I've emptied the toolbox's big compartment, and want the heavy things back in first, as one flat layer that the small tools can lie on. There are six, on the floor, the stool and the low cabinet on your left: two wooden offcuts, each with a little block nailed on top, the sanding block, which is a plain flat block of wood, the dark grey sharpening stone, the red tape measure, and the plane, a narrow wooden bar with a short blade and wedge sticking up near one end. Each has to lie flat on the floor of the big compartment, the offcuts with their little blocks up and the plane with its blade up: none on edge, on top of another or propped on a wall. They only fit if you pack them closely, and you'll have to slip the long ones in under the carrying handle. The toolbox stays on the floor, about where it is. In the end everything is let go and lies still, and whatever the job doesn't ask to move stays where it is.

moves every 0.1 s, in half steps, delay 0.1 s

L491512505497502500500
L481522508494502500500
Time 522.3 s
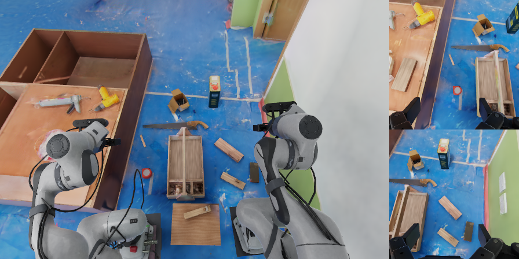C561 R573710369496587549600499508088e568668217 L395715353497589545600500506088e421666206

L460546518489504499500
L440566528482506500500
L413596542474508501500
L395616552469510503500
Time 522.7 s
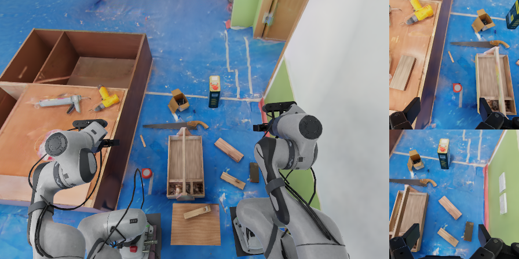C561 R573710369496587549600499508088e568668217 L391721353500591541600498504088e420662210

L379628561463512503500
L371634567461512504500
L364636571460512505500
L363640574458514506500
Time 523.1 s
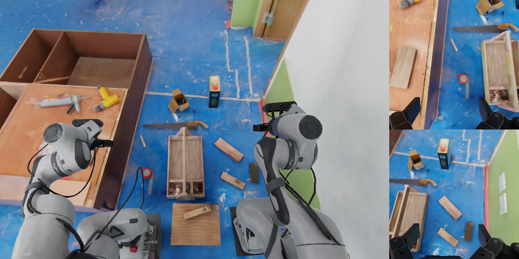C561 R573710369496587549600499508088e568668217 L375741359502597525600498499088e413647235

L365640575457516508500
L367642578457516508500
L370642581457516508500
L372644585458516506500
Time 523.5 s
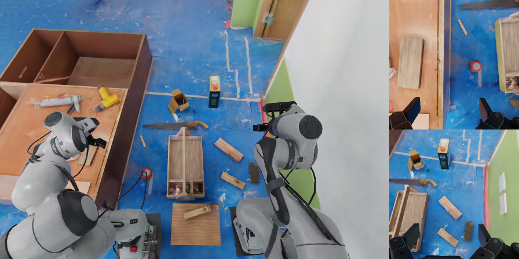C561 R573710369496587549600499508088e568668217 L359758365501600508600499493088e406640264

L375646585461516507500
L377646583464514504500
L383638575471510503500
L389628567477508501500
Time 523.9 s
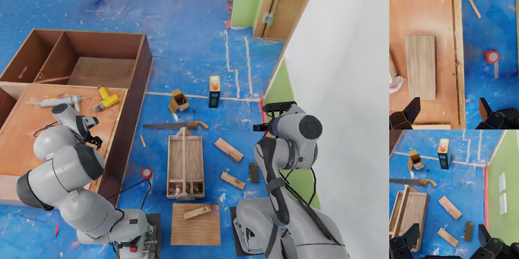C561 R573710369496587549600499508088e568668217 L342778375498600491599501487088e400647297

L405606555484506500500
L422588548490504498500
L443564541495502497500
L454548536
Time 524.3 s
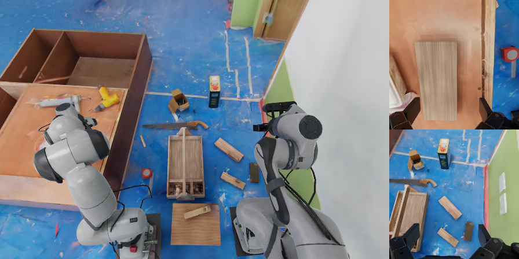C561 R573710369496587549600499508088e568668217 L328796381495598483599502484088e394660317

L472528529
L486514520
L494504515
L502500512500502494500
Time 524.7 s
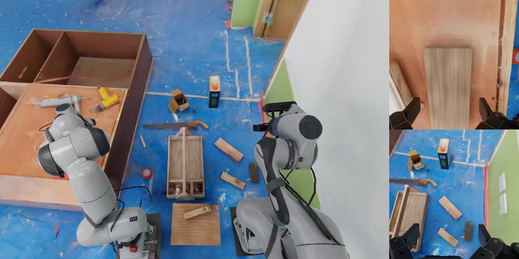C561 R573710369496587549600499508088e568668217 L324800383495598483599503484088e392665322

L502498509500502494500
L504498507499502493500
L501500504
L498500504
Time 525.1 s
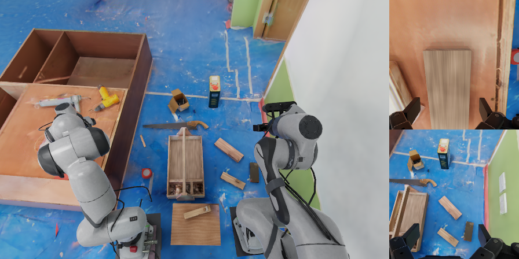C561 R573710369496587549600499508088e568668217 L324799384496598483599501483088e392665322

hold
hold
hold
hold
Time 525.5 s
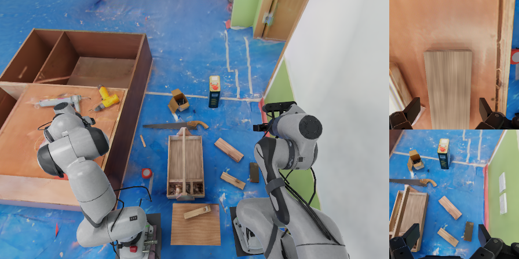C561 R573710369496587549600499508088e568668217 L324800385498598483599499483088e391666322

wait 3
L497506497
L493514495
L493520495501498502500
L492524496
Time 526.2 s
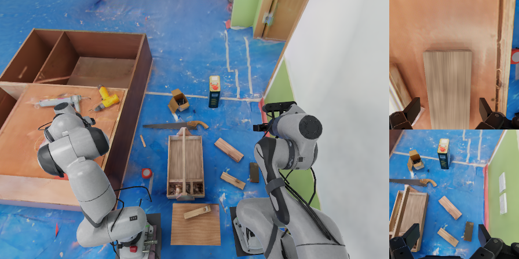C561 R573710369496587549600499508088e568668217 L324800384498598482599499483088e390666323

L493532501
L493540504
L492546506
L494550508
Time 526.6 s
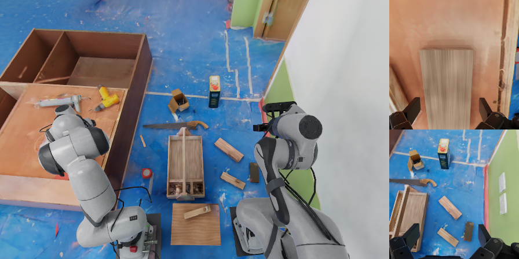C561 R573710369496587549600499508088e568668217 L324805383499598482599499484088e390668324

L492544509
L492538509
L491528508
L492528506
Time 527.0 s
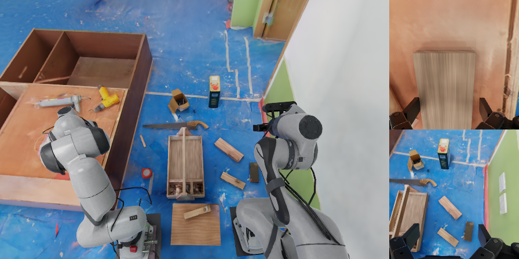C561 R573710369496587549600499508088e568668217 L324809383498598482599499484089e389670326

L492522506
L492512509
L492506509
L492504509
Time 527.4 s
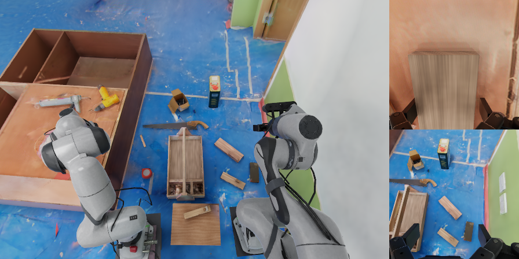C561 R573710369496587549600499508088e568668217 L324812383498598481599499484089e388672327

L494504508
L494504505
L497504503501500502460
L500502500500500500460
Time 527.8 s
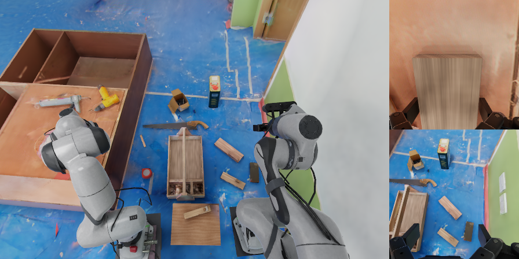C561 R573710369496587549600499508088e568668217 L323812384497598483599500484087e388672327

L502502499500500500460
L503496497500500500460
L503494497500500500460
L503496497500500500460
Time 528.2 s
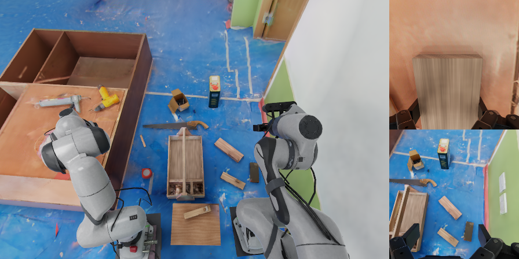C561 R573710369496587549600499508088e568668217 L323812384497598483599500484080e388672327

L503496497
L503496497
L503496497
L503496497
L503496497
L503496497
L503496497
L503496497
L503496497
L503496497
L503496497
L503496497
L503496497
L502496499
L500496500
L498496501
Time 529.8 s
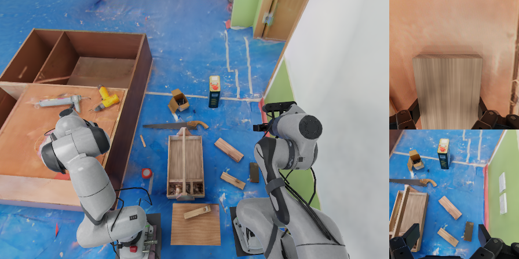C561 R573710369496587549600499508088e568668217 L323812384497598483599500484080e388672327

L498496501
hold
hold
hold
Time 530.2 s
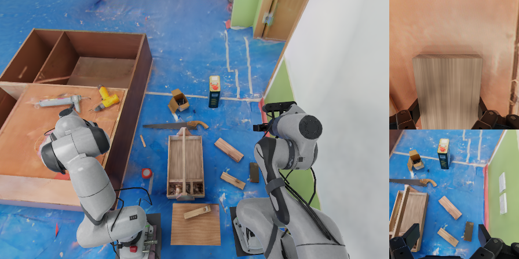C561 R573710369496587549600499508088e568668217 L323812384497599483599500484080e388671326

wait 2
L499484498
L499468498
L514450504498494501490
L529438504497490500490
L567432514494476500490
L599430524494464500490
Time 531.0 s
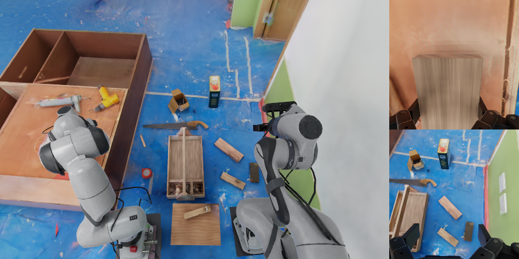C561 R573710369496587549600499508088e568668217 L325806386498599485599500487080e390669324

L635434538496450501490
L658438544496442501490
L671456547496434501490
L671472547497430500490
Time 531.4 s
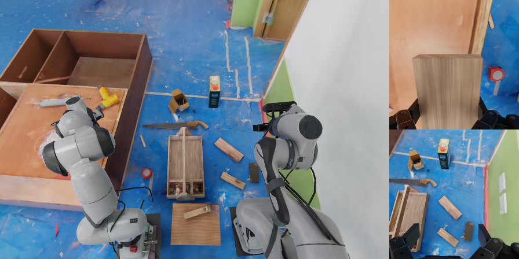C561 R573710369496587549600499508088e568668217 L345797393501599484600500509080e398663322

L665510543496424498490
L659542539496420498490
L646584533496418498490
L633616534497418500490
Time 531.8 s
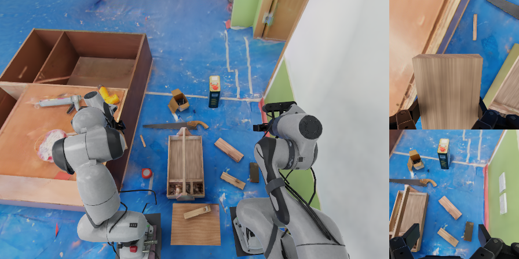C561 R573710369496587549600499508088e568668217 L371797401508599485590499544080e407662322

L616648535498420501490
L602666534497422503490
L591678533498426504490
L585684533498428504490
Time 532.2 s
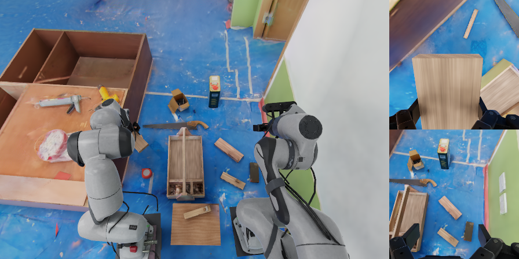C561 R573710369496587549600499508088e568668217 L392815403514598488566499575080e412669329

L585682535500432503490
L589682537500434503490
L600674538500438503490
L610668537501440502490
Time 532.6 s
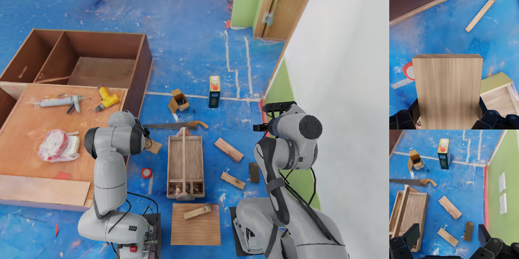C561 R573710369496587549600499508088e568668217 L406840404517598492538501592080e418684339

L625654536503446503490
L636642534503450503490
L638618530503458503490
L638598527503464503490
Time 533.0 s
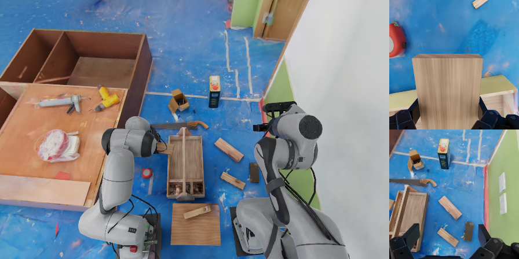C561 R573710369496587549600499508088e568668217 L429861406518598496512501599080e427700344

L633576524501470502490
L626560522503476500490
L611544519503482500490
L609532518503488500490
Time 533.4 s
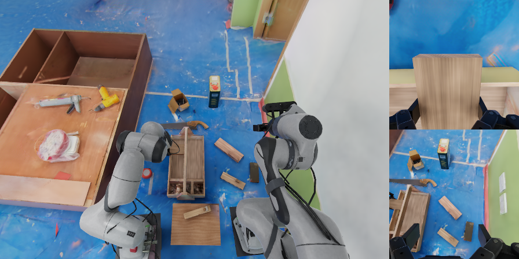C561 R573710369496587549600499508088e568668217 L448869407518598498501502600080e437708343

L591526515503490500490
L571522513504490502490
L537522513504492502490
L513524512503492503490
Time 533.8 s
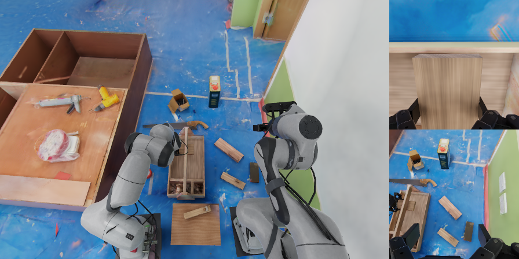C561 R573710369496587549600499508088e568668217 L461869407518598499500501600080e443711341

L498524513501494502490
L490522513501494502490
L492522512501494502490
L495522512501494502490
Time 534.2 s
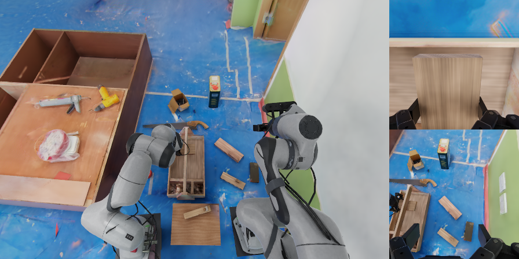C561 R573710369496587549600499508088e568668217 L462869407518598499499501600080e445712341

L498520510
L498514507
L501508504
hold
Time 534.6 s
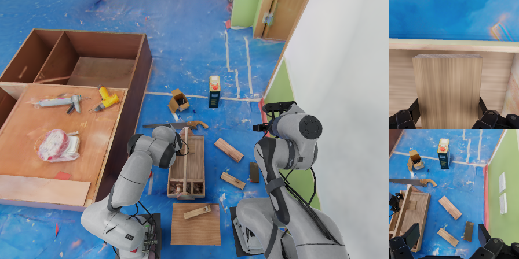C561 R573710369496587549600499508088e568668217 L461872408518598500497501600080e445714341

hold
L502496499
L499496498
L497496497
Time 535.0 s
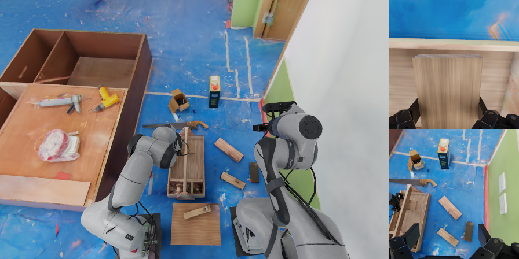C561 R573710369496587549600499508088e568668217 L462872409517598500496500600080e445715341

L497496497
L497496497
L499496496
L499496496
L499496496
L511498501500504500490
L524498503500508500490
L524500503500508500490
L519504507500506500490
L511514507
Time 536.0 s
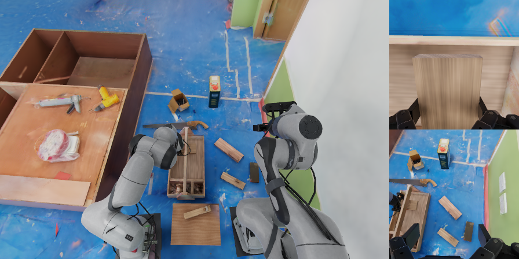C561 R573710369496587549600499508088e568668217 L464872409517598501498500600080e446715341

L502524509
L499544508
L499562508
L498576510
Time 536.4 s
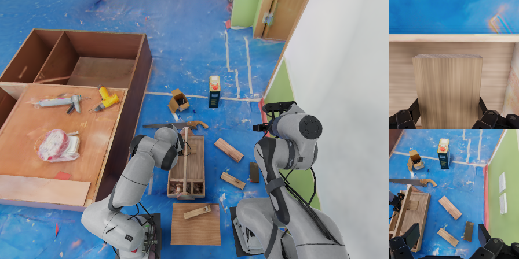C561 R573710369496587549600499508088e568668217 L465874409517598501499500600080e447717340

L498584510
L498582513
L499578514
L499568514
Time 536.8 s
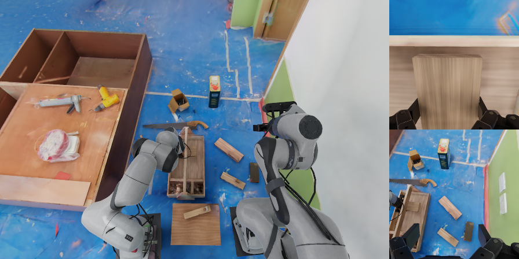C561 R573710369496587549600499508088e568668217 L464883408517599500499500600080e447725340

L499560511
L499546511
L498536513
L498524513
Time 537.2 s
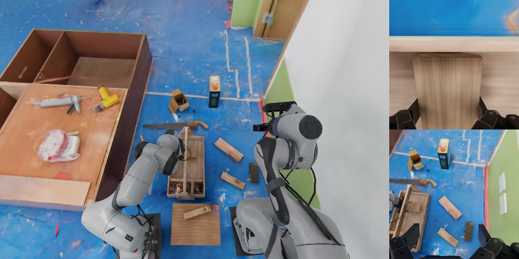C561 R573710369496587549600499508088e568668217 L464890407516599500499500600080e446733340

L498516513
L499512511
L498512510
L498512507
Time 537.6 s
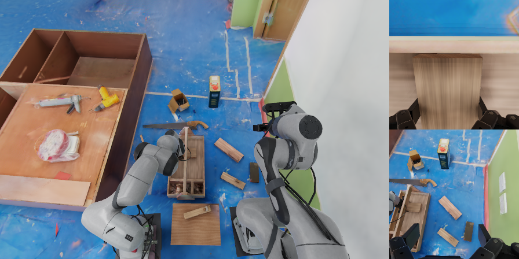C561 R573710369496587549600499508088e568668217 L464891408517599501499499600080e446735340

L498512504
L500508500
L504504499
L507500499
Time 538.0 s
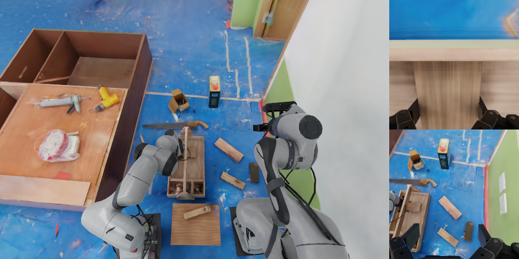C561 R573710369496587549600499508088e568668217 L463893409517599500499500600080e445736340

L507498499
L504498499
hold
hold
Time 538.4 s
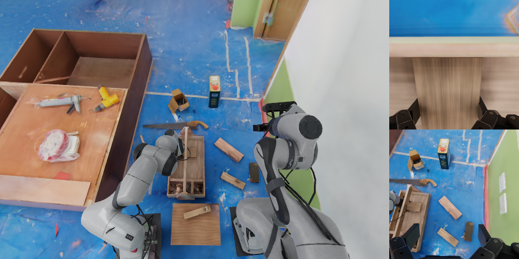C561 R573710369496587549600499508088e568668217 L464893409517598500500500600080e444737340

hold
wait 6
R504514505497500500500 L499498498500500500514
R508528506 L499498498500500500509
R517560517492502499500 L499498498500500500509
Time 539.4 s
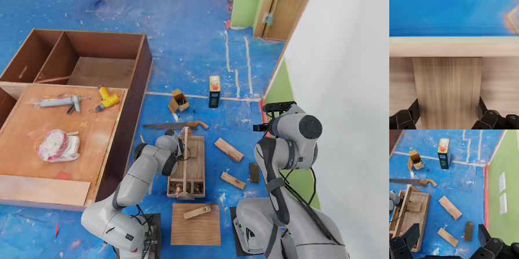C561 R573710369496587549600499508088e568667217 L464893409517598500499500600082e444737340

R528590526489504499500
R542626538483506499500 L497482497
R554654546479508497500 L496466498
R560674546475508495500 L490436495500504500500
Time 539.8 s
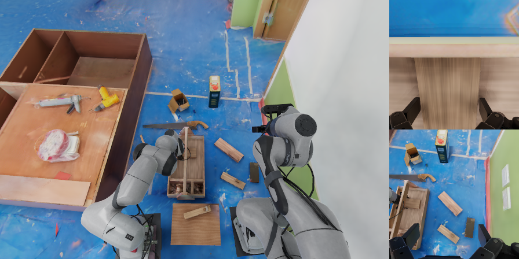C561 R575722372496590544600501506088e568661224 L464892409517598500499500600088e444736340

R562684545472506495500 L487412490498506501500
R559690536472506495500 L470390468500522503500
R557692530472506495500 L456378445500534506500
R554694520472506495500 L433372412501556507500
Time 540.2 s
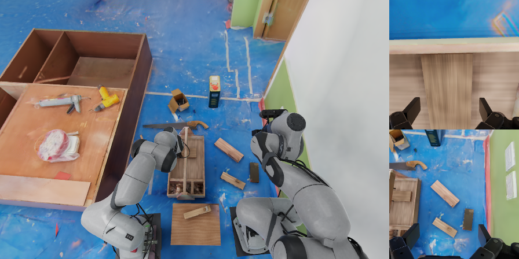C561 R581748377498595532600501502088e568647245 L463883410517599499504500600088e444726341

R552696511473506496500 L418370388501570510500
R549696505473504496500 L407372366503584510500
R545694504472504498500 L401372356505592512500
R539694503473504499500 L399374350506598510500
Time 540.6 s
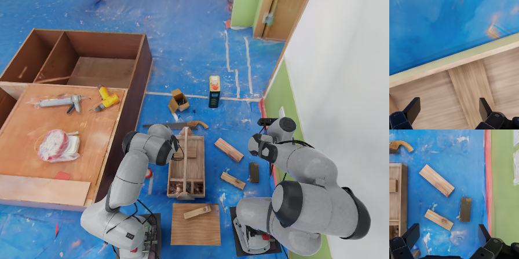C561 R587777376500598519600501498088e570640275 L451868398511599495537500593088e441705341

R537696503475506498500 L398374348508600509500
R537698503477504498500 L403378357509598508500
R537702500477504498500 L406384365511596507500
R534704500480502498500 L416392380510584505500
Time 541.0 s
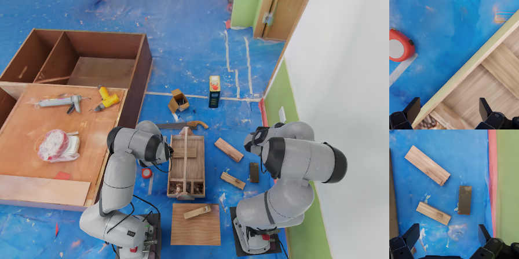C561 R591804374499600506600501494088e571645308 L436853378503600495577501564088e433685337

R534706500482504500500 L424400392510572505500
R534706503484504500500 L438412408508554504500
R532706504488504502500 L447420422508540501500
R529706507491504502500 L460434440506526500500
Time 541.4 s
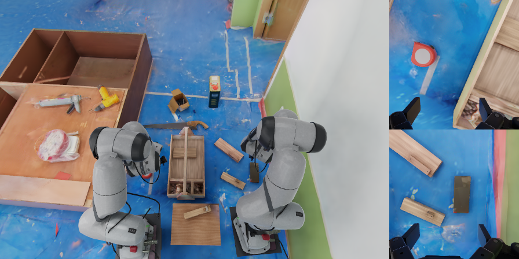C561 R595832371500600495600500492088e575664336 L425841363500600497594501535088e425672331

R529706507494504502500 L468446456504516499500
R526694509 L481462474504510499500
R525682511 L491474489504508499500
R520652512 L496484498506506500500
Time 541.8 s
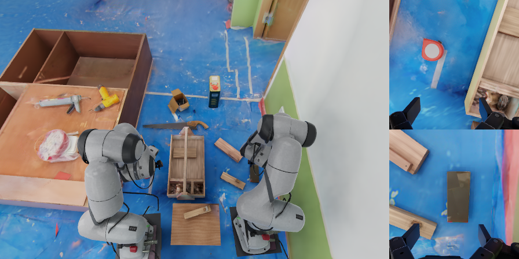C561 R599860370499600490599500490088e584688351 L421835356500600498596501528088e421665326

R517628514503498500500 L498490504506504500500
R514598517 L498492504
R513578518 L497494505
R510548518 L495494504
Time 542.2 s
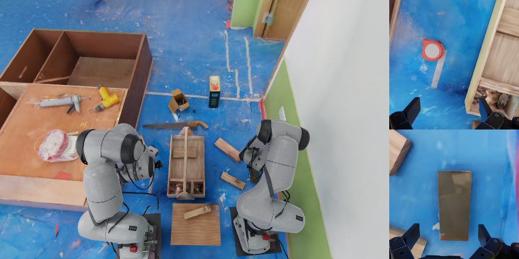C561 R601880370499599489599500489088e588707356 L421834355500600499596500526088e420664325

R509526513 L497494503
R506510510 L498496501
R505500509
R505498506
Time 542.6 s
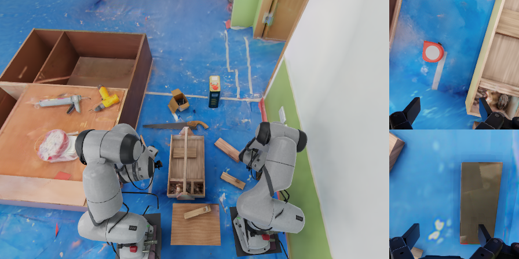C561 R601884371499599490599500489088e588712357 L420833356500600500597500526088e420664325

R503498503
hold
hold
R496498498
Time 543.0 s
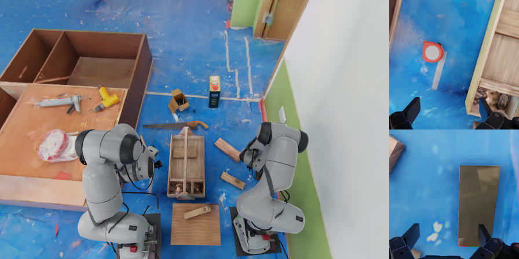C561 R602884372499600491600500490088e590712356 L420833356500600500597500525088e420664325

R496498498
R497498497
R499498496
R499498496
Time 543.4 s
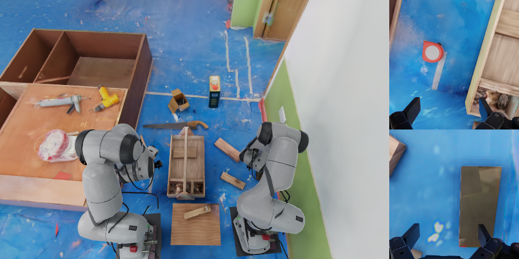C561 R602884372499600491600500491088e590712356 L420833356500600500597500525088e420664325

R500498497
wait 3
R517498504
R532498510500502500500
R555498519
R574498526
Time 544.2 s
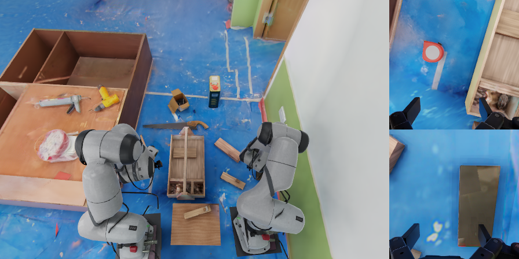C561 R603884372499600492600500490088e591712356 L420833356500600500597500526088e420664325

R573500524
R561502519
R536502511495502504500
R516504507495502504500
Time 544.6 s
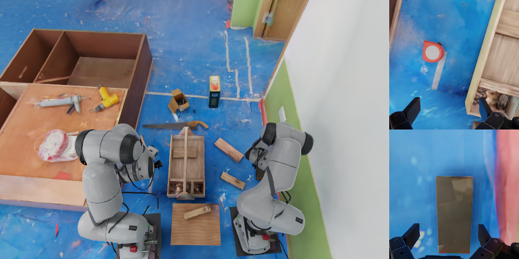C561 R614883375500600493599499489088e595712355 L420833356500600500597500526088e420664325

R503504503495500504500
R498504501495500504500
R498506501494500502500
R498504501494500502500
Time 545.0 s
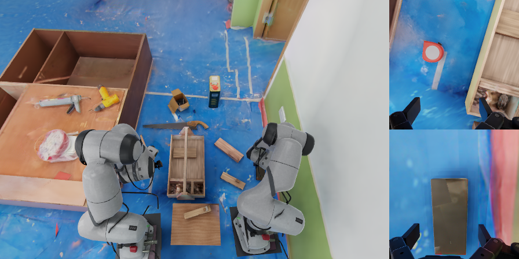C561 R615883375500600493599499489088e595712354 L420833356500600500597500526088e420664325

R501504502
R503504500
R503504500
hold
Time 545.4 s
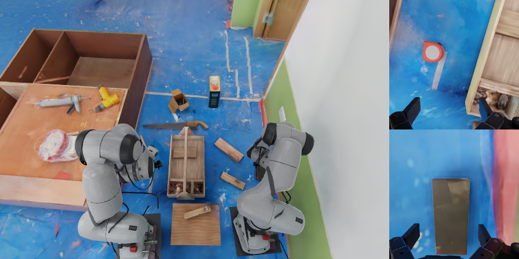C561 R614883376499600491599500489088e595712355 L420833356500600500597500526088e420664325

hold
hold
hold
hold
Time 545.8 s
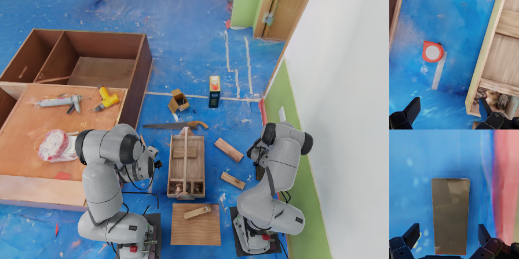C561 R614884376499600491599500490088e594713355 L420833356500600500597500526088e420664325

R500506500
R501512502
R500526500
R500538500
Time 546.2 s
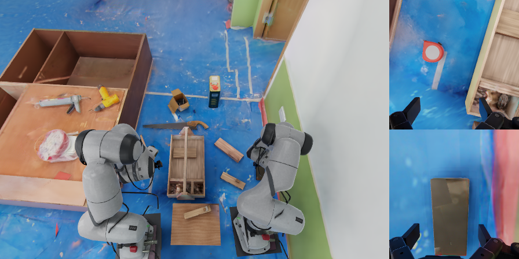C561 R615884376499600491599500489088e594714355 L420833356500600500597500526088e420664325

R500548500
R501552502
R503548503
R502540506
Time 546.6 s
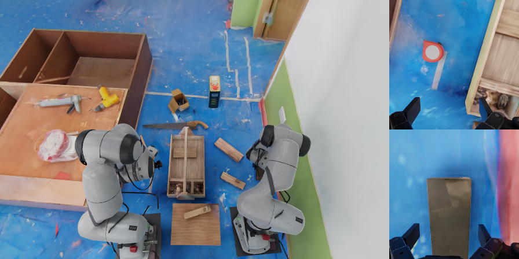C561 R614890375499599490599500489088e594719355 L420833356500600500597500526088e420664325

R502530506
R502520506
R502512506
R502506506
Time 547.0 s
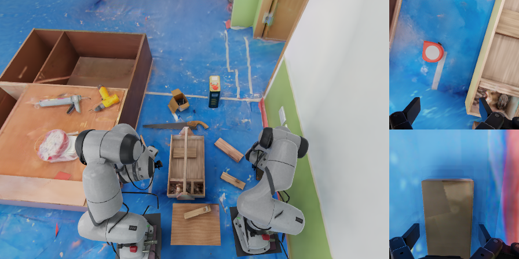C561 R614895375499599490599500489088e594724355 L420833356500600500597500526088e420664325

R501502504
hold
hold
hold
R500500500501498502460
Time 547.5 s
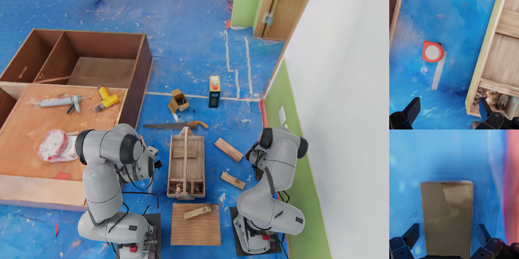C561 R615895376499600490599500489088e594724355 L421833356500600500597500526088e420664325

R500500500501498502460
R500500500501500502460
R502500499501500502460
R500500500501500502460
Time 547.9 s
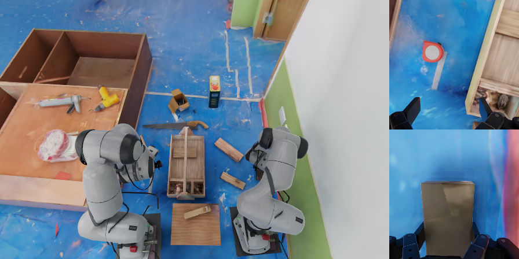C561 R615895376499600490599500489064e595724355 L421833356500600500597500526088e420664325

R500500500501500502460
R500500500501500502460
R500500500501500502460
hold
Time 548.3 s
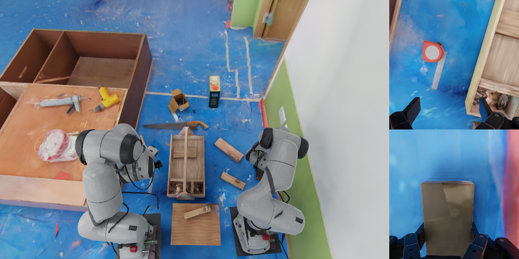C561 R615895376499600490599500489064e595724355 L421833356500600500597500526088e420664325

hold
hold
hold
hold
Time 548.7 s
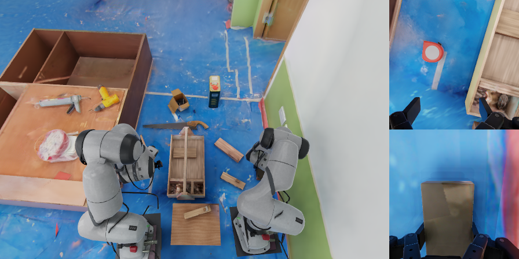C561 R615895376498600491599501489064e596724355 L421833356500600500597500526088e420664325

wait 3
R497484500
R497468500
R482444500500506500490
R466422500500512500490
R429398503500526500490
R397382506499540498490
R362372504499554498490
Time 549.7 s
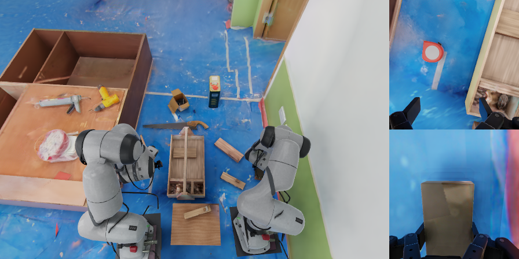C561 R610890376497600492598502483064e594719355 L421833356500600500597500526088e420664325

R338368501497562497490
R324372497497568497490
R323376493496570495490
R326386490496572495490
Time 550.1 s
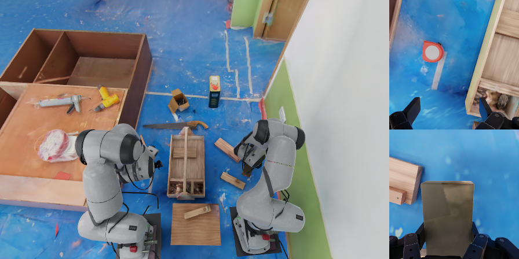C561 R586877378493600493589503455064e582707357 L421833356500600500597500526088e420664325

R329394490498574494490
R329410493498578494490
R327422494499578496490
R324444497499580496490
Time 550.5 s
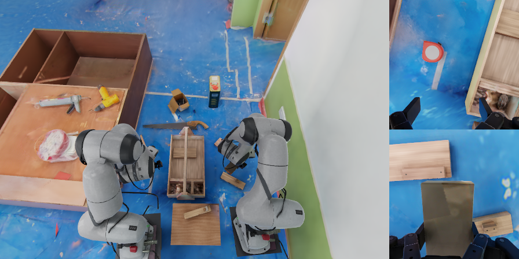C561 R558867378491599494567501426064e565697357 L421833356500600500597500526088e420664325

R321464499499580496490
R324492502499578496490
R323514508502576496490
R322530512502568499490
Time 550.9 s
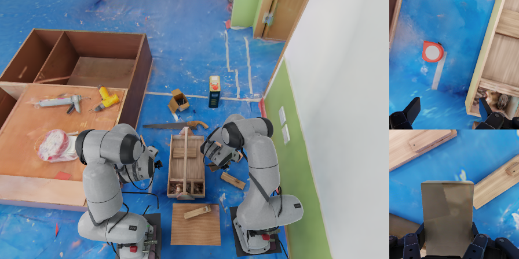C561 R528864377491599496531500405064e542696352 L420833356500600500597500526088e420664325

R324542512502560499490
R337542515500546497490
R343538515500536497490
R362526517502526499490
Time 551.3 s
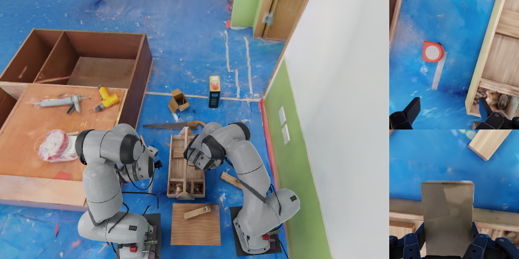C561 R506869377491600499510499400064e524701346 L420833356500600500597500526088e420664325

R376516518501518502490
R404508516500512503490
R425502517498508501490
R453498516498506501490
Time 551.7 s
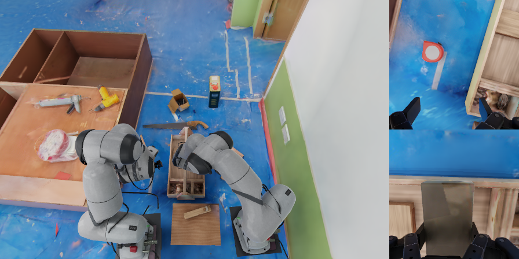C561 R489873378491600501502501400064e509707336 L421833356500600500597500526088e420664325

R469494510
R478492505
R483490501
R483490501
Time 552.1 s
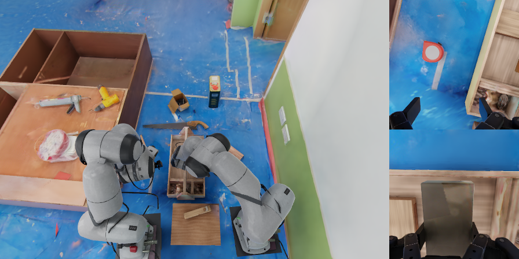C561 R486874379492600501501501400064e506709334 L421833356500600500597500526088e420664325

R482488500
R482488500
R486490499
R492490496
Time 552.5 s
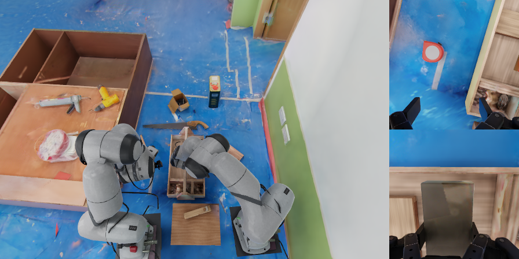C561 R485873380491600500500500400064e506709333 L421833356500600500597500526088e420664325

R499492496
R503492497
R504492499
R504494499
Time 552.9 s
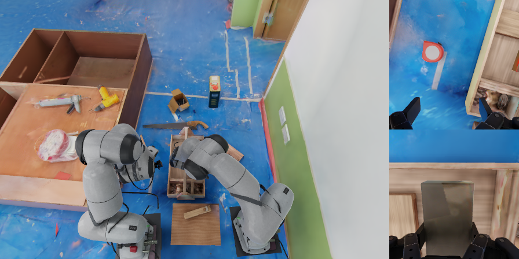C561 R484873380491600501500501400064e505709332 L421833356500600500597500526088e420664325

R503494497
R505496496
R503496495
R503498497
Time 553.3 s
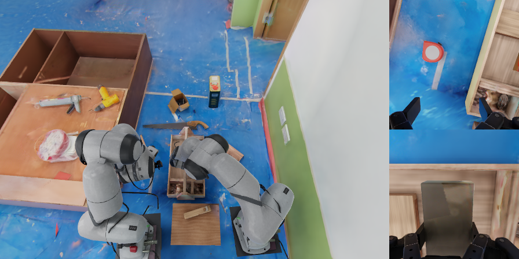C561 R484872380491600500500500400064e505708332 L421833356500600500597500526088e420664325

hold
hold
hold
R496502498
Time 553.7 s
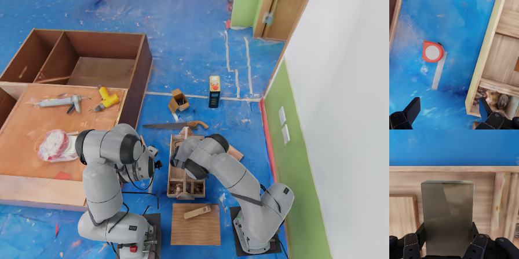C561 R485872379491600500499500400064e505708332 L421833356500600500597500526088e420664325

R496502498
R496502498
hold
hold
hold
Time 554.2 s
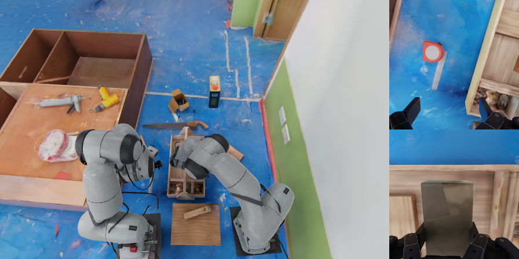C561 R484872379491600500499500400064e505708333 L421833356500600500597500526088e420664325

hold
R498504507
R498508510
R496518508
R496526508
R499546508
R501564507
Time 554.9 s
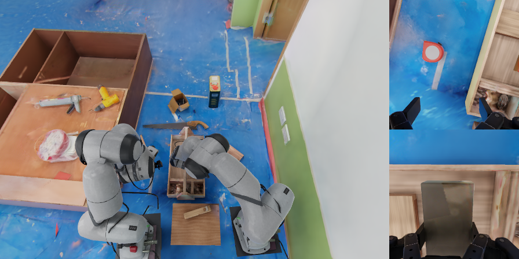C561 R484873380491600500500500400064e506709333 L421833356500600500597500526088e420664325

R506578508
R509586508
R508588509
R505586512
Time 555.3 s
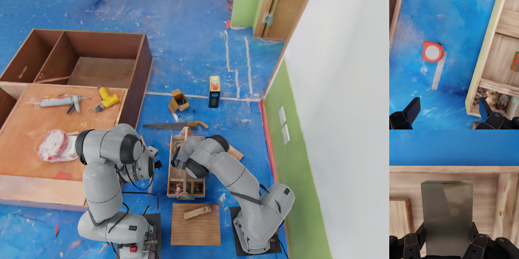C561 R485879379491600498500498400064e506714335 L421833356500600500597500526088e420664325

R502578512
R502570509
R501556507
R502544509
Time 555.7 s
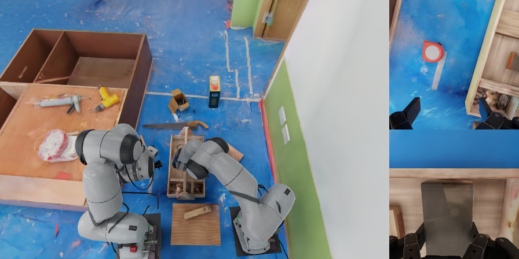C561 R485888379490600497500497400064e507722336 L421833356500600500597500526088e420664325

R502532512506500498490
R502526512506500498490
R503522510506500498490
R506522508506502498490
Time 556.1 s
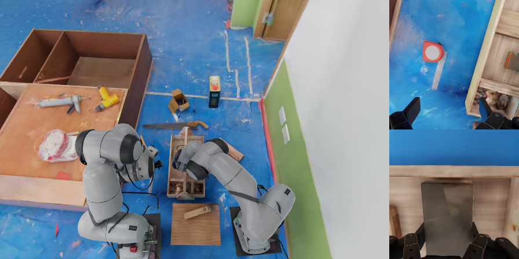C561 R485890379490599498500498400064e507724336 L421833356500600500597500526088e420664325

R508522506506502498490
R508522506505502496490
R507520505
R504514505
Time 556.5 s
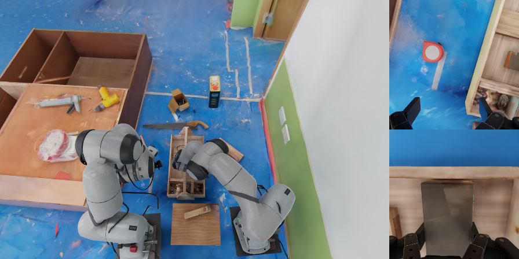C561 R485891379490600498500498400064e507726336 L421833356500600500597500526088e420664325

R501508504
hold
hold
R500496500
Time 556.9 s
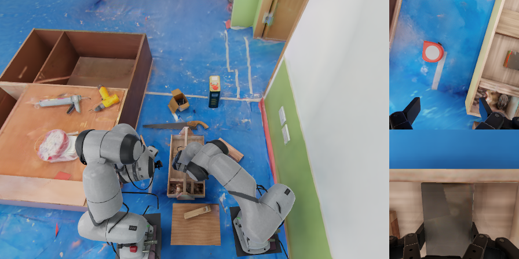C561 R485893380491600500500500400064e507728335 L421833356500600500597500526088e420664325

R503496500
R504496499
R504498499
R505498496
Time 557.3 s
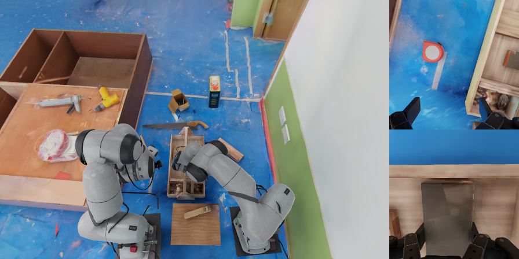C561 R485893380491600500499500400064e506728335 L421833356500600500597500526088e420664325

R505498496
R503498495
R502498496
R502498496
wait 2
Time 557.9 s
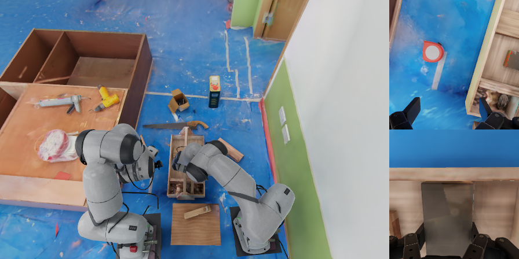C561 R486893380492600500499500400064e506728335 L421833356500600500597500526088e420664325

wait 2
R499498498498498501516
R499498498498498501516
R499498498498498501516
R499498498498498501511
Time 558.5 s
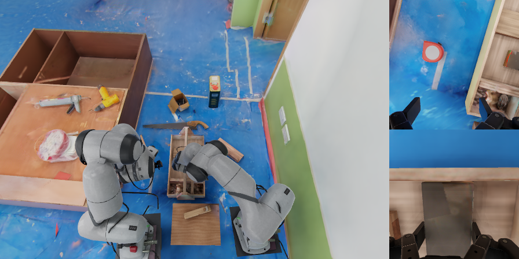C561 R486893380492600500499500400074e506728335 L421833356500600500597500526088e420664325

R502500496
R503502495
R503504495
R500504497
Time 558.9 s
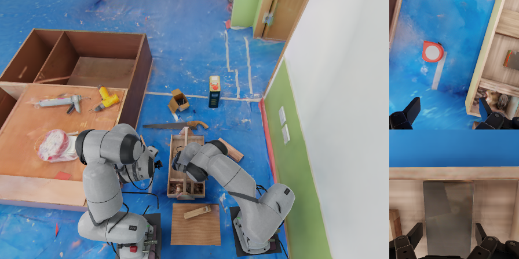C561 R486892380492600500499500400080e506727335 L421833356500600500597500526088e420664325

hold
hold
R497502500
R494502500
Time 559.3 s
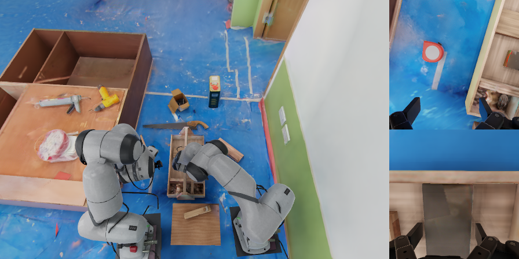C561 R486892380492600500500500400080e506727335 L421833356500600500597500526088e420664325

R497484500
R497468500
R504438502501502502500
R513412502
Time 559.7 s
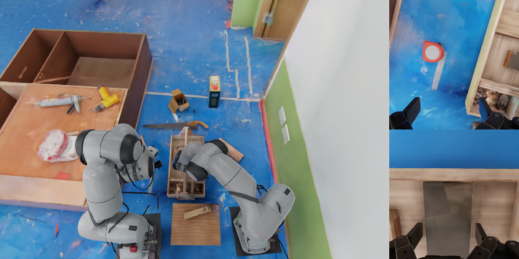C561 R486891380491600499500499400080e507725336 L421833356500600500597500526088e420664325

R536398509501512502500
R558392516501518502500
R596400529501532502500
R626410540501542502500
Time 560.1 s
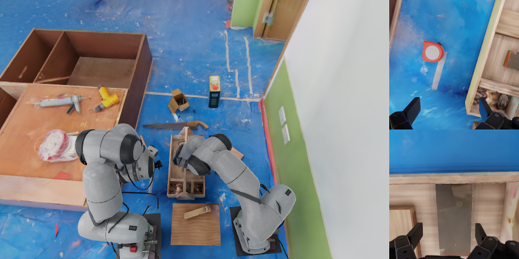C561 R491877383489599500494499400080e512713340 L421833356500600500597500526088e420664325

R652434547503550503500
R665452552504554505500
R670480552504556505491
R670502552505558503491
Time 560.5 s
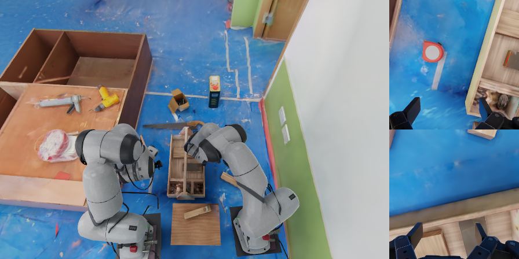C561 R511870391487599502473499404079e525704348 L421833356500600500597500526088e420664325

R663522550504556502483
R656538548506554500491
R642546547504546499483
R631552546506540498491
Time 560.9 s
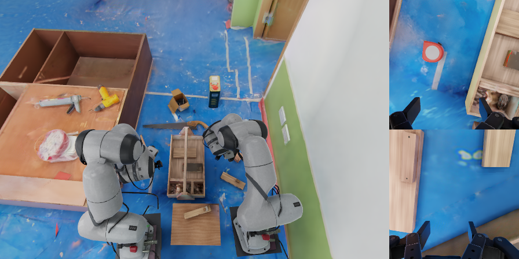C561 R539870399484598508446498416060e548705357 L421833356500600500597500526088e420664325

R611548542505532496483
R592542537502524496491
R567532530502516496492
R549526524502510496500
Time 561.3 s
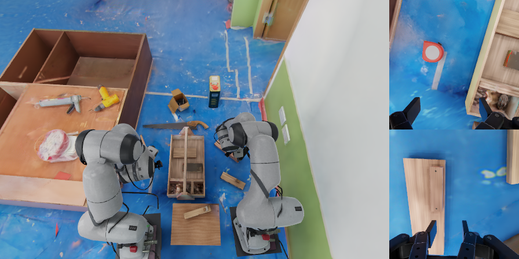C561 R555874405485598511437499422042e558709359 L421833356500600500597500526088e420664325

R529522515499508496500
R516522510499506496500
R511522504499506496500
R508520504499506496500
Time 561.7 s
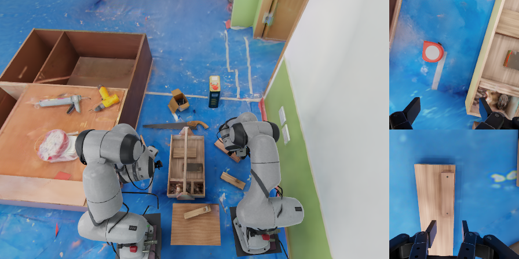C561 R558874406485598512436499423042e559709359 L421833356500600500597500526088e420664325

R507520502499506496500
R507520502499506496500
R507518502499506496500
R507514502
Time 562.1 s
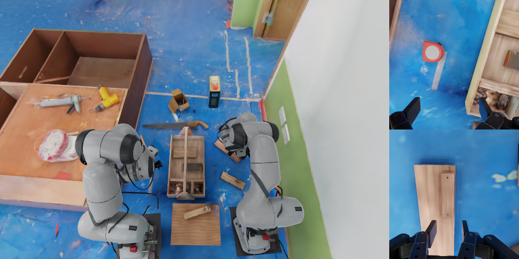C561 R558876407486598511435499424042e558711360 L421833356500600500597500526088e420664325

R504508502
R503502503
hold
R503496500
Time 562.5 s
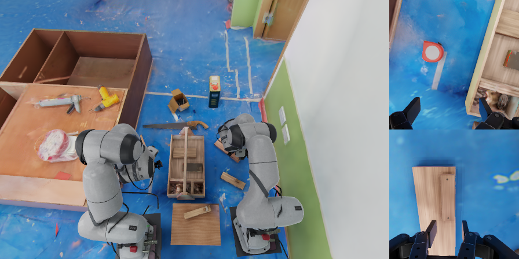C561 R559877407487598511434500425042e557713360 L421833356500600500597500526088e420664325

R502496499
R502496499
R500496497
R500496497
R500496497
R500496497
R500496497
R503504500
R507510502
R506524500
R504536502
R504548502
R502554506
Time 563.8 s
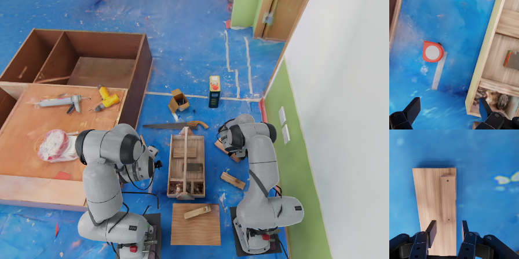C561 R559879406487599511434500425042e557714360 L421833356500600500597500526088e420664325

R504552507
R502548509
R503538510
R502530512
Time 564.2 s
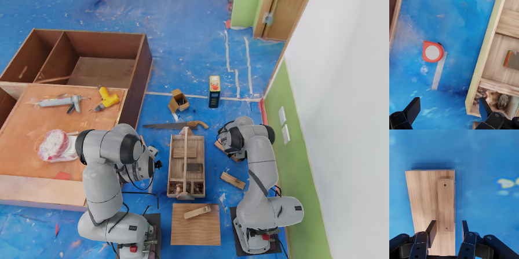C561 R559884406487599511434499425042e557719360 L421833356500600500597500526088e420664325

R502522512
R502518509
R502516509
R502514506
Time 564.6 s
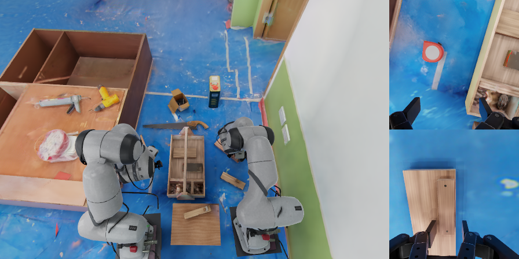C561 R559886407487599511434500425042e557721360 L421833356500600500597500526088e420664325

R502512506
R502512506
R502512506500498500460
R503512503500500500460
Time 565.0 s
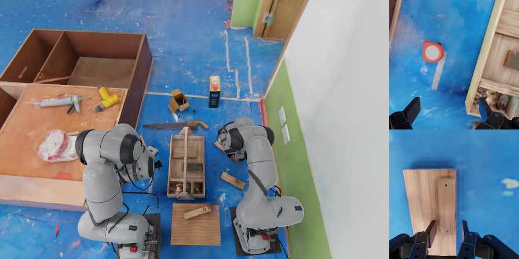C561 R559886407487599511434500425041e557721360 L421833356500600500597500526088e420664325

R503508503500500500460
R501506502500500500469
R501502502500500500476
R501502502500500500476
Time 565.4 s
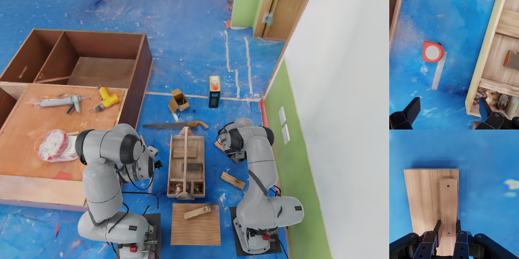C561 R559887407487599511434500425023e557722360 L421833356500600500597500526088e420664325

R501502502500500500476
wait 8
R501486502
R501470502
R497432503
R493394501500498500490
R477360501500490500490
R462336495497484500490
R437344491496474498490
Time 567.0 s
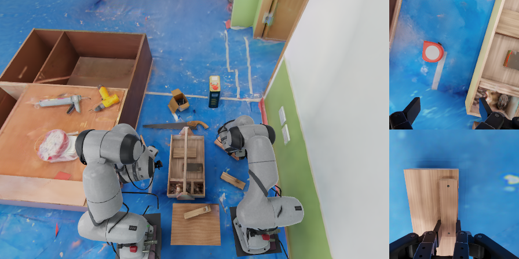C561 R559880410487598512436501423023e556716360 L421833356500600500597500526088e420664325

R414362482494466500490
R380396476493452498490
R360424477492440496490
R350456483490436495490
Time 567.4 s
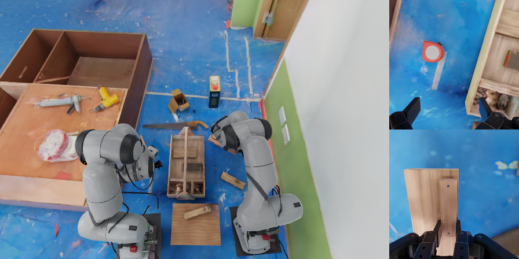C561 R544863413487599509456503410023e544702355 L421833356500600500597500526088e420664325

R346480492492436494490
R354492504493446495490
R360500517496454495490
R366502530497466497490
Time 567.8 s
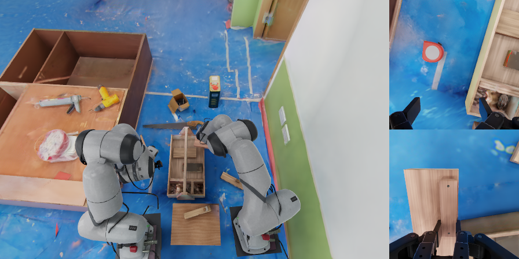C561 R523862412488599503483501401023e531702350 L421833356500600500597500526088e420664325

R366502537497474497490
R369496540499482498490
R369492543499486498490
R385488537497492500490
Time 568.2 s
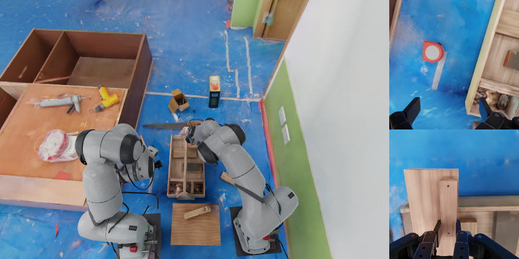C561 R500863417489599501498501400023e520708345 L421833356500600500597500526088e420664325

R399486533
R420486529
R435488526
R457488518
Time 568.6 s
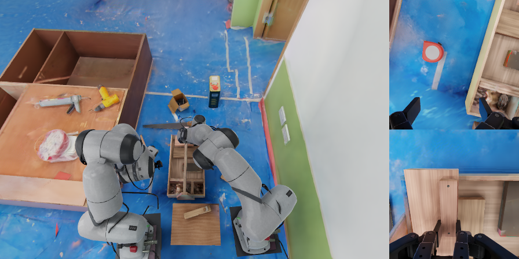C561 R488863421489599501500501400023e515713343 L421833356500600500597500526088e420664325

R474488509
R484488503
R489486499
R490484498
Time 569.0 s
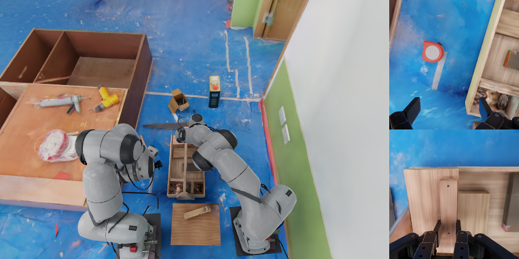C561 R485863423489599501500501400023e514716342 L421833356500600500597500526088e420664325

R489484496
R489484496
R492486496
R496490495
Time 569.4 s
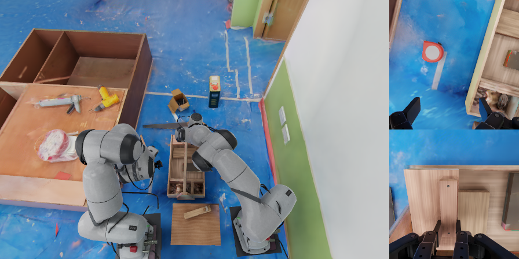C561 R484863423490599500500500400023e514716342 L421833356500600500597500526088e420664325

R499492496
R502492496
R502494496
R502494496
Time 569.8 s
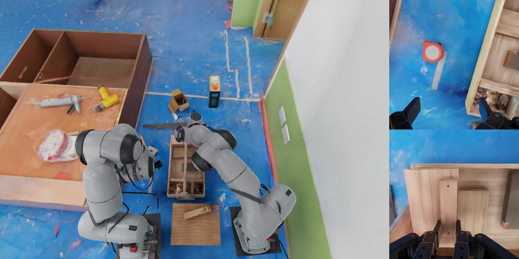C561 R484862423490599500500500400023e514715342 L421833356500600500597500526088e420664325

R502496496
R503498495
R502498496
hold
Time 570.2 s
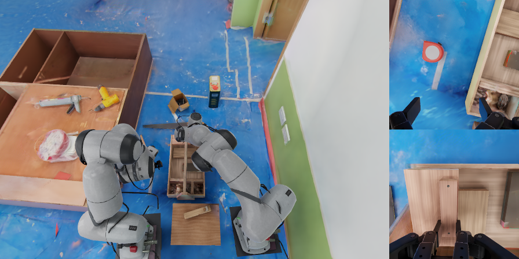C561 R484862423490599500500500400023e514715342 L421833356500600500597500526088e420664325

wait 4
R497510503
R494518505
R494530505
R494544505
R490546506
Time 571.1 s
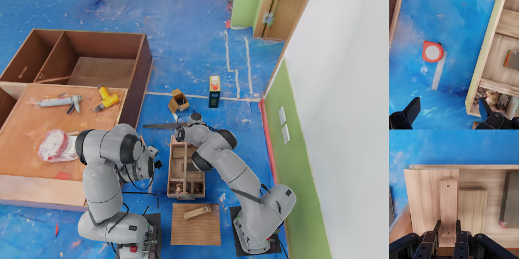C561 R484862422490599499500499400023e514715342 L421833356500600500597500526088e420664325

R484544509
R480542514
R479540518
R481544518
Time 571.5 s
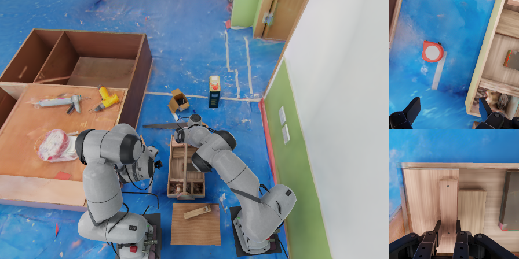C561 R483865421490599498500498400023e514718342 L421833356500600500597500526088e420664325

R486548517
R491552521503500503490
R495554522
R498554528504500507490
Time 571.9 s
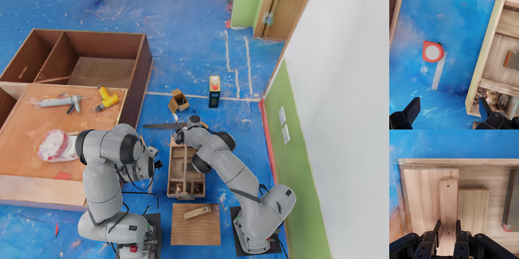C561 R482869421489599499500499400023e514722342 L421833356500600500597500526088e420664325

R497554531502500509490
R498554528503498510490
R498554525503496510490
R497560521503496510490
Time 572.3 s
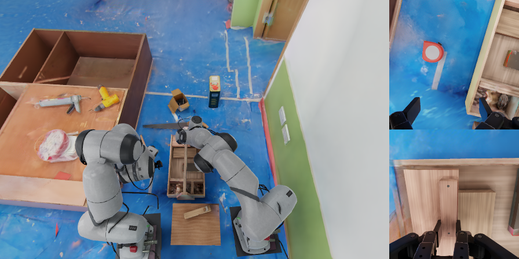C561 R483873423487599498498498400023e516727344 L421833356500600500597500526088e420664325

R497566521505496509490
R496564517504496507490
R496560514505496506490
R495550512507496505490
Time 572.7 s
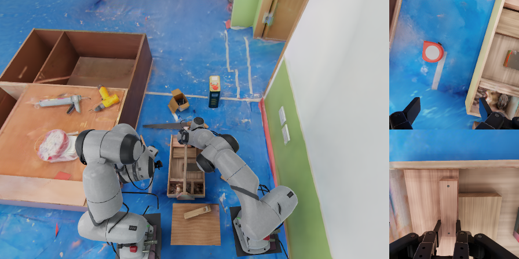C561 R483879424484599498498498400023e519732345 L421833356500600500597500526088e420664325

R493542514505496503490
R493532514505496503490
R494526515505496503490
R496522514505496503490
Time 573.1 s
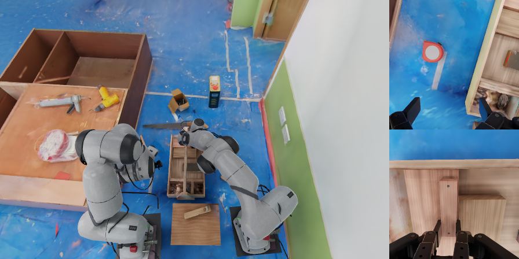C561 R483882424484599498499498400023e520736345 L421833356500600500597500526088e420664325

R498522513505496503490
R499522511505496503490
R499522511504496502490
R501520510
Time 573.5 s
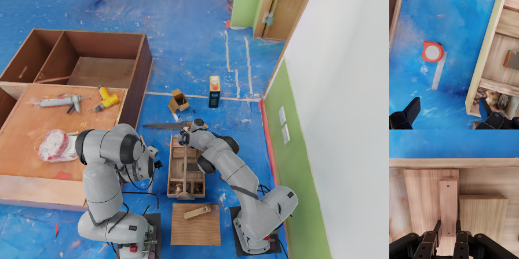C561 R483883424483599498499498400023e520737345 L421833356500600500597500526088e420664325

R498514510
R498508507
R497502505
hold
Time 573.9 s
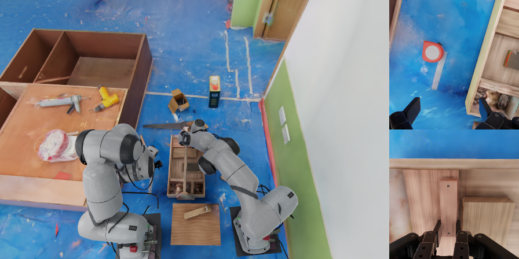C561 R483885425483598499500499400023e521740345 L421833356500600500597500526088e420664325

hold
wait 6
R502500496
R502500496
R502500496500502500520
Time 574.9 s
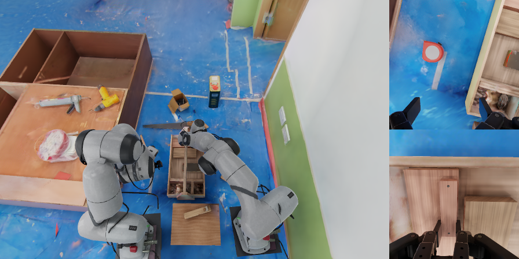C561 R482885426482598500501500400023e521740345 L421833356500600500597500526088e420664325

R502500496500502500520
R502500496500502500520
R502500496500500500513
R503498497
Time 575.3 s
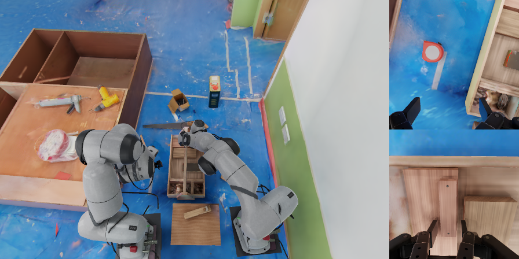C561 R482885425482598500500501400043e521740345 L421833356500600500597500526088e420664325

R502498499
R502496499
R500496500
R500496500
R500496500
R500496500
R500496500
R503480500
R504464499
R510442494497502500500 L510494494500508500500
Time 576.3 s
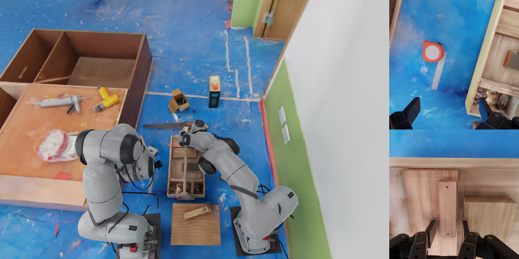C561 R483885425483598501501501400043e521739345 L421833356500600500597500526088e420664325

R515426487 L521490485500514500500
R539426462499506498500 L547486468500528500493
R561430435497510497500 L566484454500542500492
R592442401496516495500 L598482436500560500488
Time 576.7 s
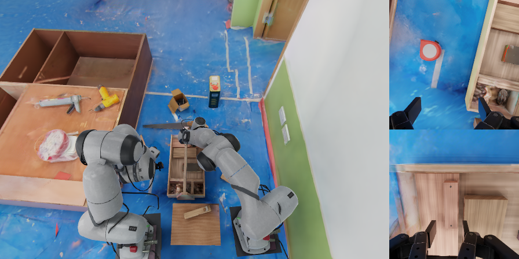C561 R485876425483599502500501400043e520728346 L424833353500600499598500519084e422663323

R614452377495520494500 L617482422503574500493
R630460363496524493500 L635484409503586500488
R637466358496524493500 L643484400503594500493
R639470358496524493500 L646484397504598499488
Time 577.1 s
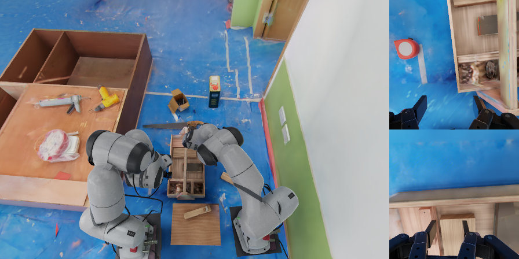C561 R500872410487599502491501400043e522713347 L442831341500600498599500483069e433660318

R639474364496526493500 L645484396504602499493
R640480371496526493500 L639482392504604499495
R641484375496528493500 L635482391504604499500
R643490381496528493500 L627478390504600499500
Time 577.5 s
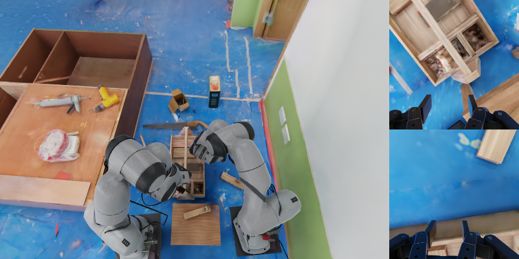C561 R520870388492600502480501402043e534704352 L464829323500600498577499437060e448659306

R643496384495530494500 L620476391504594499500
R646508387495532494500 L610474401503574500500
R643522387495530494500 L605474411501558502500
R634536395495530494500e650560507 L596476431501538502500
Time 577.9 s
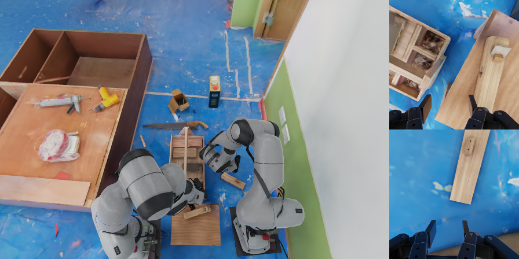C561 R541867370498600502469501405043e561703358 L483826305500600500543500410060e457656291

R622544402495532494500e615560500 L588478446500526500500
R604550428495532494500 L570484465500512500500
R592554451496530493500 L555490475
R575550474498526494500 L534496487
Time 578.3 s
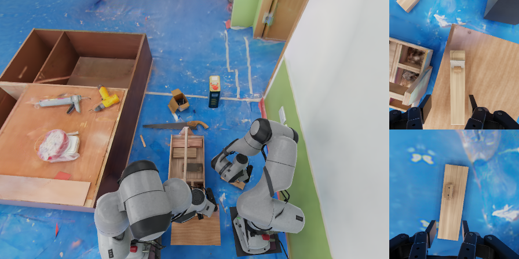C561 R559870355500600499460499408043e581709358 L495822295501600500529500404060e459654280

R562546487500522494500e507534502 L520500496
R543540495500518494500e495528504 L511502501
R531534497499514496500 L508502504
R521528498499512496500 L507502502
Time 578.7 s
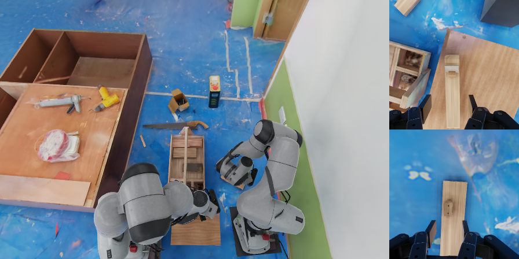C561 R566873353501600499455500411043e585711358 L498822294501600500529500404060e459654278

R517528501499512496500 L508502501
R518528500499512496500 L508502501
R518528500499512496500 L506502500
R517526501500510497500 L503504503
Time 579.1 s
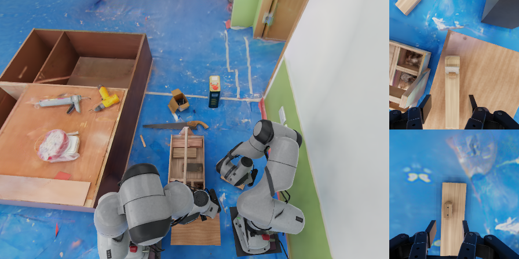C561 R567873353502600499453500412043e584712358 L499821294500600500531500405060e459654278

R510522502499506498500 L500504503
R504516502e494510502 L497504503
R501508502 L498504501
L498504501
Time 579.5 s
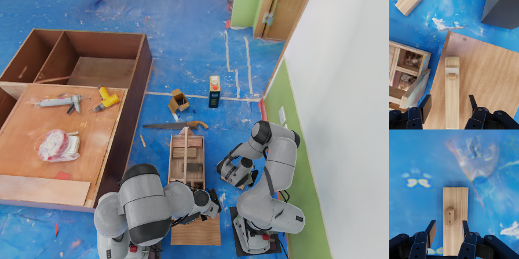C561 R569876353504600499451501413043e584714358 L499821294500600500530500405060e459654278

R496496501 L498504501
R497496500 L500504500
R499494498
R500494500
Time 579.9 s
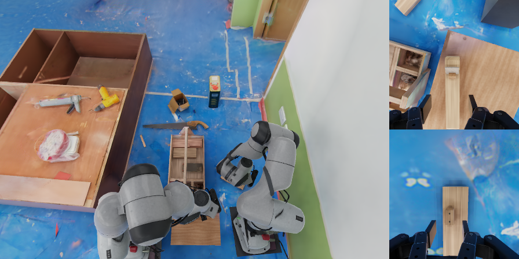C561 R568877353503600498451500413043e583715358 L499822294500600500530500404060e459654278

R500494500
R500494500
R500494500
R501494502
R500494500
R502494499
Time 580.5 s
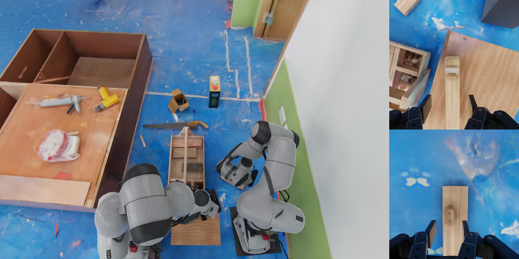C561 R568877353503600498451500413043e583715358 L499822294500600500530500404060e459654278

R500496497
R502496496
R500498497
hold
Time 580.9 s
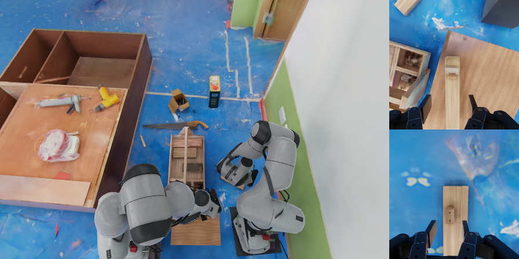C561 R568876353503600498451500413043e583714358 L499822294500600500530500404060e459654278

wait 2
L502506499
L503514497
L503528497
L503542497
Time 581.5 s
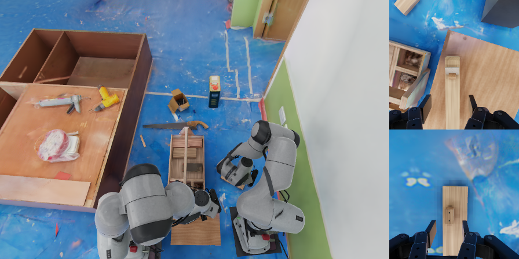C561 R568876353503600498451500413043e583714358 L499822294500600500530500404060e460655278

L503552497
L504558499
L503558500
L506558500
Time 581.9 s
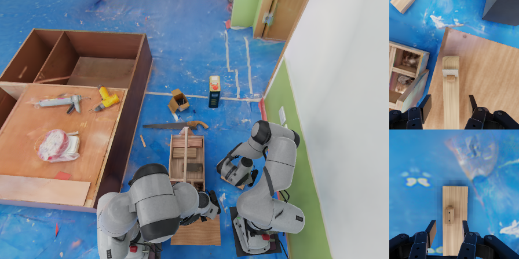C561 R568876353503600498451500413043e583714358 L498829294500600501529501404060e466659280

L506550500
L506542500
L507530499
L507520499
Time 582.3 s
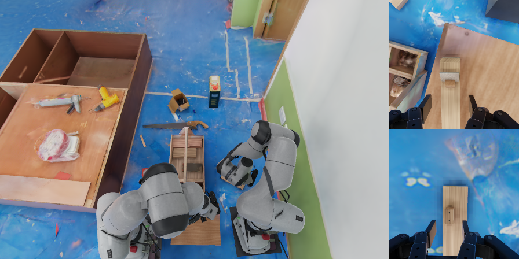C561 R568876353503600498451500413043e583714358 L498836294499600501529501404060e472666282

L507512499
L507506499
L506504500
L504502499
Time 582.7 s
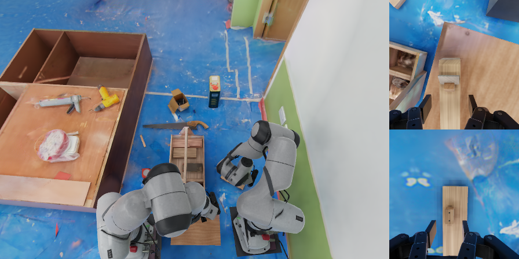C561 R568876353503600498451500413043e583714358 L499837294499600501529501404060e473668283

L504500499
L504500499
L504500499499500498460
L502500499499500498460
L502500499499500498460
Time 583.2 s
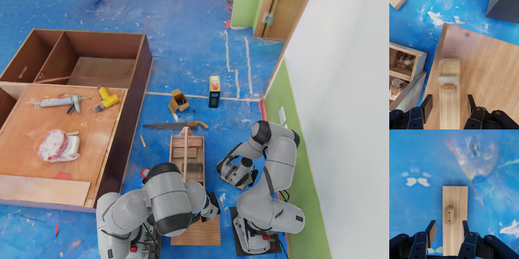C561 R568876353503600498451500413043e583714358 L499838294500600501530501405051e473668284

L502500499500502500460
L500500500500502500465
L500500500500502500470
L500500500500502500470
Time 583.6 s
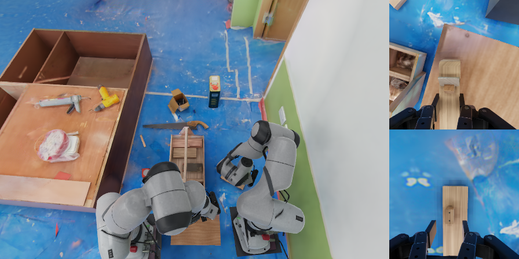C561 R568876353503600498451500413043e583714358 L499838294500600500530500405031e473668284

L500500500500502500470
hold
hold
hold
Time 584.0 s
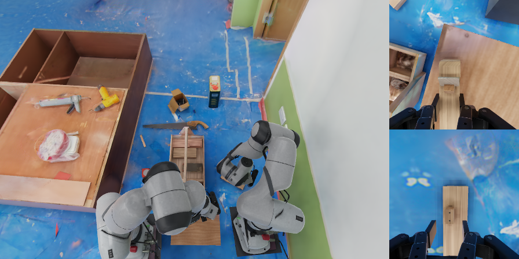C561 R568876353503600498451500413043e583714358 L499838294500600500530500405031e473668284

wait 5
L498484501
L498466501
L494446518
L489426536
L475416576
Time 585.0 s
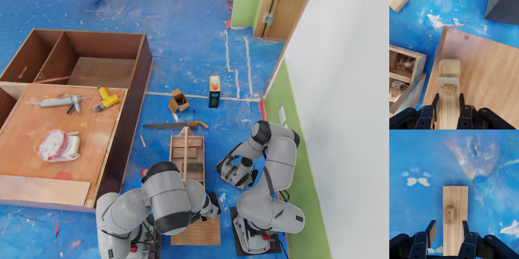C561 R568876353503600498451500413043e583714358 L500836295501600501529500404031e471666285

L463414610
L453424645
L444434666
L445448673
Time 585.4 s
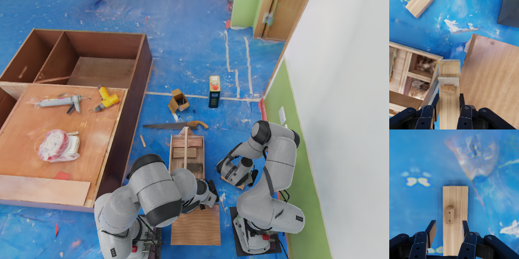C561 R568876353503600498451500413043e583714358 L495827316501600501529501404031e461660291

L452458672
L467468672497500503490
L479474673
L496482674
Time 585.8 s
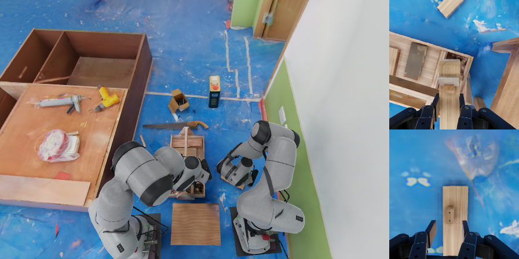C561 R568876353503600498451500413043e583714358 L488823340501600502529501404031e453658301

L507494678496502501490
L525510678
L541522678496504501490
L566540667496504501490
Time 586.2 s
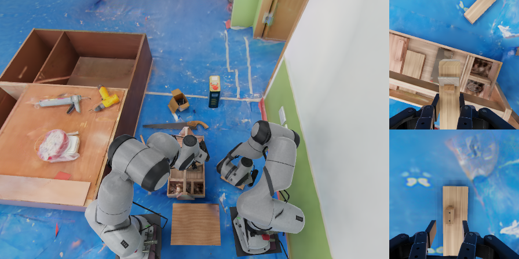C561 R568876353503600498451500413043e583714358 L487821367500600502528502404031e449663311

L584554657496506501490
L601580632496508501490
L610598611494508500490
L611614579494508500490
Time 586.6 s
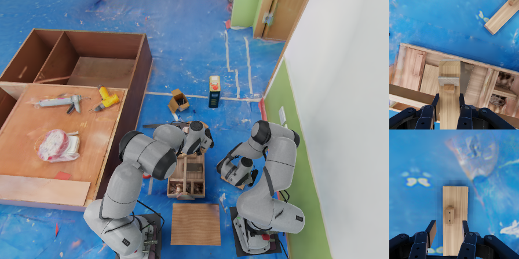C561 R568876353503600498451500413043e583714358 L495828390500600502525502403031e452676322

L610622556494508500490
L602618534496510501490
L595608522497510500490
L586594511498510501490
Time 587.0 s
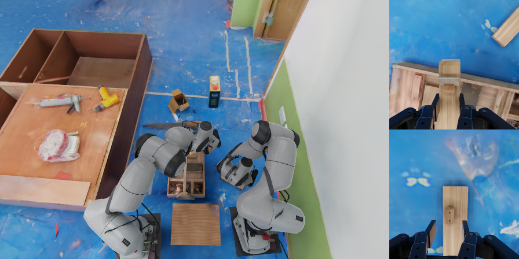C561 R568876353503600498451500413043e583714358 L509848397500600501519501402031e459699329

L579582507498508501490
L566574504498510501490
L558568503498510501490
L531552500498514501490
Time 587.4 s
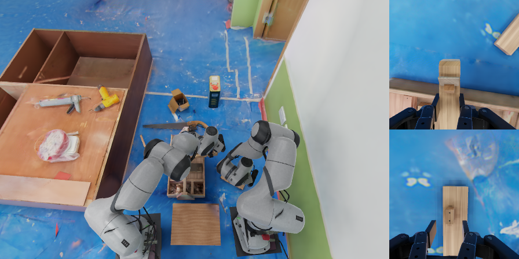C561 R568876353503600498451500413043e583714358 L516861396500600501514501401031e463712330

L512536495498516501490
L482514494497514500490
L464496494499514498490
L448484497499510498490
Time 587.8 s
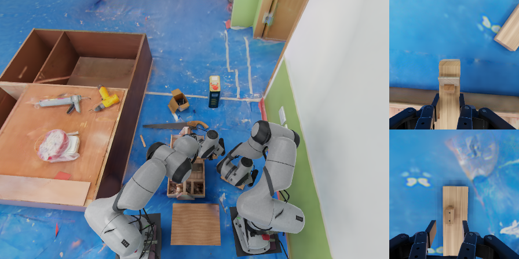C561 R568876353503600498451500413043e583714358 L515869395499600501506501400031e463720331

L430482491497508500490
L418480483497506500490
L412480477496504501490
L500500500500500500490
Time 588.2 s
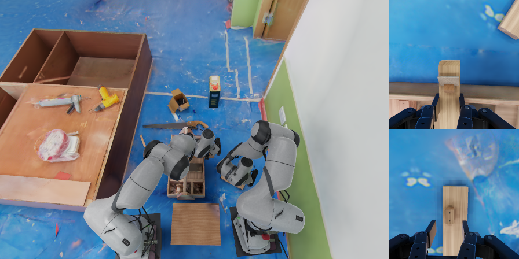C561 R568876353503600498451500413043e583714358 L510869397500600502503502400031e461718333

L500500500
L512500498
L513500497
L513500497
L513494497
L513488497
L509484498
L505480496497500500490
L495480494
L485480492
L474480488
L464480486
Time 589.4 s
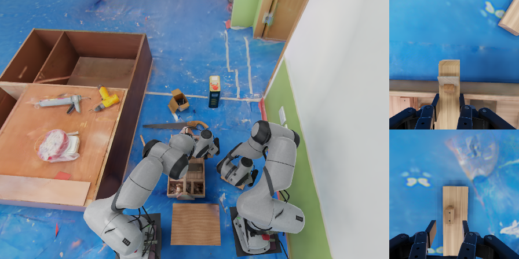C561 R568876353503600498451500413043e583714358 L508869397500600502502502400031e460717333

L456480482
L452480480
L452478478
L452478478
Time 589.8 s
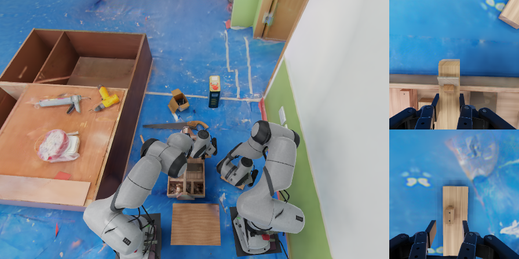C561 R568876353503600498451500413043e583714358 L503869397501600503502503400031e458715334

L452478475496502501490
L454478476
L455478475
L457476477
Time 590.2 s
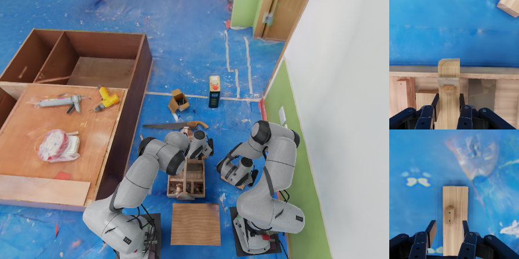C561 R568876353503600498451500413043e583714358 L497869396500600502501502400031e456713335

L458476478494500500490
L458474481
L463476484
L470476486
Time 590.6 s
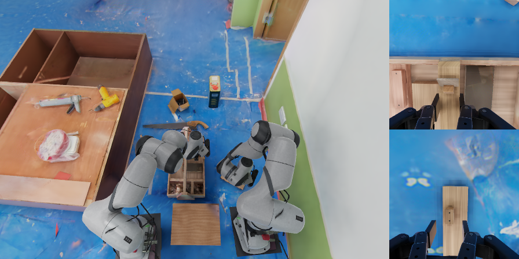C561 R568876353503600498451500413043e583714358 L491870395500600501501501400031e453712337

L483474486
L494474487
L501472489
L505470490
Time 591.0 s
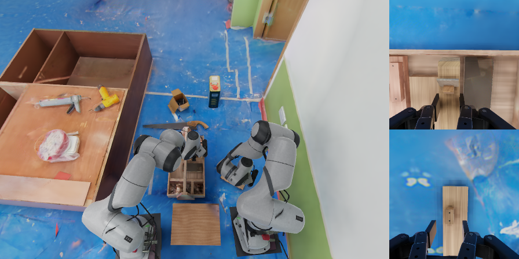C561 R568876353503600498451500413043e583714358 L487870394499600500501500400031e452711338

L505470493
L503470495
L500472494
L499478496
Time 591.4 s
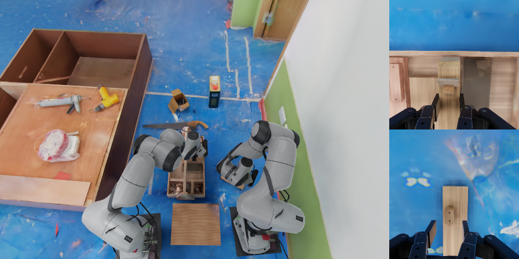C561 R568876353503600498451500413043e583714358 L488869394500600500501500400031e452710337

L498488494
L499498496
L500504497
L500506500
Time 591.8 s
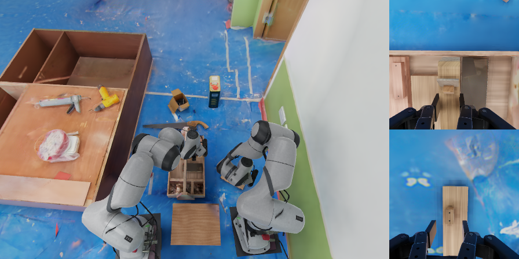C561 R568876353503600498451500413043e583714358 L488866393500600499501499400031e451707337

L503506503
L503506503
L504504505
L504504505
L504504505
L502504506
L502506506
L495506507501502502490
L488506508
L487510509500502506490
L487512509501502507490
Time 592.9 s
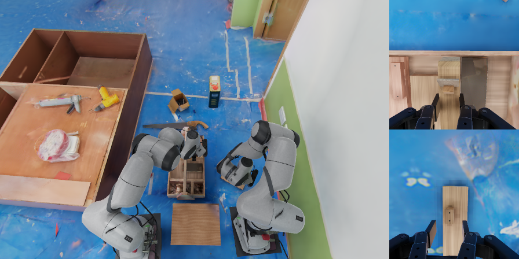C561 R568876353503600498451500413043e583714358 L488866393500600499501499400031e451707337

L491520508499502508490
L494526505499502511490
L495536504500502513490
L498542504500502516490
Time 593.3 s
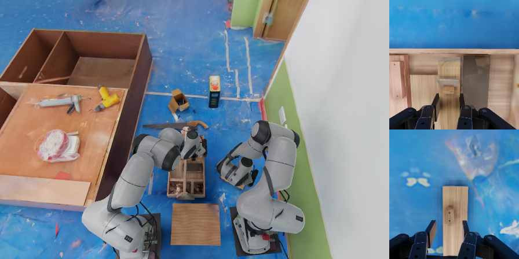C561 R568876353503600498451500413043e583714358 L487868393499600499501499400031e451709337

L503544503500500516490
L505544503500498516490
L505542506500498513490
L504542507501498510490
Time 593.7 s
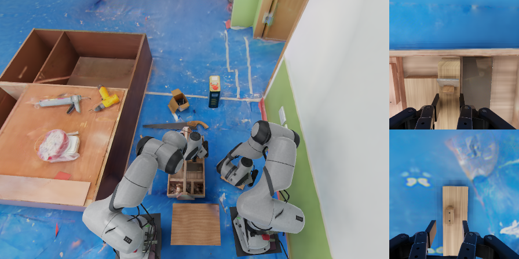C561 R568876353503600498451500413043e583714358 L488874393496600499500499400031e454714337

L499540508502498509490
L498538507502498509490
L497538505501498507490
L497536505501498507490
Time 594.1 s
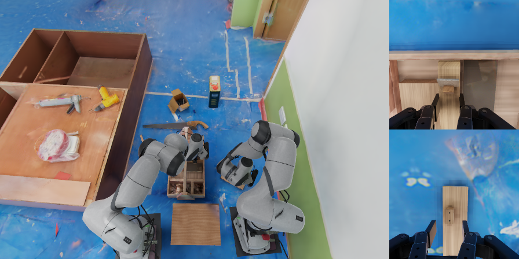C561 R568876353503600498451500413043e583714358 L488879393495600499500499400031e455720336

L495536504501498507490
L496536501501498507490
L496528501501498507490
L495522504501498507490
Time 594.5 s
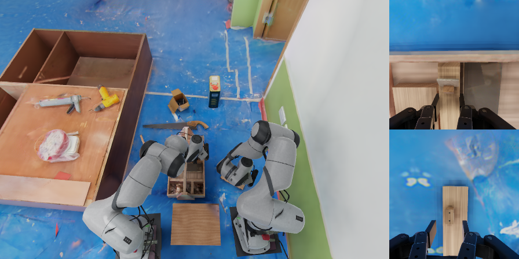C561 R568876353503600498451500413043e583714358 L488884393495600499500499400031e455725336

L497514505501498507490
L497508505501498507490
L495506504501498507490
L496506501501498507490
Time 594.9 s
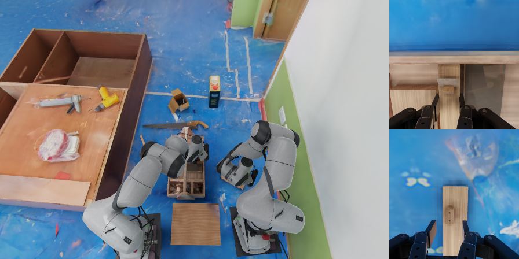C561 R568876353503600498451500413043e583714358 L489885393495600499500499400031e455727336

L496504501501498507490
L494504500501500507490
L496504501
L497502500
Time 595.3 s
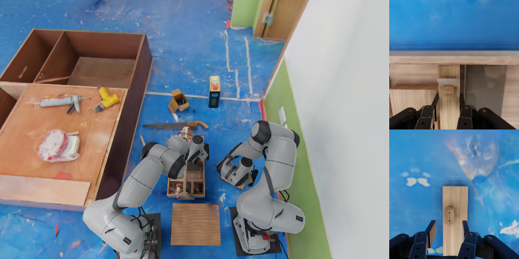C561 R568876353503600498451500413043e583714358 L488886393492600499500499400031e456727335

hold
hold
hold
hold
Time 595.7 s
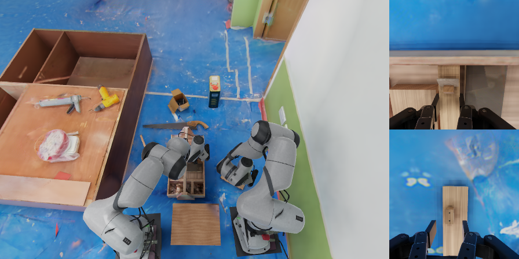C561 R568876353503600498451500413043e583714358 L488886393491600499500499400031e457728335

R503508500 L497500500500500500520
R507514502 L497500500500500500520
R506530500 L497500500500500500520
R507544499 L500500500502500499512
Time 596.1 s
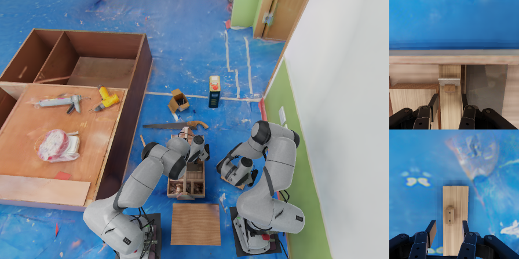C561 R568876353503600498451500413043e583715358 L488886394491600499500499400043e457728335

R507556499e485548504 L503482497
R507562499e481554506 L506464498
R504556499 L509436498
R500548500 L509408495
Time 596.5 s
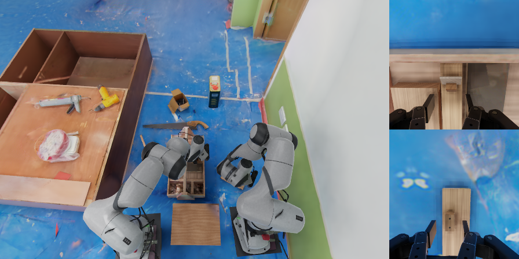C561 R569884353503600498452500412043e582721359 L488885395491600500500500400051e457725335

R497536503 L509378489
R497526503 L507358484497498500500
R498516504e477506504 L505334475497494500500
R498512501e475500505 L501316467494492500500
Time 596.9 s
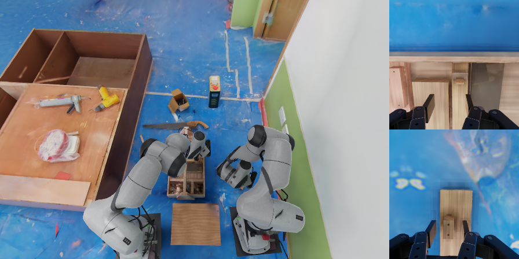C561 R569887353504600498452500412043e581724359 L490872397492600502501502400051e457715335

R500508500 L498306460494488500500
R497504497 L494302455494484500500
R496504498 L480320449494478500507
R496502498 L468340443493472498507
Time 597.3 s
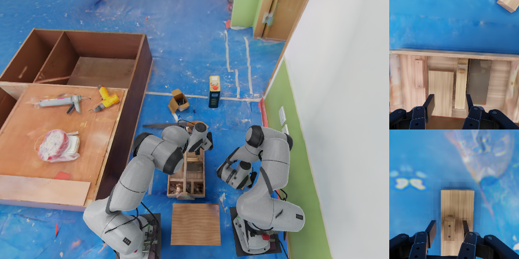C561 R569888353504600499452501412043e579725359 L492847399492600502507502400052e455695331

L440372435495460497513
L413396432493450495508
Re484492503 L371426426495434494514
Re484492503 L343446420496422493508
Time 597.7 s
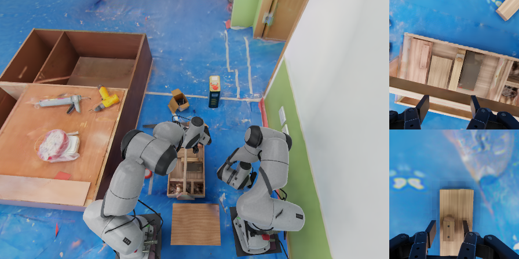C561 R569889353503600498451500413043e578725359 L485830394491600500527502404067e450678326

R502496499500500500460 L325470420501414492513
R500492497500500500460 L318488418504412492507
R500492500500500500460 L321510419504412492513
R500492500500500500468 L328526421505414493507
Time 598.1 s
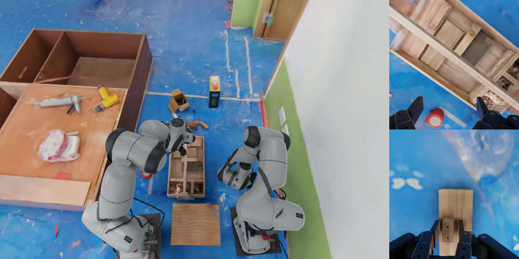C561 R569889353503600498451500413027e576725360 L459828387493600496564501424082e441670324

R500494500500500500477 L339548427506418492506
R500496500500500500483 L345564435508420494500
R500498500500500500483e486492502 L357586443508426494500
R500498503500500500483e486494502 L365606449507430496500
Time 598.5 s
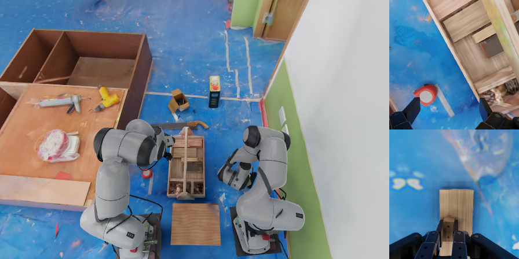C561 R569889353503600498451500413017e576724360 L432836378497600496590501457089e431670328

L376624456507434496500
L384636462506438498500
L402638471506446498500
L414638482506454498500
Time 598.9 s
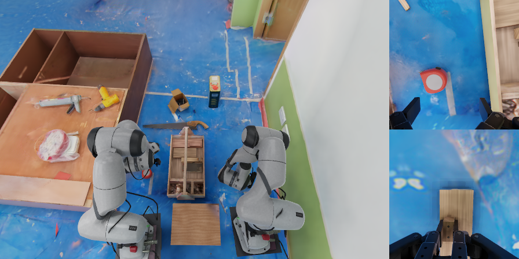C561 R569888353503600498451500413017e575724360 L411852370498600497599501488089e418683338

L437626491506464498500
L455614496506472498500
L474590504507480499500
L488570508507486499500
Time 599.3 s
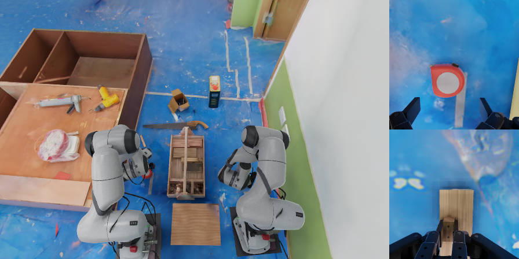C561 R569888353503600498451500413017e575724360 L400870367499600496600501505089e407699345

Re490498501 L498540510507492499500
Re490498501 L502520509507494499500
L504504507504496499500
L502498506504496499500
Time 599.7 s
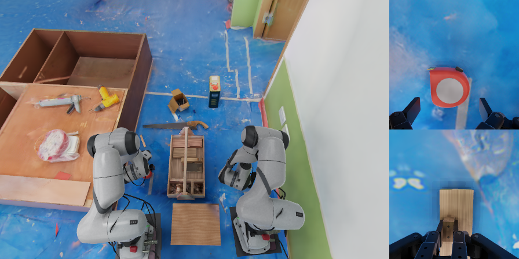C561 R569889353503600498451500413017e574724360 L399878367499600497600501508089e405707346

L501494504
L501494502
L502496499
L500496497
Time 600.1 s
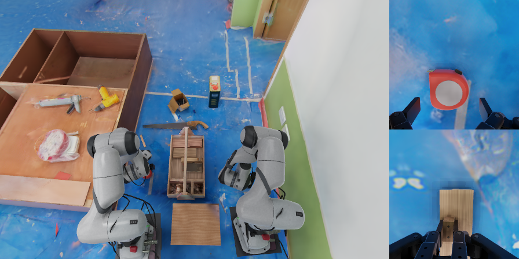C561 R569889353503600498451500413016e573723360 L399878368500600499599501510089e404708346

L499496496
L499498493
L499498496
L500498497
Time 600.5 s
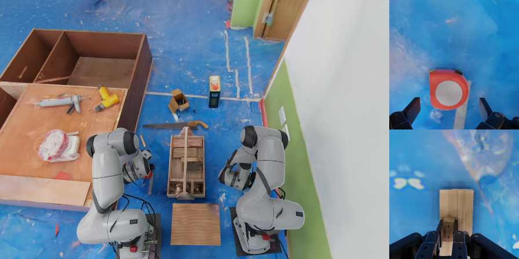C561 R569888353503600498451500413016e573723360 L399878368500600499599500511089e403708346

hold
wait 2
R499484498
R499466498500498500490
R491430502500494500490
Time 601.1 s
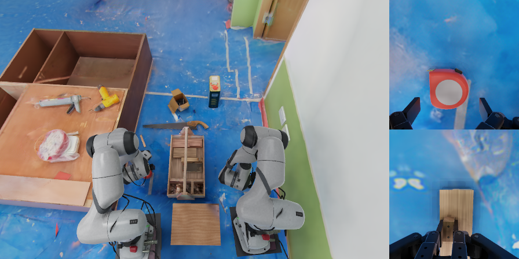C561 R569888353503600498451500413016e573722360 L399878368500600499600500510089e403708346

R484398506500490500490
R461380512501482502490
R439372518500476500490
R409386525498468501490
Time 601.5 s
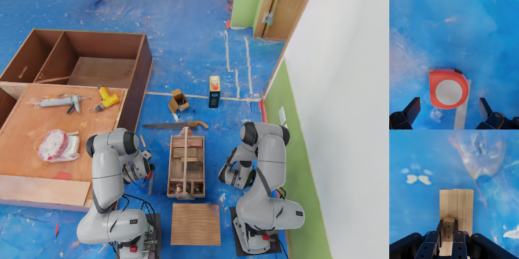C561 R566875355503600499457501410016e568710359 L399878368500600499600500510089e403708346

R387402533498460501490
R366428540499458498490
R357450545500454497490
R357472542500458497490
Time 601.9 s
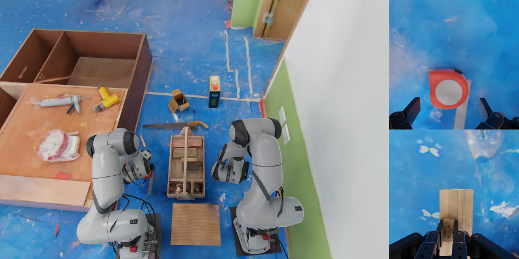C561 R547863359502600498475499403016e551696355 L399878368500600499600500510089e403708346

R364490544503460497490
R379506542503468497490
R389518539503476497490
R396524535502482499490
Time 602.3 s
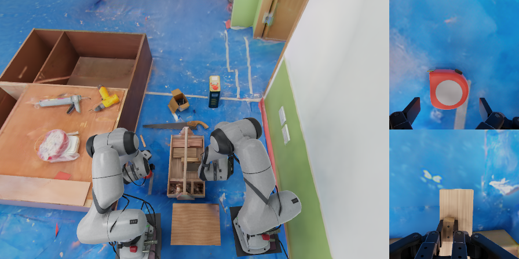C561 R528861362503600499492499400016e533691348 L399877368500600499600500510089e403707346

R398526531502488499490
R400528527503492500490
R400530524
R399530520
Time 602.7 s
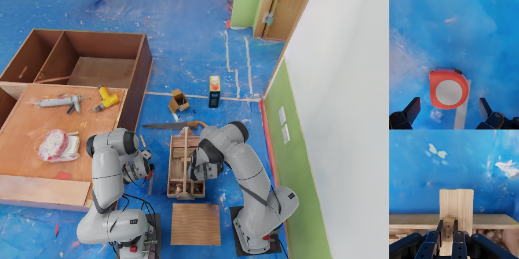C561 R510861364503600499500499400016e519692339 L399877368500600499600500510089e403707346

R399530520
R403530519
R409528519503500500490
R425528519
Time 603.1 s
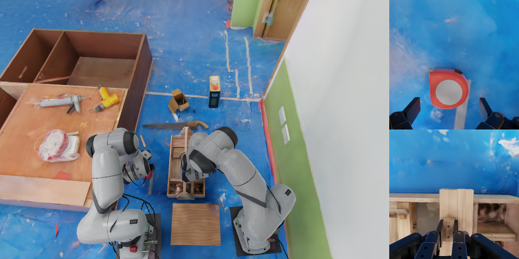C561 R497862365503600499501499400016e511693333 L399877368500600499600500510089e403707346

R437528519
R460526518
R479526518
R490524516
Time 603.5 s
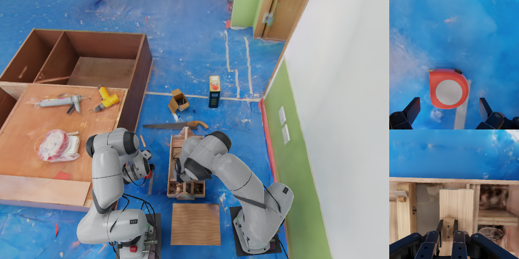C561 R488862365504600499502499400016e506694328 L399877368500600499600500510089e403707346

R496524514
R496522514
R493522511
R493520511
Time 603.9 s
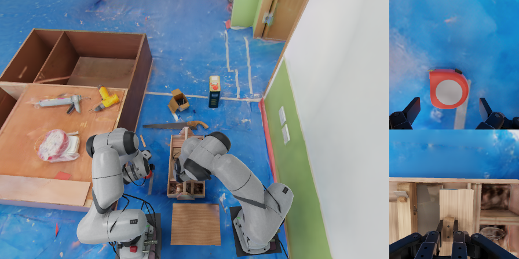C561 R488863366504600499500499400016e505696328 L399877368500600499600500510089e403707346

R494516508
R495508504
R497502503
hold
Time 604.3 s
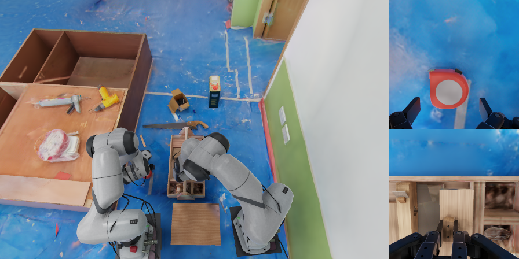C561 R487866367503600499500499400016e505698329 L399877368500600499600500510089e403707346

R500494500
R502494499
R502496499
R502496499
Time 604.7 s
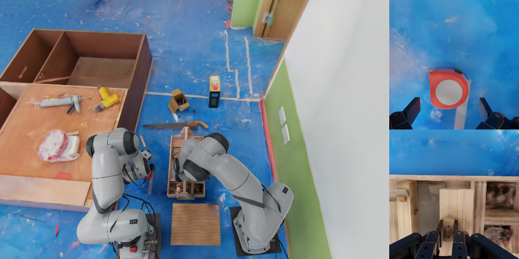C561 R487866367503600500501500400016e504699329 L399877368500600499600500510089e403707346

R502496499
R502496499
R502496499
R502496499
R500510500
R498524504
R500540503
R501556502
R503570497
R506576495
R503572497
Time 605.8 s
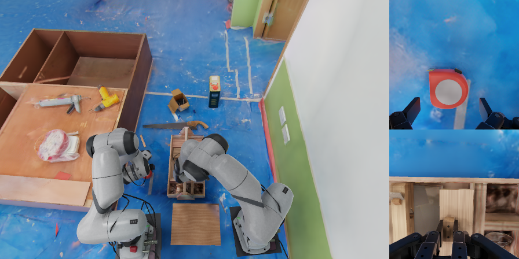C561 R489871366504600499501499400016e504702329 L399877368500600499600500510089e403707346

R501562502
R495556507
R491550508
R491548508
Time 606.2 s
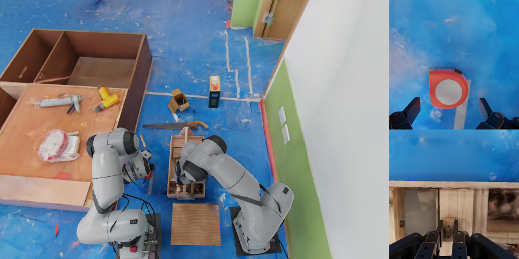C561 R490878365504600500501500400016e504709331 L399877368500600499600500510089e403707346

R494548505
R494544505
R495538504
R494530505
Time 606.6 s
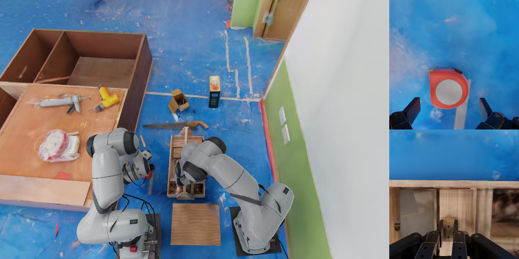C561 R490882365504600500500500400016e503713331 L399877368500600499600500510089e403707346

R494522505
R494518505
R494516505
R495516504
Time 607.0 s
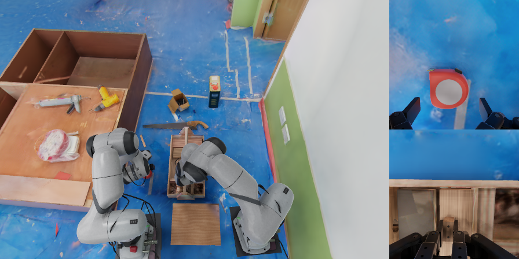C561 R490883365504600500500500400016e504715332 L399877368500600499600500510089e403707346

R497516503
R500512503
R498508501
hold
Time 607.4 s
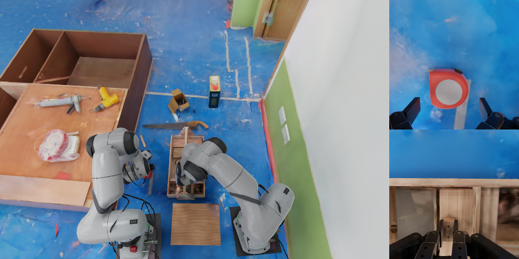C561 R489885366503600500500500400016e504716333 L399877368500600499600500510089e403707346

hold
hold
R500496497
R502496499
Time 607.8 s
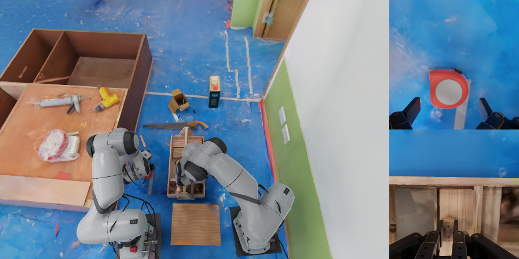C561 R489886366503600500501500400016e504717333 L399877368500600499600500510089e403707346

R502496499
R502496499
R502496499
R502496499
R502496499
R502496499502502499518 L497506500
R502496499502502499518 L493514498
R502496499502502499518 L494532500
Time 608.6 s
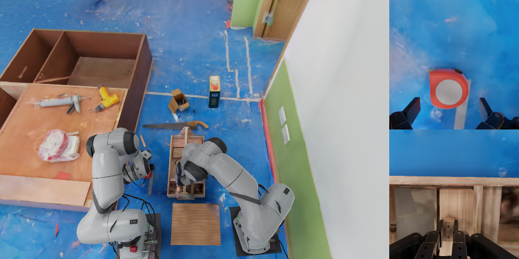C561 R489886366503600500501500400020e504717333 L399877368500600499600500510089e403708346

R503498497499500498511 L494548500
R504484499 L498564501
R506470500 L498576501
R507448505 L498572504
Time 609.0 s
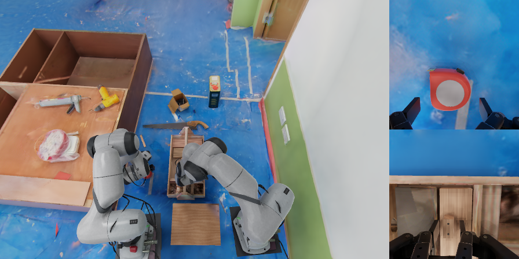C561 R489885366503600500500500400034e504716333 L398881367500600498599501510089e403710346

R509430508 L498564504
R515406508 L498550507
R519390507 L498538507
R529380504 L498530507
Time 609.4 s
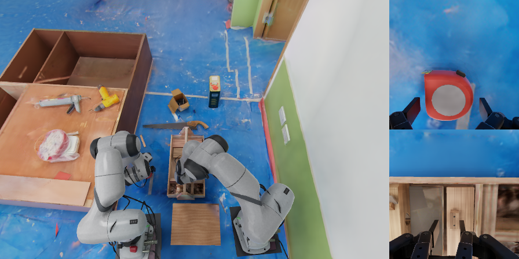C561 R489876368502600502500502400034e505708332 L398887367500600498599501511089e403717347

R537376500495498497500 L498524507
R567388498495498497500 L498522504
R594400499493498498500 L498520504
R629420504493496498500 L500518503
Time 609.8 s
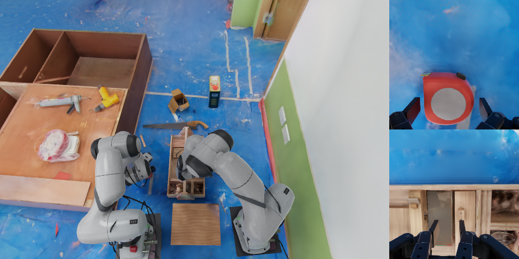C561 R494860371503600503498503400034e509693331 L398888367500600498599501511089e403718347

R654434511492494499500 L500518503
R662446518496494501508 L500518503
R657456519497494503508 L498516501
R628466515498494504515 L498512501503502500460
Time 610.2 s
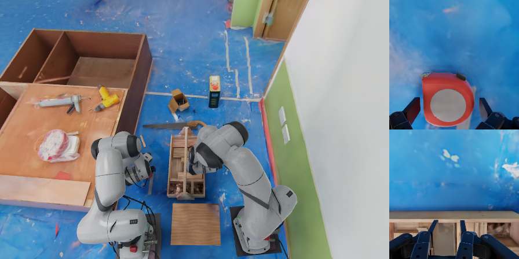C561 R517852373505600501498501400040e521683336 L398889367500600498599501511089e403719347

R600474512498494504508 L498508504503502500460
R570480511500494506515 L498502504503502500460
R552484511500494506508 L498500504502500499460
R526488509500494506507 L500500503502500499460
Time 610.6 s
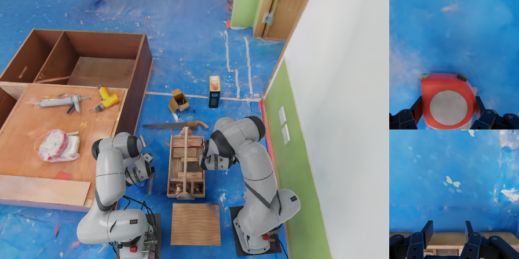C561 R535848374505600500497500400056e534679342 L398891367499600498600501509076e403720347

R509492508500494503500 L500500503502500499460
R496494508500494503500
R491496508500492503500
R491496508500494503500
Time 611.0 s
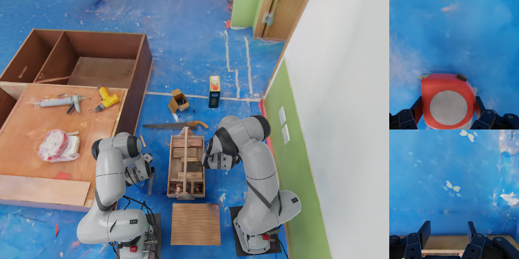C561 R538848374504600499497500400060e538678343 L398891367499600499600501509076e403720347

R494496508501494502500
R496496508
R498498507
R500500506
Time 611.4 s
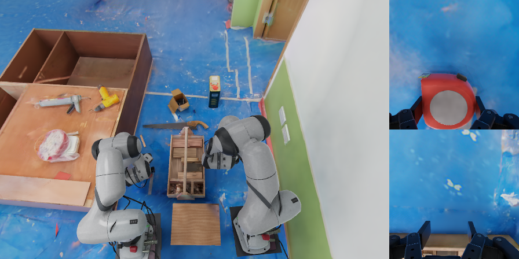C561 R537847375504600500500500400060e538678343 L398891367499600499600501509076e403720347

hold
hold
hold
hold
hold
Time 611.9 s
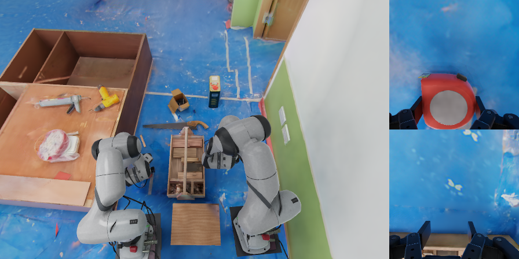C561 R537847375504600500501500400060e538678343 L398891367499600499600501509076e403720347

hold
hold
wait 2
L500482503502494499490
L501464504503488500490
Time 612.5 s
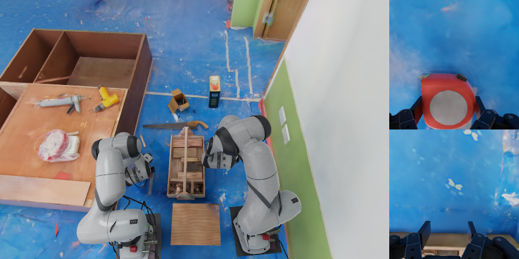C561 R537847375503600500500500400060e538678343 L398891367499600499600501509076e403720347

L508428504502476499490
L518392503500464500490
L541360505499444498490
L560340506499428498490
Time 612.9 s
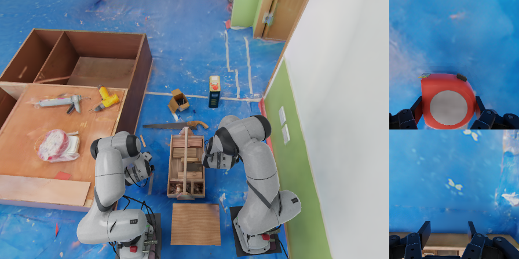C561 R537847375503600500500500400060e538678343 L398886369499600501598501521076e404716347

L592348506496414498490
L615366505495404497490
L634392507495398497490
L645414511495394497490
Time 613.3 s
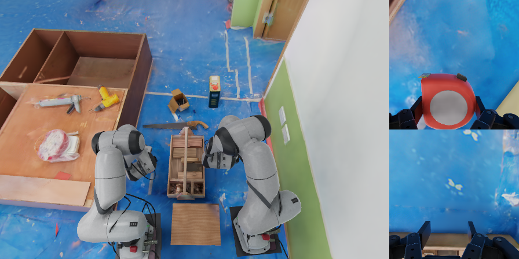C561 R537847375503600500500500400060e538678343 L409870374499600502580499561076e414702345

L641438512494400500490
L633456518496406498490
L622474523497422500490
L612486523499434498490
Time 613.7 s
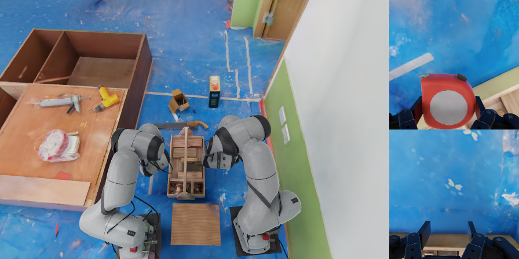C561 R537847375504600500500500400060e538678343 L430863377499600500541500591076e436696340

L597496522499444498490
L588506520499452498490
L581514515499460498490
L578518512499464498490
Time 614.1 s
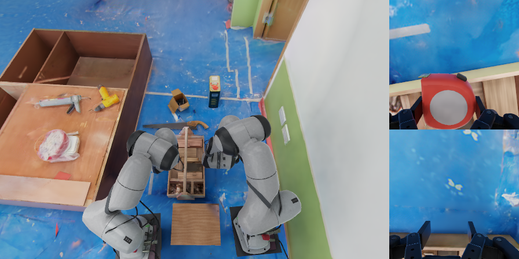C561 R537847375504600500500500400060e538678343 L446864381499600500514500599076e452698334

L569518507499472498490
L559514505499478498490
L539506503499486498490
L524498501500490497490
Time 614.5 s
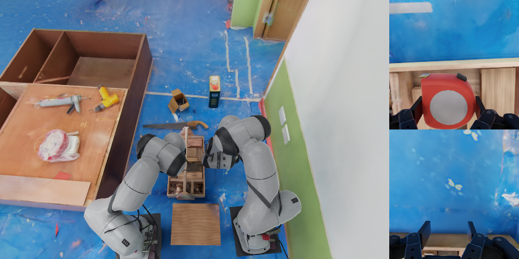C561 R537847375504600500500500400060e538678343 L454867382499600500504500600076e458702332

L513492500500492497490
L510488499499494496490
L510486499499494496490
L510486499
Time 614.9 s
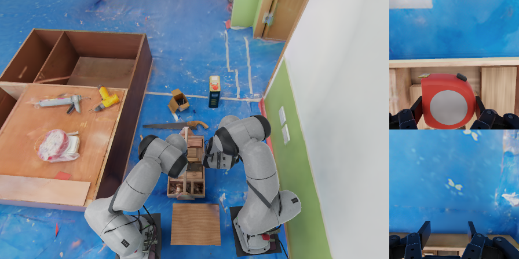C561 R537847375504600500500500400060e538678343 L455868382498600500501500600076e460704331

L510488497
L509488495
L507488496
L505488496
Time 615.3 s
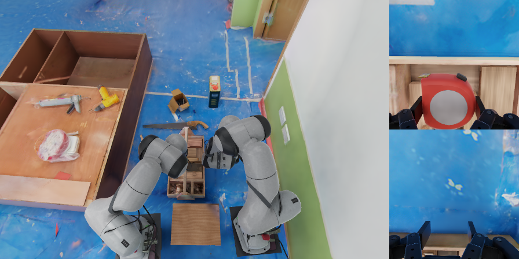C561 R537847375504600500500500400060e538678343 L456868383500600500499500600076e460703331

L502490496
L498494494
L495496494
L495498494
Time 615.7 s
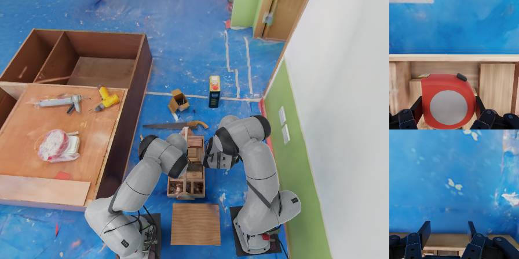C561 R537847375504600500500500400060e538678343 L457867383500600500500500600076e460702331

L496500495
hold
hold
hold
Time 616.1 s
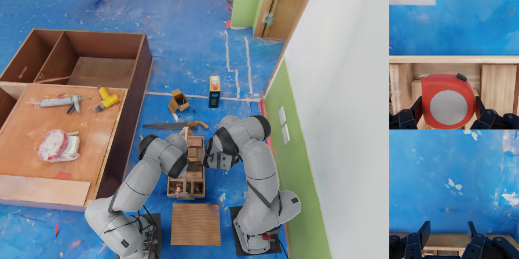C561 R537847375504600500500500400060e538678343 L456867382500600499500501600076e460703331

hold
L500512503
L500526503
L498540504
L497552503
L495562507
L493568511
L493570514
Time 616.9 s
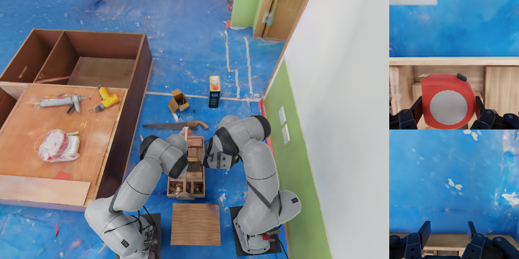C561 R537847375504600500500500400060e538678343 L455870380500600498500502600076e460705331

L493570516
L497566518
L499562517
L501558517
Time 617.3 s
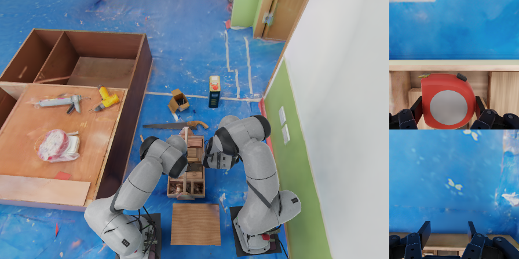C561 R537847375504600500500500400060e538678343 L454877380500600497500503600076e459711333

L501558517
L502556514
L499556511
L499550511
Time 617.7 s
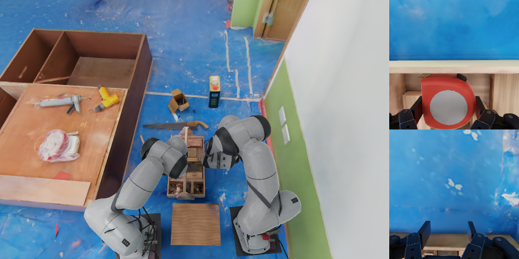C561 R537847375504600500500500400060e538678343 L455881380500600497501503600076e459715334

L498544513
L499536514
L499528514
L500524513
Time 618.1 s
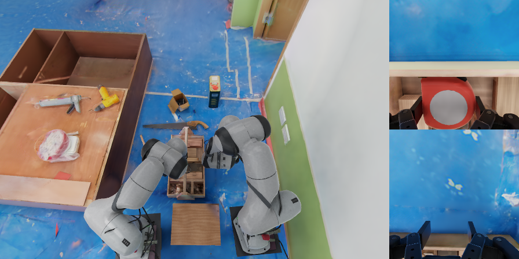C561 R537847375504600500500500400060e538678343 L454885380500600497501503600076e459718334

L500522513
L499522511
L498522510
L497516505
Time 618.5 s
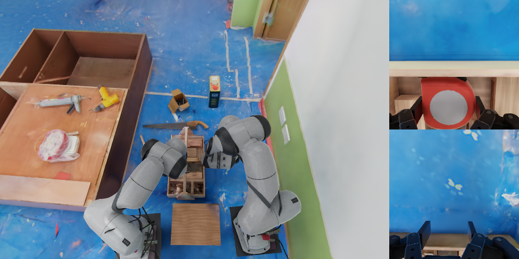C561 R537847375504600500500500400060e538678343 L455886381500600499500501600076e458720334

L498510504
hold
L503498500
L503496500
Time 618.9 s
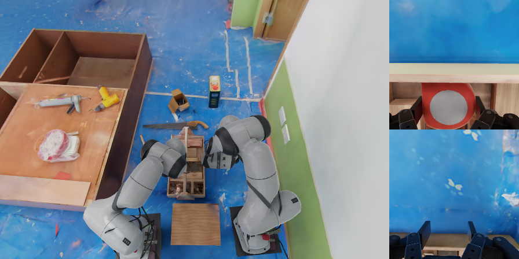C561 R537847375504600500500500400060e538678343 L454888382500600500499500600076e457722335

L502496499
L500496497
L500496497
L500496497
L500496497
L500496497
L500496497
L500496497500500503514
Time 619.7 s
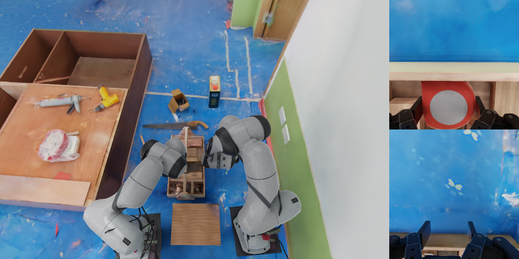C561 R537847375504600500500500400060e538678343 L454888382501600500499500600076e457722335

L500496497500500503513
L497496497500500503513
L496496498498500501506
L493498495
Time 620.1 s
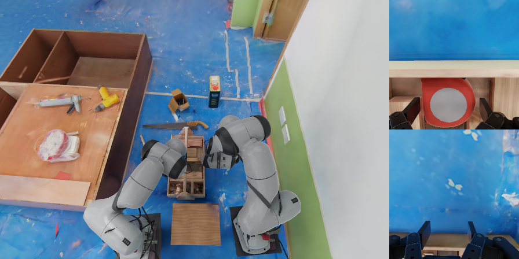C561 R537847375504600500500500400060e538678343 L455888382500600500500500600089e457722335

L493500495
L496502495
L499502496
L502502496
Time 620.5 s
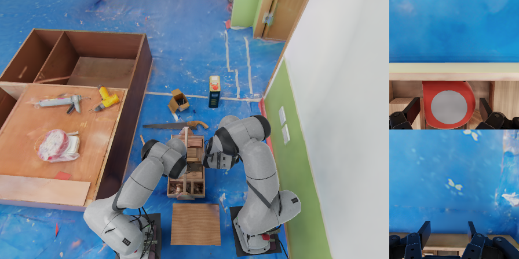C561 R537847375504600500500500400060e538678343 L454887382500600500500500600089e458721335

L503502497
L503502497
L503486500
L503472500
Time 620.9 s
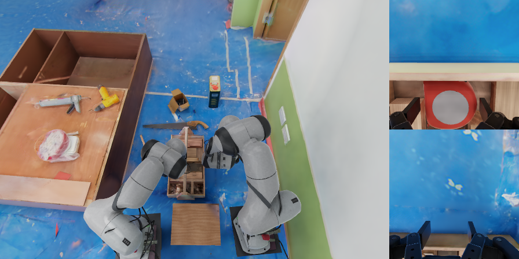C561 R537847375504600500500500400060e538678343 L454887382500600499500501600089e458720335

L501448502
L500430500
L497404497
L495386494
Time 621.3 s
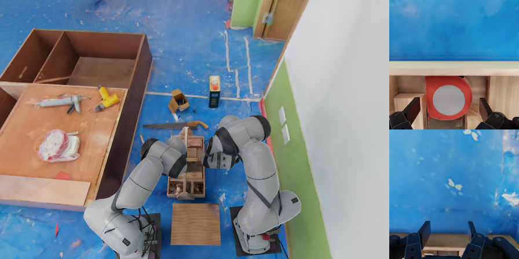C561 R537847375504600500500500400060e538678343 L454882383500600500500500600089e458716334

L487378490
L478376487
L449386483
L424398481
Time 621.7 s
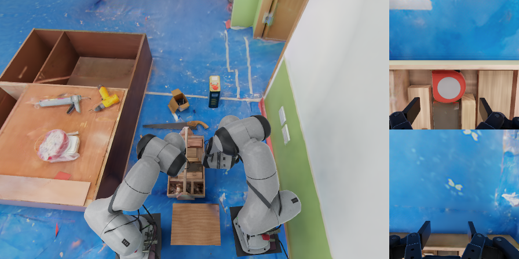C561 R537847375504600500500500400060e538678343 L452866384500600500500500600089e457701332

L390412478
L368422481
L358434484
L358440490
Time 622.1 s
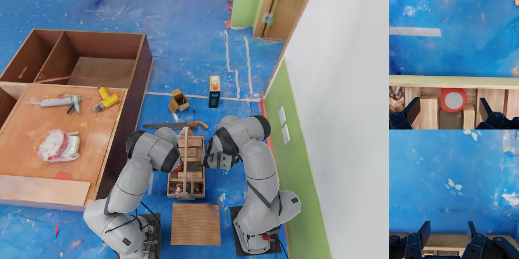C561 R537847375504600500500500400060e538678343 L434852381498600499498501600089e449688332

L381452493
L405462496502504496500
L432472497503506497500
L448478500503506497500
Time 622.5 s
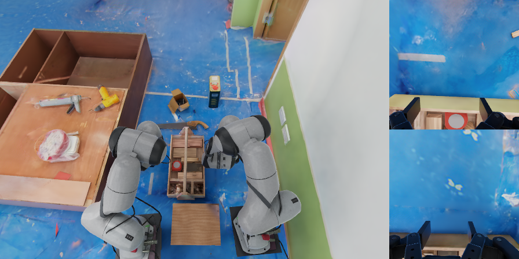C561 R537847375504600500500500400060e538678343 L417847379499600498497502600089e439682334

L470486505503506497500
L485490507503506497500
L495494510503506500500
L499496508503506500500
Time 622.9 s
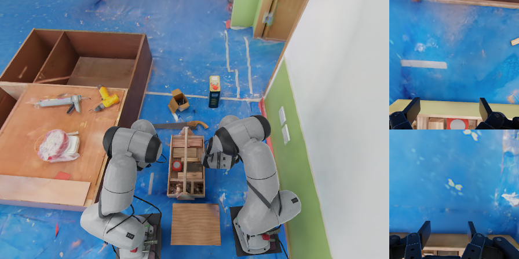C561 R537847375504600500500500400060e538678343 L412845378499600498497502600089e435680334

L499496508
L499496508
L499496508
L499498508
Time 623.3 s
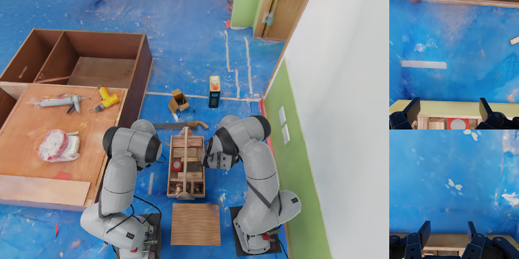C561 R537847375504600500500500400060e538678343 L412845379499600498499502600089e435680334

L498498507
L498500504
hold
hold
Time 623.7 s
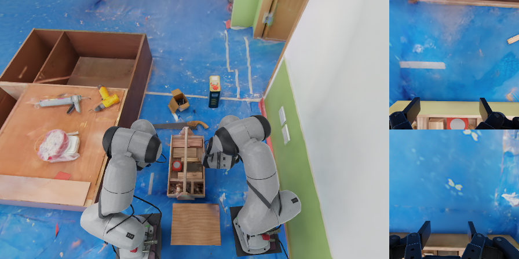C561 R537847375504600500500500400060e538678343 L412845379499600499500501600089e435680334

hold
hold
hold
hold
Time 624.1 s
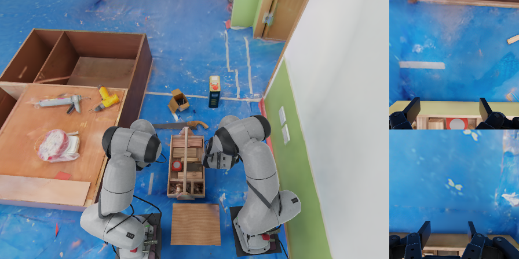C561 R537847375504600500500500400060e538678343 L412845379499600499500501600089e434680334

hold
hold
hold
hold
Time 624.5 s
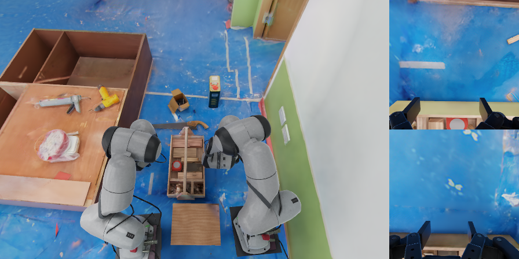C561 R537847375504600500500500400060e538678343 L412845379499600499500501600089e434680334

hold
hold
hold
hold
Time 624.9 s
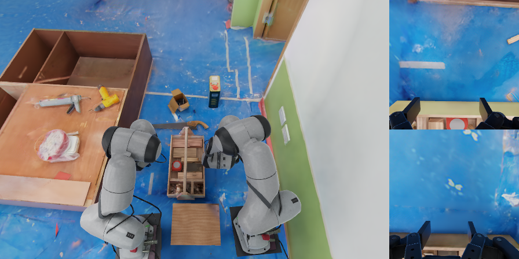C561 R537847375504600500500500400060e538678343 L412845379499600499500501600089e434680334

hold
hold
hold
hold
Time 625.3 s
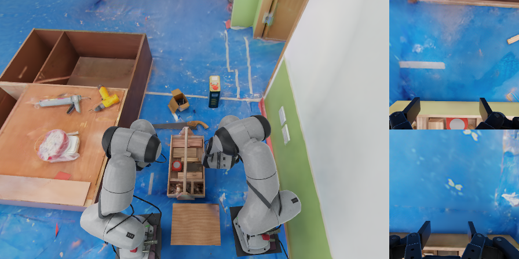C561 R537847375504600500500500400060e538678343 L412845379499600499500501600089e434680334

done
